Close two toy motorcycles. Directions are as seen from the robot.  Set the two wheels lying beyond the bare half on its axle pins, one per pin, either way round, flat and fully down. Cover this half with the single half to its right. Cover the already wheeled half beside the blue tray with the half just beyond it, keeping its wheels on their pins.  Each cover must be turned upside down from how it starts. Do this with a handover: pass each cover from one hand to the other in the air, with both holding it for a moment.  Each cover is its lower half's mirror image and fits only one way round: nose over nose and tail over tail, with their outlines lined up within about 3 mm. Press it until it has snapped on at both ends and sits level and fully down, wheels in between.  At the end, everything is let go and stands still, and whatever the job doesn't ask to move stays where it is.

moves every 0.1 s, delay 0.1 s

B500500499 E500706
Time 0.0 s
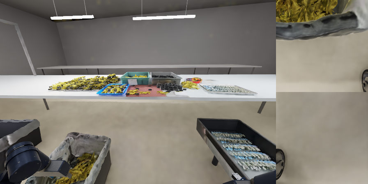C520 R607652311498595531600502501092e639633258 L393655331499596527600501499091e372633274 E500528

E500706
E500661
E500591
E500524
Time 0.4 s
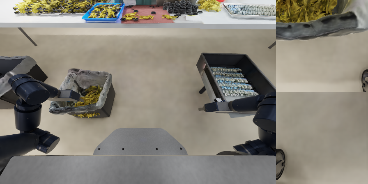C556 R604642308498595531600502501092e635622255 L390644328499596527600501499091e369623270 E500557

hold
R500493500e500493500 L500493500e500493500
R500486500e500486500 L500486500e500486500
R501484500e499482494 L500484500e501482496
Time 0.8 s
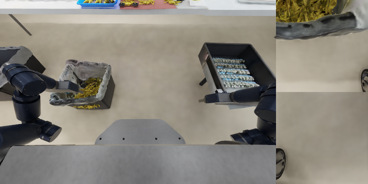C561 R606635309498595531600502502092e639616257 L391638326499596527600501500091e371617268 E500560

R500482500e499480495 L500482500e501480496
R500482500e499481498 L500482500e500481499
R500483500e498481494 L500483500e501481496
R500482500e498480494 L500482500e501479496
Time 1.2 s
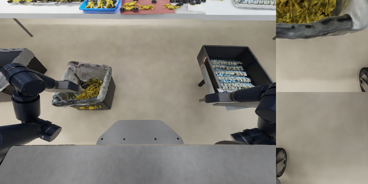C561 R608634310498595531600502502092e641615259 L393636325498596527600501501091e374615268 E500560

R500482500e499481497 L500482500e501481498
R500482500e500482499 L500482500e501482499
R500483501e499481495 L500483500e501481496
R500482500e499480495 L500482500e501479496
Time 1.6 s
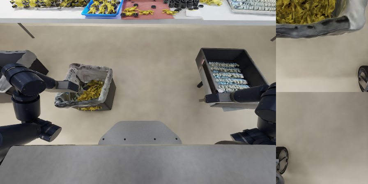C561 R610633312498595532600502502092e643614260 L395635329499596527600502500091e375614272 E500560

R500482500e499481498 L500482500e501481498
R500482500e500482500 L500482500e500482500
R500483501e498481495 L500483500e501481496
R500482500e498480495 L501482500e501480496
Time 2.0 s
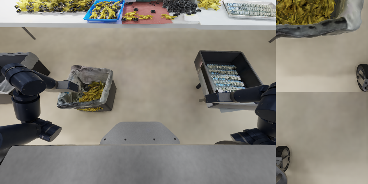C561 R606637312498595532600502503092e639618261 L391639327498596527600502501091e372619270 E500560

R500482500e499481498 L500482500e500481498
R500483501e498481494 L500483500e501481495
R500481500e498479494 L500481500e501479496
R500482500e499480496 L500482500e501480497
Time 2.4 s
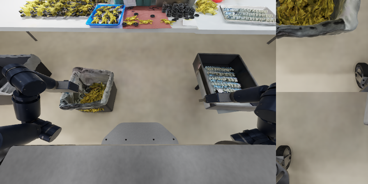C561 R606635308497595531600502503092e639616257 L391637323499596526600501501091e371616266 E500560

R500484500e498481492 L500483501e502480494
R500482500e498479493 L500481501e502479495
R500482500e499480496 L500482500e501480496
R500483500e497480491 L500483500e501480493
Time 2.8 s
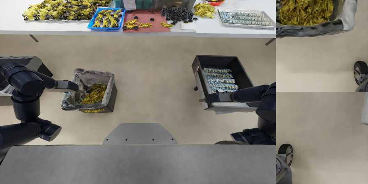C561 R611635310497595531600502502092e644616259 L396637326499596527600501501091e376616269 E500560

R500482500e497479492 L500482500e502478493
R500482500e498480495 L500482500e501480496
R500481500e499481498 L500482499e500481498
R500483500e498481494 L500484500e501481495
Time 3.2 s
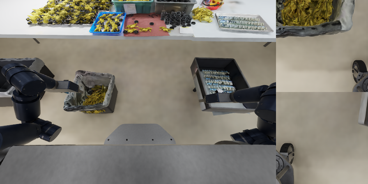C561 R604636307498595531600502502092e637616255 L390638325499596527600501500091e369617268 E500560

R500482500e499480493 L500482500e502479495
R500482500e499480497 L500482500e501480498
R500482500e500482499 L501482500e500481500
R500483500e499481495 L500483501e501481497
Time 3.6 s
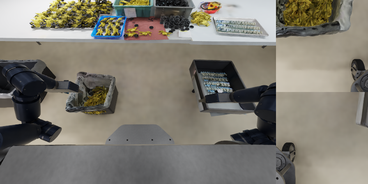C561 R606636308498595531600502502092e639617256 L392638326499596527600501500091e371618269 E500560

R500482500e499480495 L500482500e501480496
R500482500e499481498 L500481500e501481499
R500483501e498481494 L500483500e502481496
R500482500e498480494 L501482500e501479495
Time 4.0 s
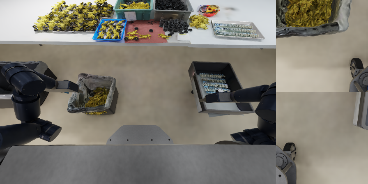C561 R607634310498595532600502502092e640615258 L392636327499596527600502500091e372616270 E500560

R500482500e499481497 L500482500e500481498
R500483500e498481493 L500483500e502481494
R500481500e498479493 L500481500e502479495
R500482500e499480496 L500482500e501480497
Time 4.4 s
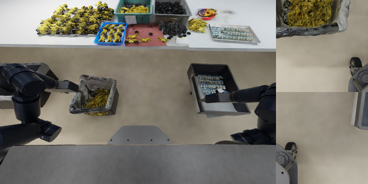C562 R606637309498595532600502503092e639617257 L391639324498596527600502501091e371618267 E500560

R500482500e500482499 L500482500e500482499
R500483500e498482495 L500483500e501481496
R500482500e498480495 L501482500e501480496
R500482500e500481498 L500482500e500481498
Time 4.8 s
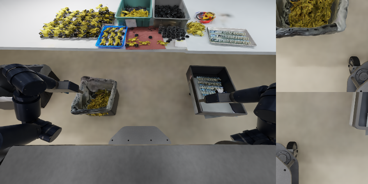C562 R607636309497595531600502503092e640617258 L392638324498596527600501502091e373617266 E500560

R500483500e498481494 L500484500e501481495
R500482500e498480494 L500482500e501480495
R500482500e499481497 L500482500e501481498
R500483501e498481493 L500483500e501481494
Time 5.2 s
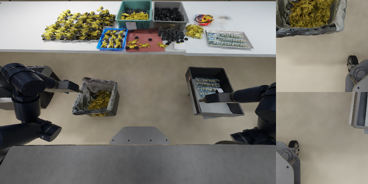C561 R608635310498595531600502502092e641615259 L393637326499596527600501500091e373616269 E500560

R500482500e498479493 L500482500e501479495
R500482500e499480496 L500482500e501480497
R500482500e500481499 L500482500e500482499
R500483500e498481495 L500483500e501481496
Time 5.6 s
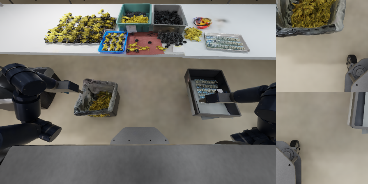C561 R607634307498595531600502501092e640615255 L393636325499596527600501500091e372615268 E500560

R500482500e498480495 L500482500e501480496
R500482500e499481498 L500482500e501481498
R500483501e498481494 L500483500e501481495
R500482500e498479494 L500482500e501479495
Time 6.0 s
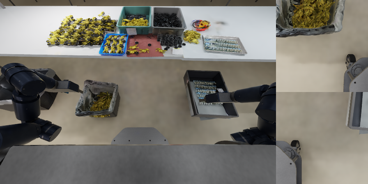C561 R606634308498595532600502500092e638615256 L391636329499596527600501498091e370615272 E500560

R500482500e499481496 L500482500e501481497
R499482500e500482499 L500482500e500482499
R500489500e499487495 L500489500e501487496
R500494500e499493495 L500495499e501493496
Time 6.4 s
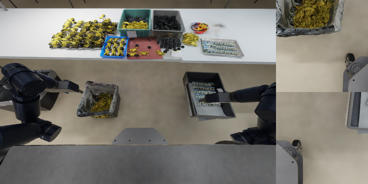C561 R607637308497595531600502502092e640618257 L392639323499596527600501501091e372619266 E500560

Re498497495 Le501497496
Re498498494 Le501497496
Re499498494 Le501497496
Re499498494 Le501497496
Re498498494
Re498498494
Re499498494
Re499498494
B505498501
B510497503
B514495505
B518493506
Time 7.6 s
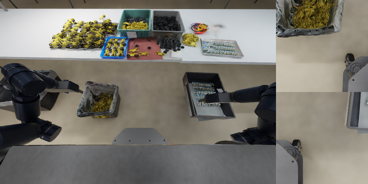C561 R607638309497595531600502503092e640618258 L392640324499596527600501501091e372619267 E500560

B519493506
B519493507
B519493507
B519493507
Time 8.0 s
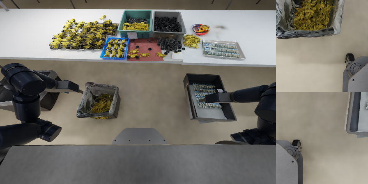C562 R609637310498595531600502502092e641617259 L394638327499596527600501500091e374618270 E500560

B519492507
B519492507
B519492507
B519493507
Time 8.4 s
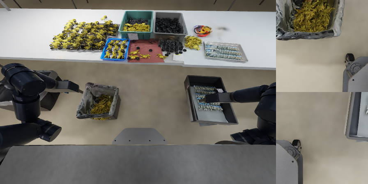C562 R609640310497595531600502503092e643620259 L395641324498596527600501502091e375621267 E500560

B519493507
B519493507
B519493507
B519492507
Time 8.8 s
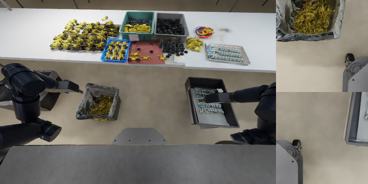C561 R611635312498595531600502502092e644615261 L396637328499596527600501501091e376616271 E500560

B519492507
B519492507
B519493507
B519493507
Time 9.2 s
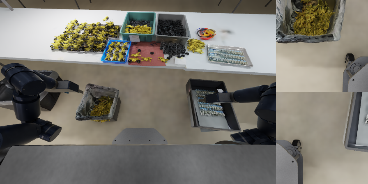C560 R609638312498595531600502502092e642619261 L395640329499596527600501500091e374619272 E500560

B519493507
B519493507
B518492507
B518492507
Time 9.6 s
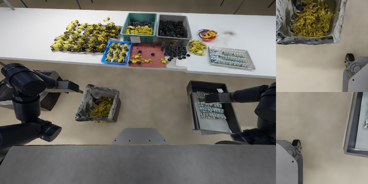C562 R606638309498595531600502502092e639619257 L391640325499596527600501500091e371619268 E500560

B518492507
B519493507
B519493507
B519493507
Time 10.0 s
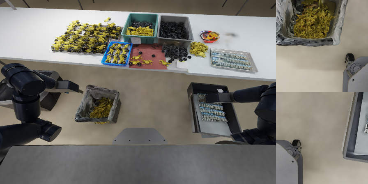C561 R608637311497595531600502503092e641617260 L393639326498596527600501501091e374618268 E500560

B519492507
B519492507
B519492507
B519493507
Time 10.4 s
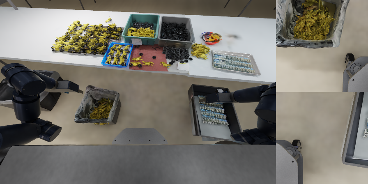C561 R608639312497595531600502503092e642620260 L394641327498596527600501501091e374620269 E500560

B519493507
B519493507
B519493507
B519492507
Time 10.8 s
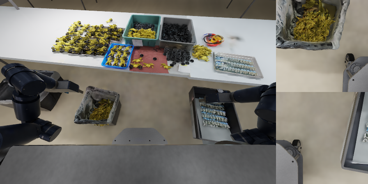C561 R605636312498595531600502502092e638617261 L391638328499596527600501501091e371617271 E500560

B519492507
B519492507
B519492507
B519493507
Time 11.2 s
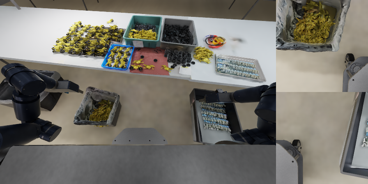C561 R605637310498595531600502502092e638617259 L390639326499596527600501501091e370618269 E500560

B519493507
B519493507
B518493507
B518492507
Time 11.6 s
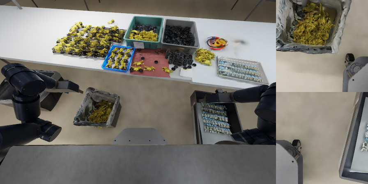C562 R607636311498595531600502502092e639616259 L392637328499596527600501500091e372617271 E500560

B518492507
B519492507
B519492507
B519493508
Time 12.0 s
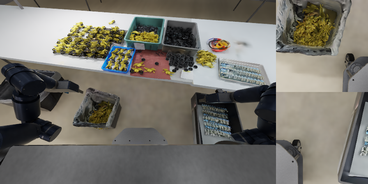C561 R605637312498595531600502502092e638617260 L390638328499596527600501500091e370618271 E500560

B519493507
B519493507
B519492507
B519492507
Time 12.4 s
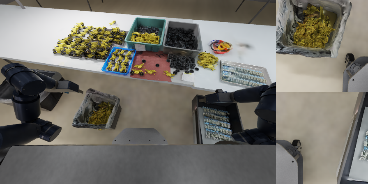C561 R609636310498595531600502502092e641616259 L394638327499596527600501500091e374617270 E500560

B519492507
B519492507
B519493507
B519493507
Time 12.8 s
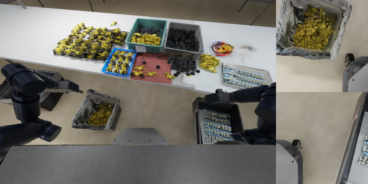C561 R610634311498595531600502502092e642614259 L395636328499596527600501500091e375615271 E500560

B519493507
B518492507
B518492507
B518492507
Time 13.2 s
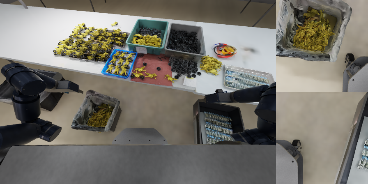C561 R607639311498595531600502501092e639620259 L392641329499596527600501500091e372621272 E500560

B519492507
B519493507
B519493507
B519493507
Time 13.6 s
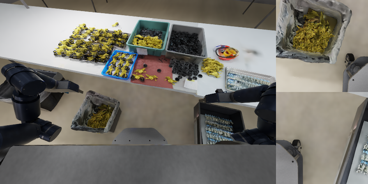C561 R602635311498595531600502502092e635615259 L387636327499596527600501501091e367616269 E500560

B519492507
B519492507
B519492507
B519492507
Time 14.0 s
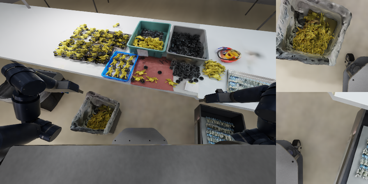C561 R609632310498595531600502502092e642612258 L395634327499596527600501500091e374613270 E500560

B519492507
B519493507
B519493507
B518493507
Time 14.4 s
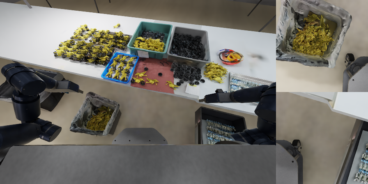C561 R608634311498595531600502502092e640614260 L393635329499596527600501500091e373615272 E500560

B518492507
B518492507
B519492507
B519492507
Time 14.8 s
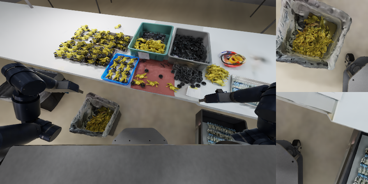C561 R608637311498595531600502502092e641618260 L393639327499596527600501501091e373618270 E500560

B519492508
B519493508
B519493507
B519493507
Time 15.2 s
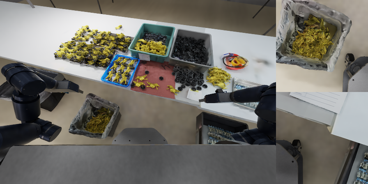C561 R605636311498595531600502502092e637616259 L390638327499596527600501500091e370617270 E500560

B518492507
B518492507
B518492507
B519492507
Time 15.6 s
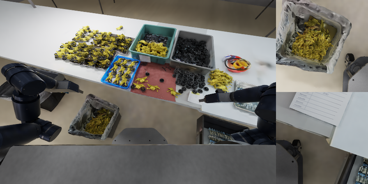C561 R605638311498595531600502501092e638618260 L391640329499596527600501500091e370619272 E500560

B519492507
B519492507
B519493507
B519493507
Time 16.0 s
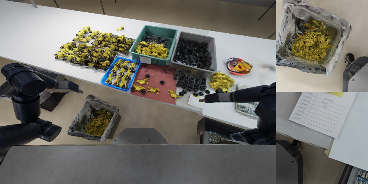C561 R607638311498595531600502501092e639618260 L392640329499596527600501500091e371619272 E500560

B519493507
B518492507
B518492507
B518492507
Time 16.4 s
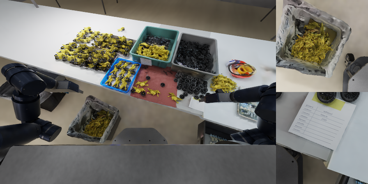C561 R607640313498595531600502502092e640621262 L392642330499596527600501500091e372622273 E500560

B519492507
B519492507
B519492507
B519492507
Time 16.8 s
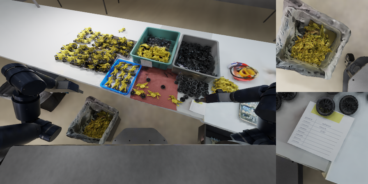C561 R610637307498595531600502502092e643617256 L395639325499596527600501500091e375618267 E500560

B519493507
B518493507
B518493507
B518492507
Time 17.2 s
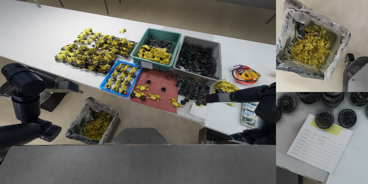C561 R608637311497595531600502503092e641618260 L393639326498596527600501501091e373619269 E500560

B519492507
B519492507
B519492507
B519492507
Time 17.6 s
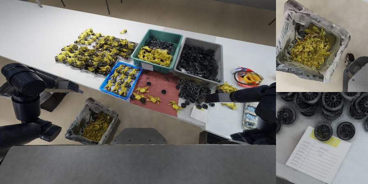C561 R602638310498595531600502502092e635618258 L388640326499596527600501501091e368619268 E500560

B519492507
B518492507
B518493507
B518493507
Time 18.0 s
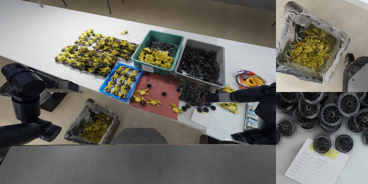C561 R608638310498595531600502502092e641618258 L394639326499596527600501501091e374619269 E500560

B518493507
B519492507
B519492507
B519492507
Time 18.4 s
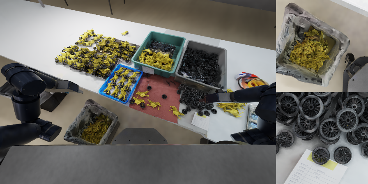C561 R608634307498595531600502502092e640614256 L393636325499596527600501500091e373615268 E500560

B519492507
B519493507
B519493507
B519493507
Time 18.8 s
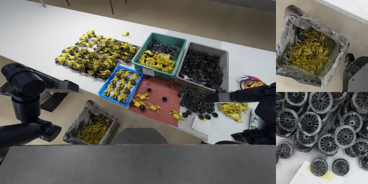C561 R608636312498595531600502502092e641616260 L393637329499596527600501500091e373617272 E500560

B519493507
B519493507
B519493507
B519493507
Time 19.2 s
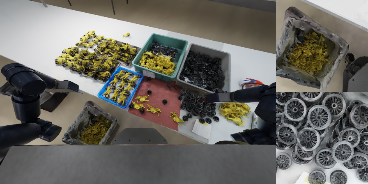C561 R604640311498595531600502502092e637620260 L390641328499596527600501500091e369621271 E500560

B519493507
B519493507
B519493507
B514495505
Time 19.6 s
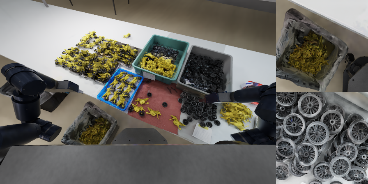C561 R607636309498595531600502502092e639617257 L392638327499596527600501500091e372617269 E500560

B509497504
B505499502
hold
hold
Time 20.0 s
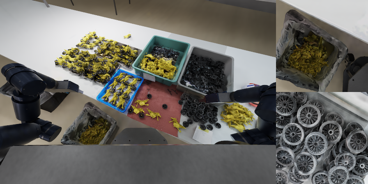C561 R605637307498595531600502501092e637617256 L390639326499596527600501500091e370618269 E500560

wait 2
R495501500499500500500
R488502500498500500500
R474502500496499500500e494491521
R462503501494498499500e489488531
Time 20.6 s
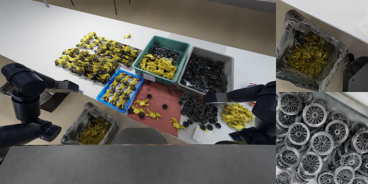C561 R598638307497596528600502501092e632617261 L390639326499596527600501499091e370618269 E500560

R450504502493498499500
R439505502492498499500
R432507502491497499495e454488538
R429506502490497500495e456482536
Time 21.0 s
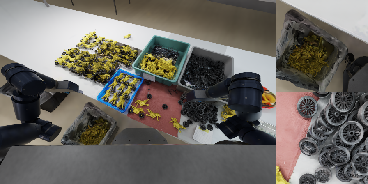C561 R573641308499599515600501504089e617613275 L390639326499596527600501500091e370618269 E500560

R435505502491497500489
R441505502492498499489
R455508501494499499489e473483517
R465509500496499500489e485485513
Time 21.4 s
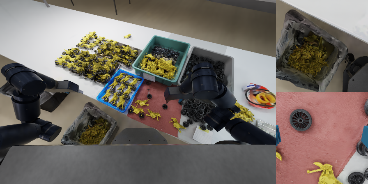C561 R548644308499600503600501507073e601608285 L390639325499596527600501500091e370618269 E500560

R484511501497499500489
R495513500499500500489
R499511500500500499490
R500509500500500500494
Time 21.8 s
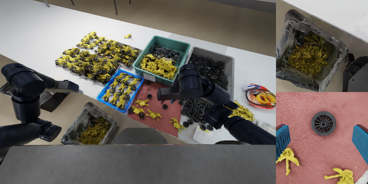C561 R544649309500600501600500507056e599605287 L390639326499596527600501499091e370618269 E500560

R501506500e507497502
R500503500e506494504
hold
hold
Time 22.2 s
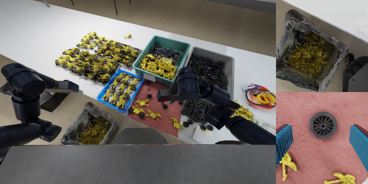C561 R544651308500600500600500507054e601605287 L390639326499596527600501499091e370618269 E500560

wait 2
R500501499
R500502499
R501507499
R502511499
R502513499
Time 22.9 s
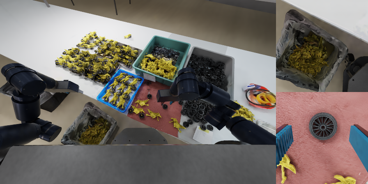C561 R544654308500600501600500507054e602606286 L390639326499596527600501499091e370618269 E500560

R501515498
R501514499
R501512500
R500507500
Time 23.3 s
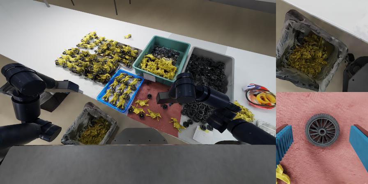C561 R544659308499600501600501507054e603608284 L390639326499596527600501499091e370618269 E500560

R500504500
R500502500
hold
hold
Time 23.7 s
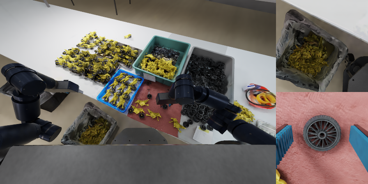C561 R544661308499600501600501507054e604609284 L390639326499596527600501499091e370618269 E500560

hold
R500501500
R500502501
R500502501
R500502500
R500501500500500500495
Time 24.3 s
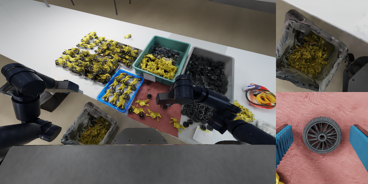C561 R544662308499600501600501507054e604609284 L390639326499596527600501499091e370618269 E500560

R500500500500500500495
R500499499500500500489
R500499500500500500489
R499494500500500500489
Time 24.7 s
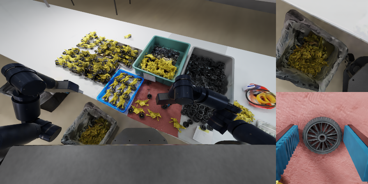C561 R544662308499600501600501507040e603609284 L390639326499596527600501499091e370618269 E500560

R497488500500500501489
R495481493500500500489
R492475488500500500495
R484477473499499500495
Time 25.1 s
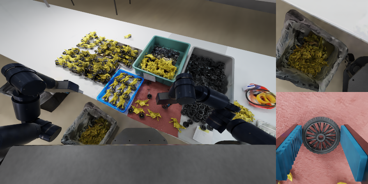C561 R543655305500600500600500507036e600608284 L390639326499596527600501499091e370618269 E500560

R479481460499499499495
R476491458500499500505
R476499460e480502495
R482504471e489498500
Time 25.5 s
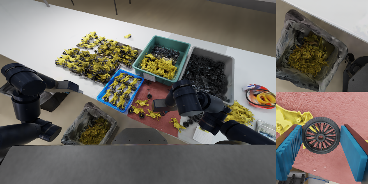C561 R533650288500600500600500506036e591609283 L390639326499596527600501499091e370618269 E500560

R488506483
R496508493
R502510499
R502507501
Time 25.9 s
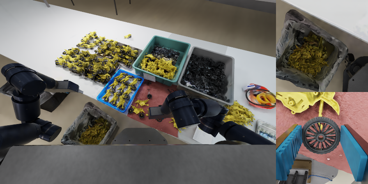C561 R530654284500600500600500507036e590609283 L390639326499596527600501499091e370618269 E500560

R500504500e505494506
R500502500e503494506
hold
hold
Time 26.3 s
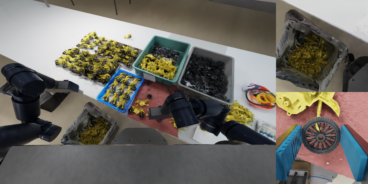C561 R530655284500600500600500507036e591609283 L390639326499596527600501499091e370618269 E500560

hold
R498501499
R495503497
R498506499
R501508501
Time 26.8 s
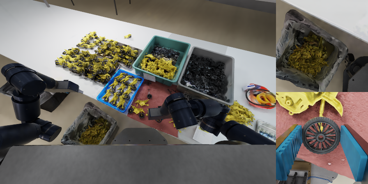C561 R529656284499600500600501507036e591609283 L390639326499596527600501499091e370618269 E500560

R501505500
hold
hold
hold
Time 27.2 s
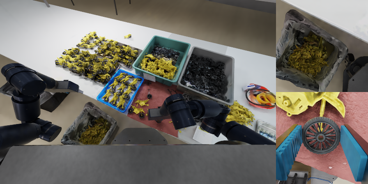C561 R530658284499600500600501507036e592610282 L390639326499596527600501499091e370618269 E500560

R500501500
R501504500500501499500
R501505499
R500504499
R500502500
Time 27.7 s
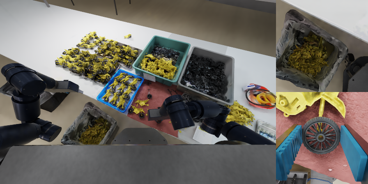C561 R530659283500600500600500507036e592610282 L390639326499596527600501499091e370618269 E500560

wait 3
R500501500
hold
R500501500
R500502500
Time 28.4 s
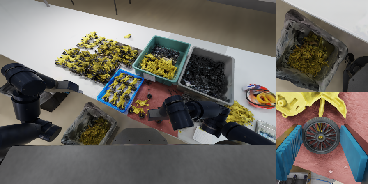C561 R530660283500600500600500506036e592610282 L390639326499596527600501499091e370618269 E500560

R500501500500500500514
R500500500500500500508
R499494500
R498489500
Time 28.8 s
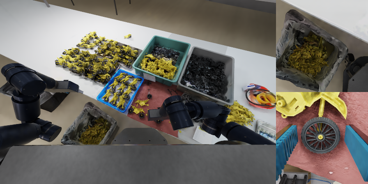C561 R530660283500600500600500507044e591610282 L390639326499596527600501499091e370618269 E500560

R497482507500503500500
R497477513500507500500
R493477528500515500500
R488479541500521500500
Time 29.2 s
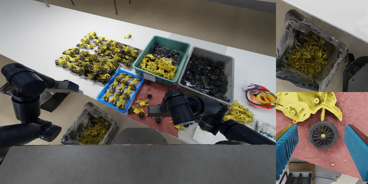C561 R528651290501600500600499493044e587606285 L390639326499596527600501499091e370618269 E500560

R483486552501527500500
R481493561501531501500
R482497560501530501507
R484499555500529500507
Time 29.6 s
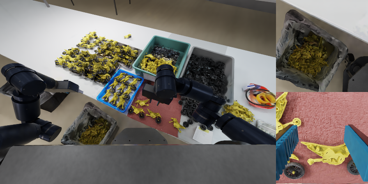C561 R521648314500600500587500451049e579597291 L390639326499596527600501499091e370618269 E500560

R487502542500522500500
R490505530501515500500e481489499
R495509515501507500500e488500496
R500514503
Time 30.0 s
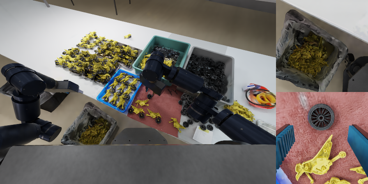C561 R517650328501600501572500431051e573591292 L390639326499596527600501500091e370618269 E500560

R501512500
R503509501
R502505501
R500502501
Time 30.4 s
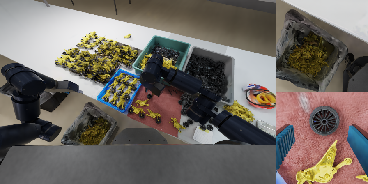C561 R517654328500600501572501431051e572593291 L390639326499596527600501500091e370618269 E500560

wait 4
R500501500
hold
R501504499
R502508499
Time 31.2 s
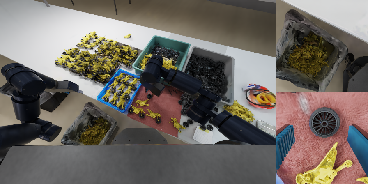C561 R517655328500600501572500431051e573593291 L390639326499596527600501499091e370618269 E500560

R502511500
R502512500
R502511500
R501510500
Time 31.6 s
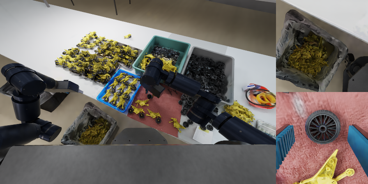C561 R518660328500600501572501431051e573595290 L390639326499596527600501499091e370618269 E500560

R500506500
R500503500
hold
hold
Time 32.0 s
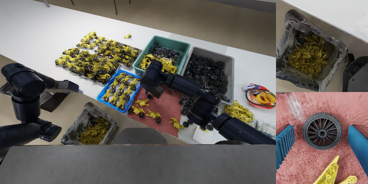C561 R518661328500600501572501431051e573596289 L390639326499596527600501499091e370618269 E500560

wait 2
R500501500
hold
R500500500500500500495
R500500500500500500495
R500500500500500500489
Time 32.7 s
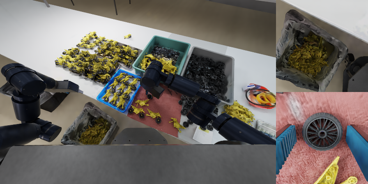C561 R518662328500600501572501431047e573596289 L390639326499596527600501499091e370618269 E500560

R499499500500500500489
R498494499500500500489
R496488499500500501489
R497481493500504500489
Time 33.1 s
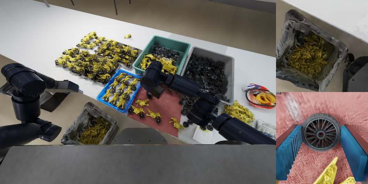C561 R518660328500600501572500431036e573596289 L390639326499596527600501499091e370618269 E500560

R498477487500507500495
R495479470500514500495
R492483453499521500495
R490491445499523500505
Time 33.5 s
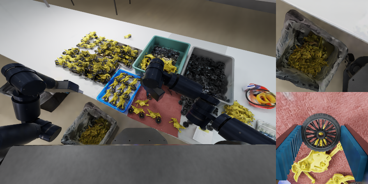C561 R516651316500600501555500416036e572599286 L390639326499596527600501499091e370618269 E500560

R490498442500524500500
R491503452500520500500
R493505462500516500500
R497508480500509500500e503505496
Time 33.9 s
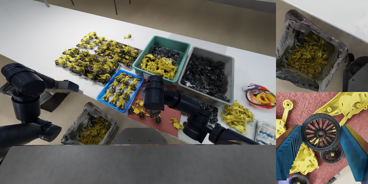C561 R512651295500600501525501403036e568607277 L390639326499596527600501499091e370618269 E500560

R499511493499503500500e510499507
R502510499
R501508500
R500505500
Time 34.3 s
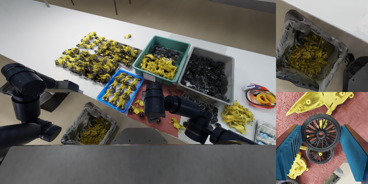C561 R511655293500600500522500402036e570609276 L390639326499596527600501499091e370618269 E500560

Re504495507
Re504495508
hold
hold
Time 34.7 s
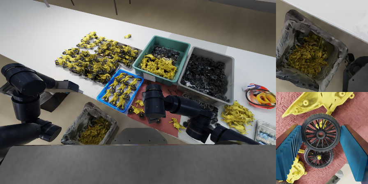C561 R512656292500600499522499402036e571608277 L390639326499596527600501499091e370618269 E500560

hold
R500501500
R499503500
R499504500
R500504500
R500503500e503496505
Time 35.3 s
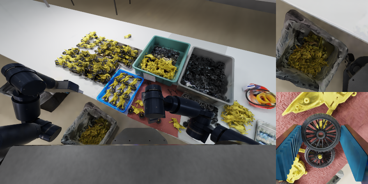C561 R511657293500600500522500402036e571608278 L390639326499596527600501499091e370618269 E500560

Re502496505
hold
hold
hold
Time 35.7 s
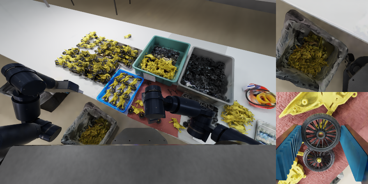C561 R511658292500600500522500402036e572608278 L390639326499596527600501499091e370618269 E500560

R500501500
R500503500501499500500
R501504500
R501505500
R501503500
hold
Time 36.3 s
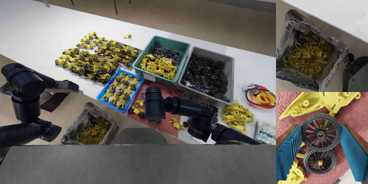C561 R511659293500600501523501403036e573608278 L390639326499596527600501499091e370618269 E500560

Re500496504
Re500496504
hold
hold
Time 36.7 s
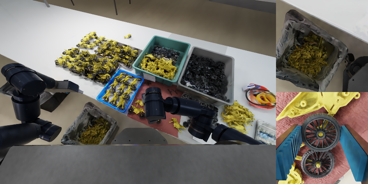C561 R512660292500600500523500403036e573608278 L390639326499596527600501499091e370618269 E500560

hold
hold
R500502500
R501503500
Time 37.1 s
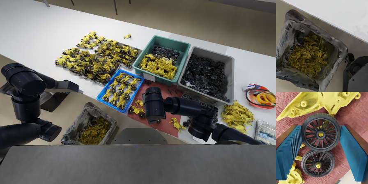C561 R511660292500600501523501403036e573608278 L390639326499596527600501499091e370618269 E500560

R500501500500500499514
R500500500500500499508
R499494499
R498489499
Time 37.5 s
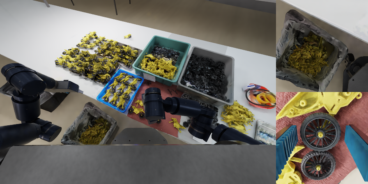C561 R512660292501600501523500403045e573607279 L390639326499596527600501499091e370618269 E500560

R498482502500496501500e499488511
R498476504500492501500e499484515
R496477508500483500500
R494479512500476500500
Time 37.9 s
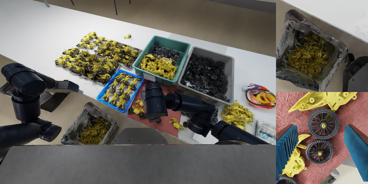C561 R511652294500600500538500407045e572602284 L390639326499596527600501499091e370618269 E500560

R493487516500468500500
R491494519500461500500
R491496521500459500505
R490497521500458500505
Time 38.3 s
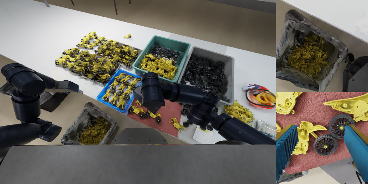C561 R507648302500600500583500444048e570593289 L390639326499596527600501499091e370618269 E500560

R491499519500463500500e490489502
R492500517500467500500e490494498
R494504511500475500500
R496506508500484500500
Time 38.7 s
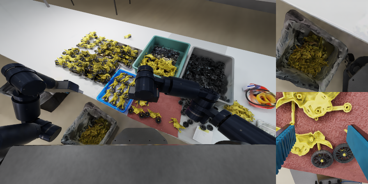C561 R504649309500600500600500492049e568589291 L390639326499596527600501499091e370618269 E500560

R499510505500492500500
R501512502
R501510501e498511493
R500508500e496510492
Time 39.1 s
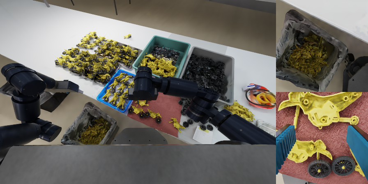C561 R504653311500600501600500499049e567589291 L390639326499596527600501499091e370618269 E500560

R499505500
hold
hold
hold
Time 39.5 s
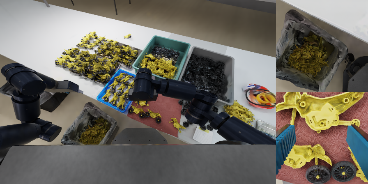C561 R503654311500600500600500499049e567591289 L390639326499596527600501499091e370618269 E500560

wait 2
R500501500
R500502500500499500500
R500504500
R501507500500498500500
R502509501
R502511501
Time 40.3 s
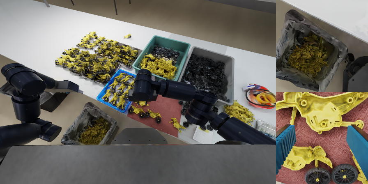C561 R503657311500600500600500501049e567592289 L390639326499596527600501499091e370618269 E500560

R501510501
R500508500
R500505500e498505495
R500503500e498505496
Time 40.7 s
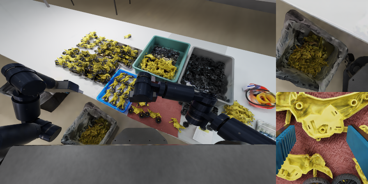C561 R504661311500600501600500501049e567594288 L390639326499596527600501499091e370618269 E500560

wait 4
R500501500
hold
R500500500500500500495
R500500500500500500495
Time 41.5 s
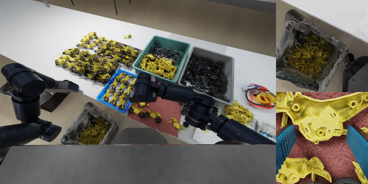C561 R504661311500600501600500501046e567595287 L390639326499596527600501499091e370618269 E500560

R500500500500500500489
R500500500500500500489
R499496500500500500489
R498491499500500500495
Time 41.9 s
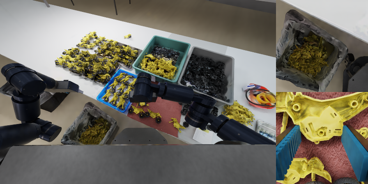C561 R504661311500600500600500501039e567594287 L390639326499596527600501499091e370618269 E500560

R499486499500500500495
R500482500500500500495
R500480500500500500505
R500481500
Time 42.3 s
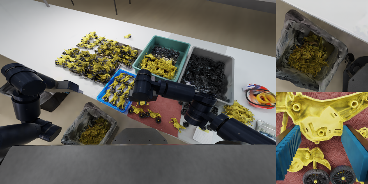C561 R504654310500600500600500501039e566592288 L390639326499596527600501499091e370618269 E500560

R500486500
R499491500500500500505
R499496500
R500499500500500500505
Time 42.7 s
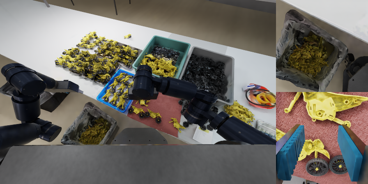C561 R503650310500600500600500501031e566590289 L390639326499596527600501499091e370618269 E500560

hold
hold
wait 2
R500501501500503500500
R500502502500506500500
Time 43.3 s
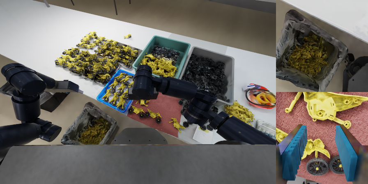C561 R503650311500600500600500500028e566590289 L390639326499596527600501499091e370618269 E500560

R500501503500511500500
R500500503500515500500
R499501504500516500500
R498502504500516501500
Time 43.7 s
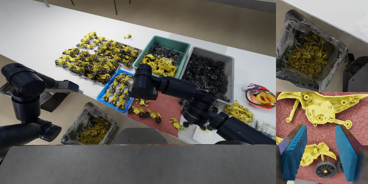C561 R503650312500600500598500478028e565591289 L390639326499596527600501499091e370618269 E500560

R499505503500511501514
R500507502500506500505
R501508501500503499507
R502508501500501499511
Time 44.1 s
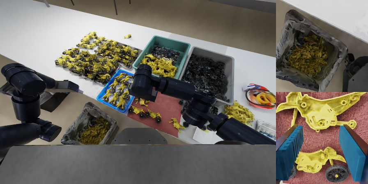C561 R503653313500600500594500467043e565592288 L390639326499596527600501499091e370618269 E500560

R501506501500500500509
R500504500500500500506
hold
hold
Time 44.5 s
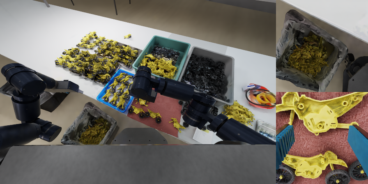C561 R503655313500600500594500467052e565592287 L390639326499596527600501499091e370618269 E500560

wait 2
R500500500
R499501499
R499504499
R499507499501499501500
R500508499
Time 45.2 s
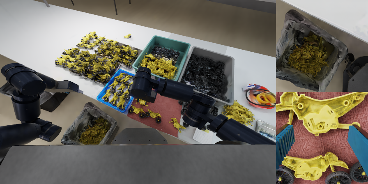C561 R503657313500600501594500467052e565593287 L390639326499596527600501499091e370618269 E500560

R501510500
R501509500
R500507500
R500504500
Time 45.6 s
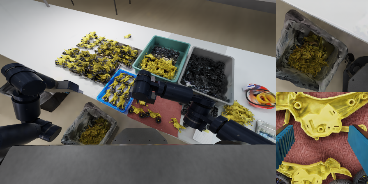C561 R503660313499600501595501467052e566595286 L390639326499596527600501499091e370618269 E500560

R500502500
hold
hold
hold
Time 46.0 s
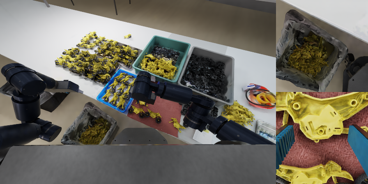C561 R503661313499600501595501467052e566595286 L390639326499596527600501499091e370618269 E500560

hold
R500501500
R500502500
R500501500500500500495
R500500500500500500495
R500499499500500500489
R500499499500500500489
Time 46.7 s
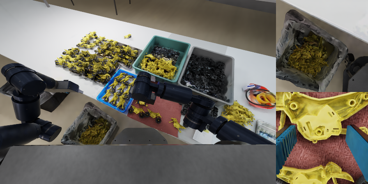C561 R503661313499600501595501467043e566596286 L390639326499596527600501499091e370618269 E500560

R499496499500500500489
R497492499500500501489
R498485499500500500489
R500481500500500500495
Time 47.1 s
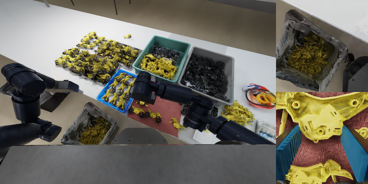C561 R503659312500600501595501467038e565595286 L390639326499596527600501499091e370618269 E500560

R500480500500500500495
R500481500500500500495
R499486500500500500505
R500491500
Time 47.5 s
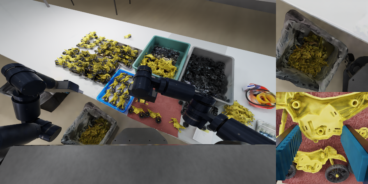C561 R503651312499600501595501467038e565592288 L390639326499596527600501499091e370618269 E500560

R500495499
hold
hold
hold
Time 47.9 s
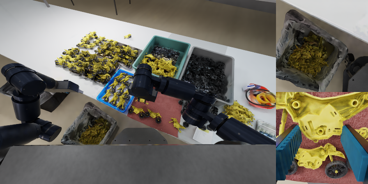C561 R503650312500600501594501467038e565591287 L390639326499596527600501499091e370618269 E500560

B497497494
B493494489
B490491484
B487489481
B485488480
B485488479
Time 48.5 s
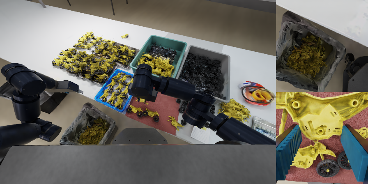C561 R504655312500600501595501468038e566596288 L391643325499596527600501500091e371622268 E500560

B484488479
B485488479
B485488479
B485488479
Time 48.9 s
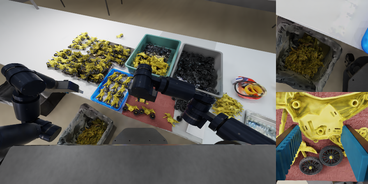C561 R506652314500600501594501467038e568593289 L394640328499596527600501499091e373619271 E500560

B485488479
B484488479
B484488479
B484488479
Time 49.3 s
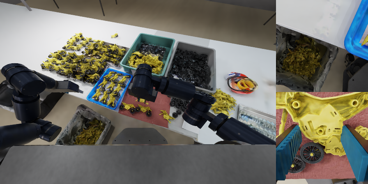C561 R508651312500600501594501467038e570592287 L396639326499596527600501499091e375618269 E500560

B485488479
B485488479
B485488479
B485488479
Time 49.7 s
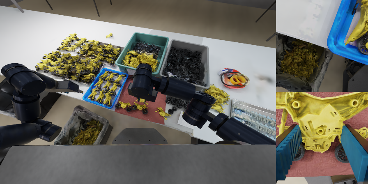C561 R511650316500600501594501466038e572590291 L398638330499596527600501499091e377617273 E500560

B485488479
B485488479
B484488479
B484488478
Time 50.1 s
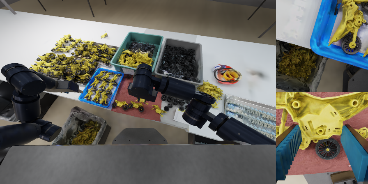C561 R504650313500600501595501468038e566591290 L392638325499596527600501501091e372618268 E500560

B484488479
B488490484
B492493490
B496496494
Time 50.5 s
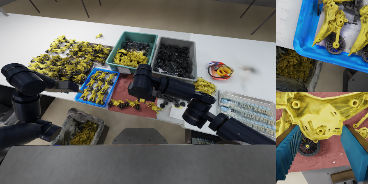C561 R507649315500600501595501468038e568590292 L394637327499596527600501501091e374616269 E500560

hold
hold
hold
hold
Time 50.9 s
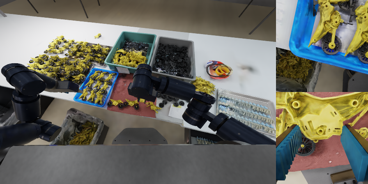C560 R504650314500600501595501468038e567592291 L391639326499596527600501501091e371618269 E500560

R500500501500500502500 L505499501501502498500
R500500502499501504500 L510499501502503496500
R499496504498502509500 L522497502504506491500
R497492506498501514500 L532495503505510487500e491501489
R496489508498502519500 L544494504507513481500e492505483
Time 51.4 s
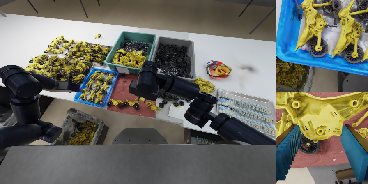C560 R503648316487599499594512467038e573595291 L400637327514594532599489491091e372620265 E500560

R495486510497504523500 L554492505509517477500
R495482513496504528500 L564491506511519473495
R494480514496504531500 L571490507512520470495
R494479515495506534500 L574489507513521468489
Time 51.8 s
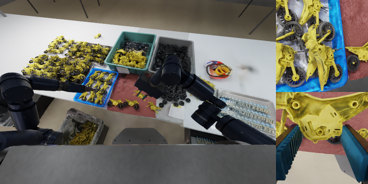C560 R499640321448585495580546461038e588606288 L427633330558574536580457458088e376625257 E500560

R494478516495506535500 L575487507513522467489
R495478516494506535500e516530467 L572486506512522468489
R495478516494506534500e506526468 L569484506512521470489
R494479514494506532500 L563486506510518474489
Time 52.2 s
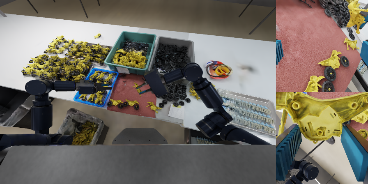C560 R496631328411546494543576451038e597618277 L459629333593531519535442426069e387629255 E500560

R494478513495505530500 L556490504508515477489
R495481510496504525500 L547491503506512482489
R497484509497503521500 L539492503505509488491
R498489507498502515500 L528495502503505493500
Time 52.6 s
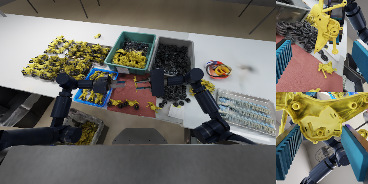C560 R494623332400508497508583444038e595623270 L480625335600503503504446416054e398627263 E500560

R499492504498502510500 L521498501500502497500
R500494502499501506500 L515499500
R501497502 L512500499
R502498502 L508501499
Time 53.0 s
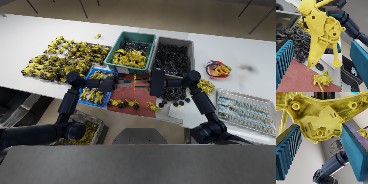C560 R493621333400499499500581442038e592624269 L487624335600500501501446416053e402625266 E500560

R502498502 L504500499
R501498502
R501499501
R502499501
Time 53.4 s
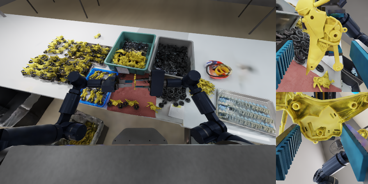C560 R493621333400498499499581442038e592624269 L488624335600500501500446416053e404625266 E500560

R502499501
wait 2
L501499500
L502498499500499501500
L504498498500497501500
L505499498500497501500
L506499498500498501500
L508499499500498501500
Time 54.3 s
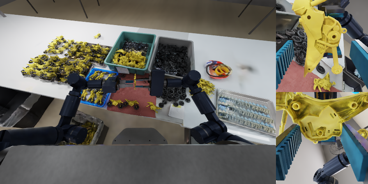C560 R493621333400498499499581442038e592624269 L490624334600502504505446416053e405627263 E500560

L507499500
L506499501
L504500501
L503499500
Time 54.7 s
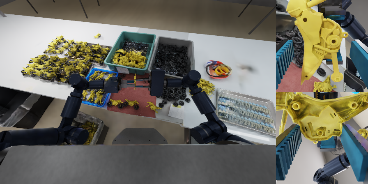C560 R493621333400498499499581442038e592624269 L493624334600502506506446416053e407627262 E500560

hold
hold
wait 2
L500500500500500500495
L500500500500500500495
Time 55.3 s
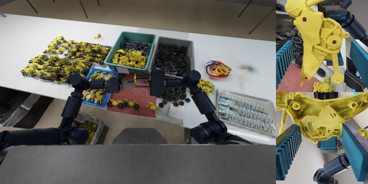C560 R493621333400498499499581442038e592624269 L493624334600502506506446416050e407627262 E500560

L500500500500500500489
L500500500500500500489
L500500500500500500489
L500499500500500500489
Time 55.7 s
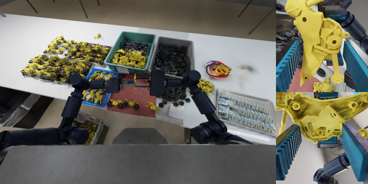C560 R493621333400498499499582442038e592624269 L493624334600502506506446416035e407627262 E500560

L500500500500500500489
L500500500500500500495
R500500500500500500514 L500500500500500500495
R501500500500500500514 L500499501500500500495
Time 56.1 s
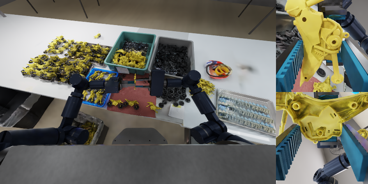C560 R493620333400498499499581442047e593624269 L493624334600503505506446416035e407627262 E500560

R505501500 L500500501500500500505
R510502500
R517502500 L498501499501501502500
R522501500 L496502498501502504500
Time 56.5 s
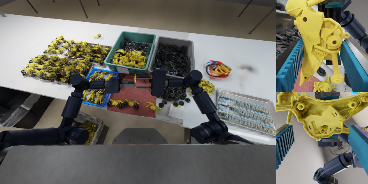C560 R497621333400498499499581442052e595624268 L493624334600503505506446416034e406627263 E500560

R522504496500500494500 L493504497503504509500
R521509493500500489500 L490506496505505512500
R517513488500500481500 L486509495507507517500
R513517483500500473500 L482512494508509522500
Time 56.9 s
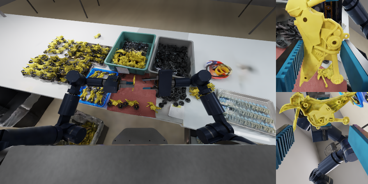C560 R506624330401515499513580441052e603624268 L489627332598521498509453412034e401624268 E500560

R514520479502500465500 L478512493510511526500
R516522477502500460500 L475515493512512529500
R517524476503499456500 L473516493513514531500
R517524473502499454500 L472516493513514533500
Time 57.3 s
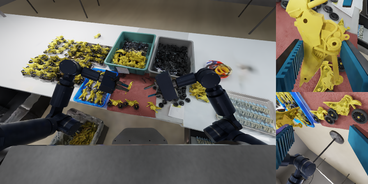C560 R513635319427569499556558441052e605618276 L479634328578562488508472404034e395616280 E500560

R517522475502500457500 L471515493513514533500
R516521477502499459500 L471515493513514532500
R513519481501499466500e451477516 L474513494512513530500
R510516484501499472500e456484505 L477511494511512527500
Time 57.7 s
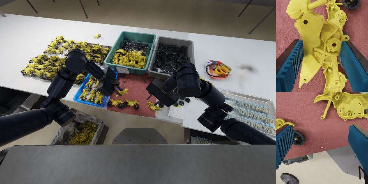C560 R520644310479598501580517443052e592607288 L466641325537593491497491400035e395606291 E500560

R506515487500499481500 L480511495509510523500
R503514491500499489500 L483511496507508520500
R502513496500500495500 L487511497505506514500
R501512500 L491512497504504510500e513507495
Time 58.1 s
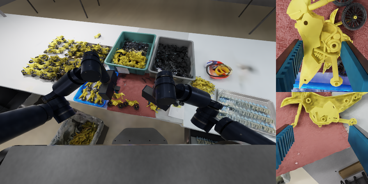C560 R522651305500600501582501443052e582604289 L459646323507600499485500401035e400602295 E500560

R501510501 L495513498502502506500e512512491
R500507500 L498513499
R500503500 L499511500
L499509500
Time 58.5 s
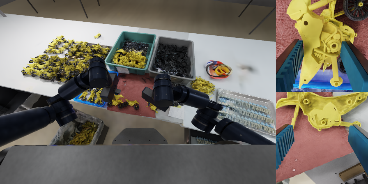C560 R522654306500600501582501443052e582605288 L458651322502600501483501401035e403605293 E500560

L499506500e507509492
L500503500e509509492
hold
hold
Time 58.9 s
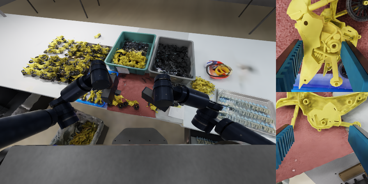C560 R522654306500600501582501443052e582605288 L458653322502600501483501401035e404607291 E500560

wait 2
R501502500 L499499499
R501503500500501500500 L498498498500499500500
R502505500500503500500 L497499495500498499500
R503507500 L496500492
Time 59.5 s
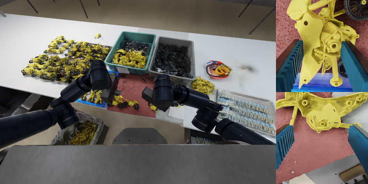C560 R523656306500600501581501441052e583605287 L457652321503600501484501401035e403608290 E500560

R502509500500502500500 L494501491500499498500
R501510500 L494502491500498498500e496512488
R500509500 L495504492e499511489
R500508500 L498504493500499498500
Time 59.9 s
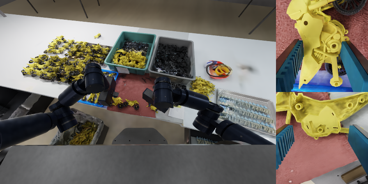C560 R523660306500600501580501440052e584607286 L455653318504600501486502401035e401611287 E500560

R500505500 L499504496
R500503500 L499504499
R500501500 L499502500
L499502500
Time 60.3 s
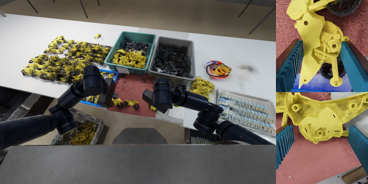C560 R523661306500600501580501440052e584608286 L454655316506600501487502401035e400613285 E500560

hold
hold
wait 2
R500500500500500500495 L501499501
R500500500500500500495 L502498501
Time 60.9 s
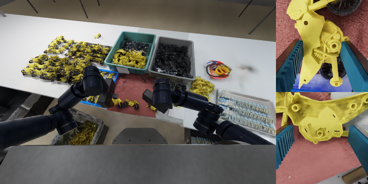C560 R523661306500600501580501440049e584608286 L454655316506600501487502401035e400613285 E500560

R500500500500500500489 L501501500500501501500
R500500500500500500489 L500504499
R499495500500500501489 L500505499
R498491500500500501489 L499506500500501501500
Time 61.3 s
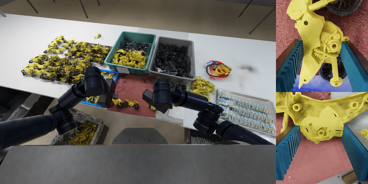C560 R523661306500600501580501440039e584607286 L455656316505600501486502401035e400614285 E500560

R499486500500500500489 L499506500
R500482500500500500495 L500506500e504506493
R500481500500500500495 L500506500e505507492
R500481500500500500495 L501505500
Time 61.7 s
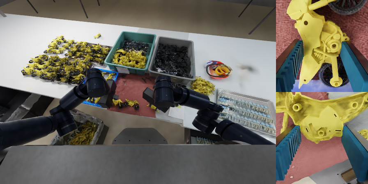C560 R523655306500600501580501440039e583606287 L454659316505600501485502401035e401615283 E500560

R500486500500500500505 L500504500
R500492500 L500503500
R500497499 L500503500
R501500499 L500502500
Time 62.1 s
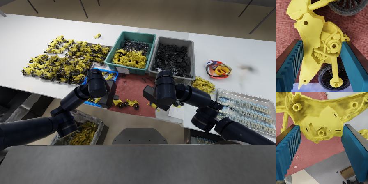C560 R523650306500600501580501440039e582604288 L454660317505600501485502401035e402616282 E500560

Le505503495
Le505503496
hold
hold
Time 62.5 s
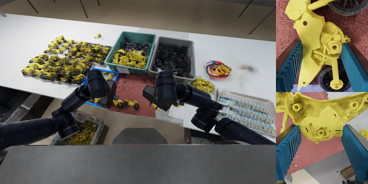C560 R523650305500600501580501440039e582604288 L454660317505600501485502401035e402617281 E500560

hold
L500498500
L500496500
L500495500
L500496500
L500497500
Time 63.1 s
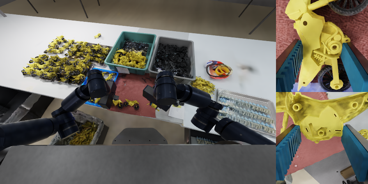C560 R523650305500600501580501440039e582604289 L454660316504600501485502401035e402617281 E500560

L500498500
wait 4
R499499501500500501500 L499502500
R498499501500500503500 L498504500
R497497503500500506500 L499504499
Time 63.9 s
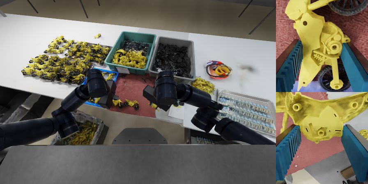C560 R523650306498600501580502439039e583604288 L454660316504600501485502401035e402617282 E500560

R495495505500500508500 L500503500
R493493507500500511500 L500501500500501501514
R491492508500500513500 L500500500500501501510
R489490511500500516500 L501495500
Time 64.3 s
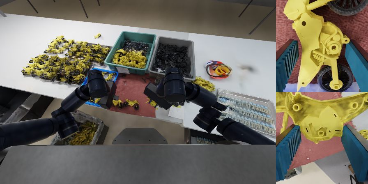C560 R520647309482598501578515440039e589607288 L454661316504600501485501401046e402616282 E500560

R487488513500500519500 L501491501500500499500
R485486514500500522500 L502485502499499497500
R485485515500500524500 L503480502498498496500e505496504
R485484516499501526500 L507478504496496490500
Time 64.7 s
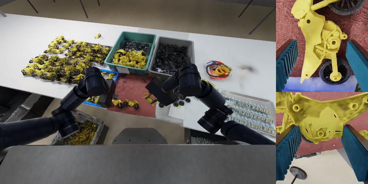C560 R513641315451587500570539440039e598612283 L454655317507600499486500401045e403616282 E500560

R484484517499501526500 L511476507494494484500
R483483518500501527500 L515478509491492478500
R482482517500501528500 L517481510489490473500e485503495
R482482516499500526500 L518480513487487468505e484506490
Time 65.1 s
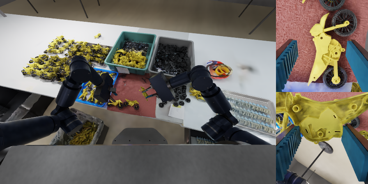C560 R505633322420560500548565441040e604619275 L461645320540591490497490401045e402616281 E500560

R482482515499500526500 L521477515486486465505
R484483514499501525500 L521476516485486464500
R486484514499501523500 L521475517485485463500
R488485513499500520500 L520476516486486465500
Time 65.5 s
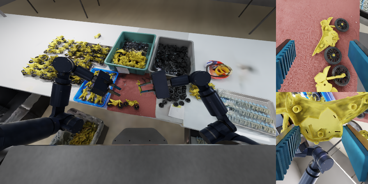C560 R498626328404527499522577440040e602623269 L470635327583554487506468405050e401620275 E500560

R489486513499500518500 L519477515486487467500
R491488509500500514500 L519480512488490472500
R493490507499500511500 L518483511490491476500
R495493505500500508500 L518488508494493483500
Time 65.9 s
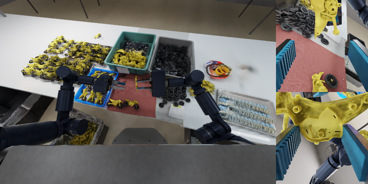C560 R494622332400505499505579439040e596624269 L478626333599511497503450414050e407623268 E500560

R497495503500500506500 L518492505496495488500
R498497502500500503500 L517496503497498494500
R499498501 L516499500
L512499500
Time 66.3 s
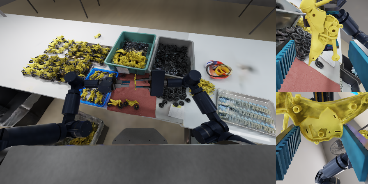C560 R493621333400500499501579439040e594623269 L485624334600500501501446416050e412624266 E500560

L509500500
L506500500
L503500500
hold
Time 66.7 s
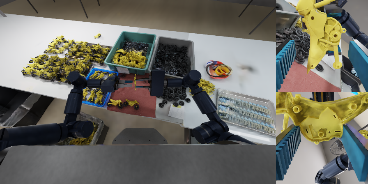C560 R493621333400500499501579439040e594623269 L488624335600500501501446416050e414624266 E500560

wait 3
L501499499
L502498499500498501500
L504498498501497501500
L506499497501496501500
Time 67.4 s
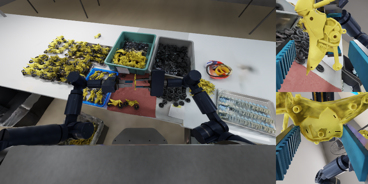C560 R493621333400500499501579439040e594623269 L489624334600501503503446416050e415624264 E500560

L508500498500497501500
L509499498500498501500e499503494
L507499499e495503497
L507502500
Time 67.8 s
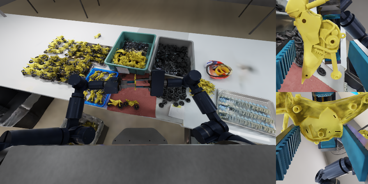C560 R493621333400500499501579439040e594623269 L493624334600503507507447416050e417626260 E500560

L505501500
L503499500
hold
Le495500501
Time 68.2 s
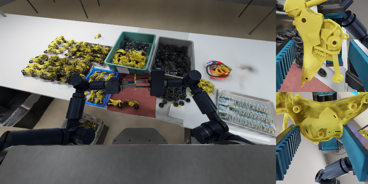C560 R493621333400500499501579439040e594623269 L494624334600503507507447416050e417626260 E500560

Le495501501
hold
hold
hold
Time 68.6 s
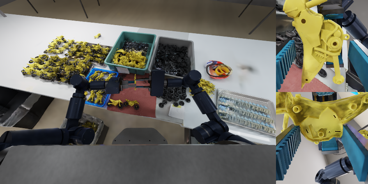C560 R493621333400500499501579439040e594623269 L494624334600503507507447416050e416626260 E500560

hold
L498499500
L496499500
L498500500500500500495
L500500500500500500495
L500500500500500500489
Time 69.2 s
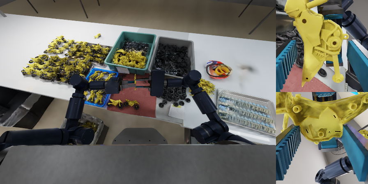C560 R493621333400500499501579439040e594623269 L493624334600503507507447416046e415626260 E500560

L500500500500500500489
L500500499500500500489e493501500
L500499499500500500489e493501500
L500500500500500500489
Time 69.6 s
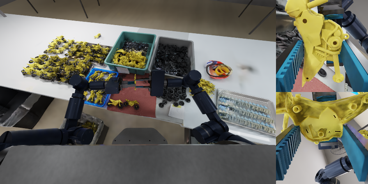C560 R493621333400500498501579439040e594623269 L493624334600502507507447416035e415627260 E500560

L500500500500500500495
R500500500500500500514 L500500500500500500495
R501500499500500500513 L500499500500500500495
R505501499 L500499500500500500505
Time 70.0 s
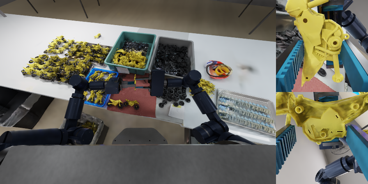C560 R493621333400499499500579439053e595624269 L493624334600503507507447416035e414627260 E500560

R510502500
R517501500 L500500499501501502500
R522500500 L500501499502502504500
R527500500 L499504498503504508500
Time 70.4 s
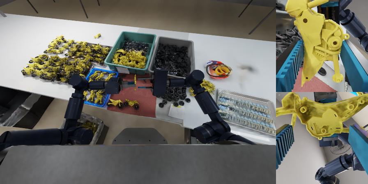C560 R500621333400500499501580440053e598624269 L493624333600505506507447415035e413626262 E500560

R531500500 L499506496505506512500
R533500500 L498508494507508517500
R533500500 L498511493508509521500
R532499500 L497513492511511526500
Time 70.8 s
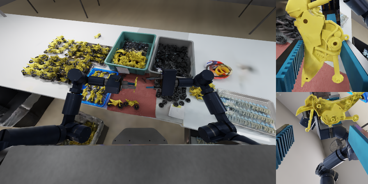C560 R514621333400500499501580440053e605625268 L493628331596529496509457410035e410623269 E500560

R531499500 L496514491512513529500
R524500500 L496516491512515531500
R517501500 L496516490513515533500
R508500500 L495515491514515533500
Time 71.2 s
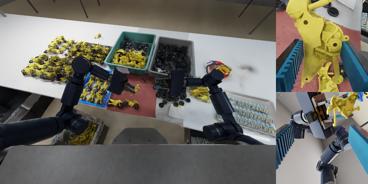C560 R524621333400500499501580439053e611624267 L491636326569571486504477403035e411614282 E500560

R502500500 L496514491514516532500
L496512492513514530500
L495512493512513528500
L496510495510511524500
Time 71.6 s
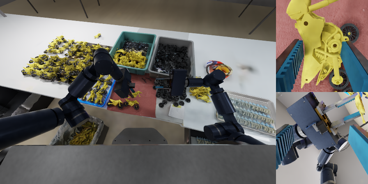C560 R525621333400500499501579439053e611624267 L489643322527596491489494401035e420602292 E500560

L497508496509509520500
L497509497507507515500
L498510498505506511500
L498512499503503506500
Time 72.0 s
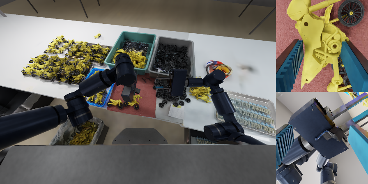C560 R525621333400500499501579439053e611624267 L488647320503600499478499402035e428596293 E500560

L498513500
L499512501e506510490
L499510501e507510489
L500506500
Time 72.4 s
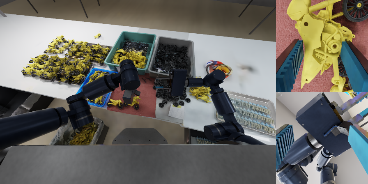C560 R525621333400500499501579439053e611624267 L488652320501600500477501403035e430598291 E500560

L500503500
hold
hold
hold
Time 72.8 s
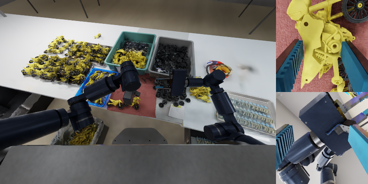C560 R525621333400500499501579439053e611624267 L488653320501600500478500403035e430600290 E500560

hold
L499499499
L498499497
L496499496
L495500495500499499500
L495501494e498513490
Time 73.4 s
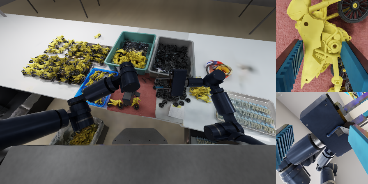C560 R525621333400500499501579439053e611624267 L487652318502600500478501403035e429601289 E500560

L494502493500499499500e499514489
L495503494
L496503496500499499500
L498503498
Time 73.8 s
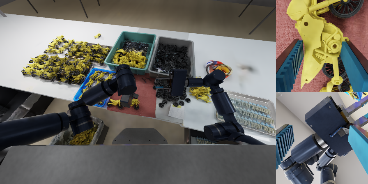C560 R525621333400500499501579439053e611624267 L485654316504600500479501402035e428605287 E500560

L500503499
L500502500
L499502500e503504494
Le504504494
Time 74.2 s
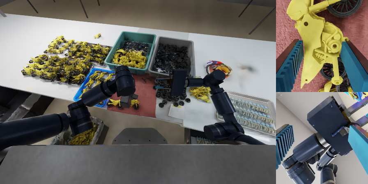C560 R525621333400500499501579439053e611624267 L484655316503600501479501402035e428606286 E500560

hold
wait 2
L501500500
L501500499500501500500
L500501499
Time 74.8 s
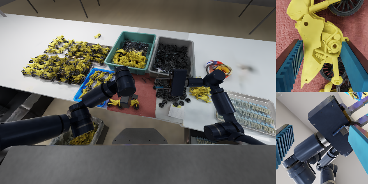C560 R525621333400500499501579439053e611624267 L484655316503600501479501402035e428607285 E500560

L500502500500501500500
L500504500
L499506500
L499506500
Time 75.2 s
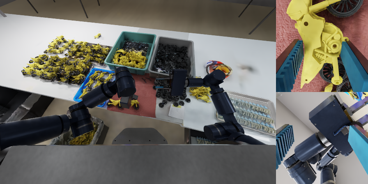C560 R525621333400500499501579439053e611624267 L484656315504600500478501402035e428608284 E500560

L500505500e502505493
L500505500e503505493
L501505499
L500504499
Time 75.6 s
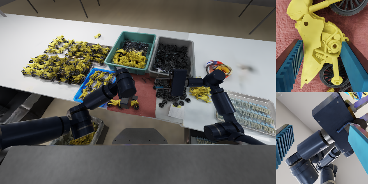C560 R525621333400500499501579439053e611624267 L484659315503600500478501402035e428609283 E500560

L500503500
L501502500
hold
hold
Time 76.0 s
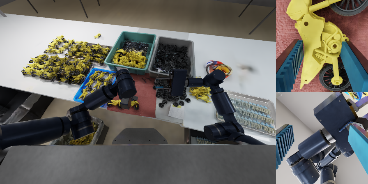C560 R525621333400500499501579439053e611624267 L484659315504600500478501402035e428610282 E500560

Le502502496
Le502502496
hold
hold
hold
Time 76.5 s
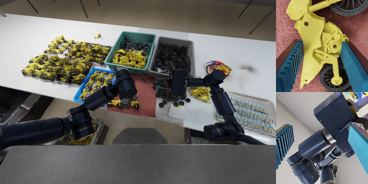C560 R525621333400500499501580439053e611624267 L484659315504600501478502402035e429610281 E500560

L499501500
L498502500
L499502500
L500502500
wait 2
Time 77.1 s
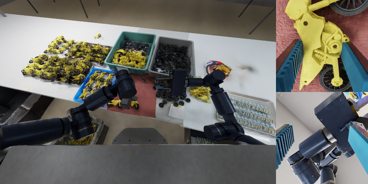C560 R525621333400500499501580439053e611624267 L484660315504600501478501402035e429610281 E500560

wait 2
L500498500
L501496500
L501496500
L501496499
L501497499
L500498500
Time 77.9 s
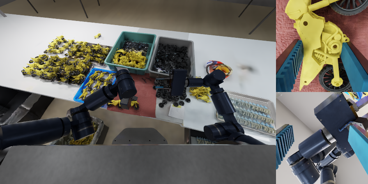C560 R525621333400500499501580439053e611624267 L484659315503600500478501402035e429610281 E500560

hold
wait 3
L499502500
L498505500
L499505500
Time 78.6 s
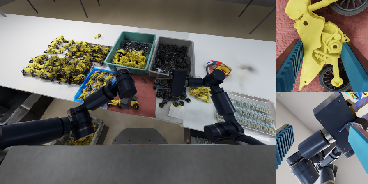C560 R525621333400500499501580439053e611624267 L484660315503600500478501402035e429610281 E500560

L500503500
L500501500500500501514
L500500500500501500510
L501495500
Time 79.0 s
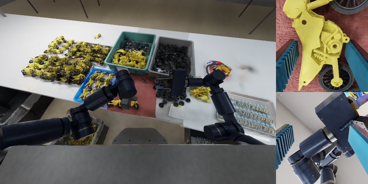C560 R525621333400500499501580439053e611624267 L484660315503600500478501403046e429610281 E500560

L502491500
L501485500
L500480500
L500477500
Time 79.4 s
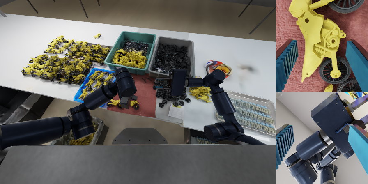C560 R525621333400500499501580439053e611624267 L484655315503600500477501403045e430608283 E500560

L501475500
L501479500
L500484500
L500491500e495492510
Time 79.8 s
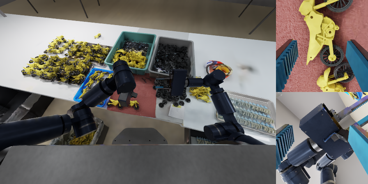C560 R525621333400500499501580439053e611624267 L484646315503600500477501403045e432605285 E500560

L500497500e492494510
hold
hold
hold
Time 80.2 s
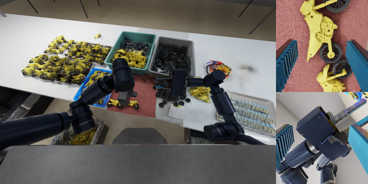C560 R525621333400500499501580439053e611624267 L484645315503600500477501403045e431603287 E500560

hold
hold
hold
hold
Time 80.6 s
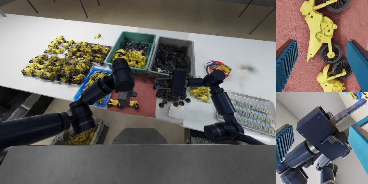C560 R525621333400500499501580439053e611624267 L484645315503600500477501403045e431603287 E500560

hold
hold
hold
hold
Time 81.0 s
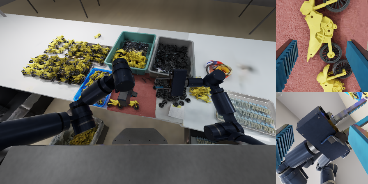C560 R525621333400500499501580439053e611624267 L484645315503600500477501403045e431603287 E500560

hold
hold
hold
hold
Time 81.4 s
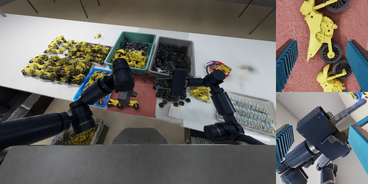C560 R525621333400500499501580439053e611624267 L484645315503600500477501403045e431603287 E500560

done
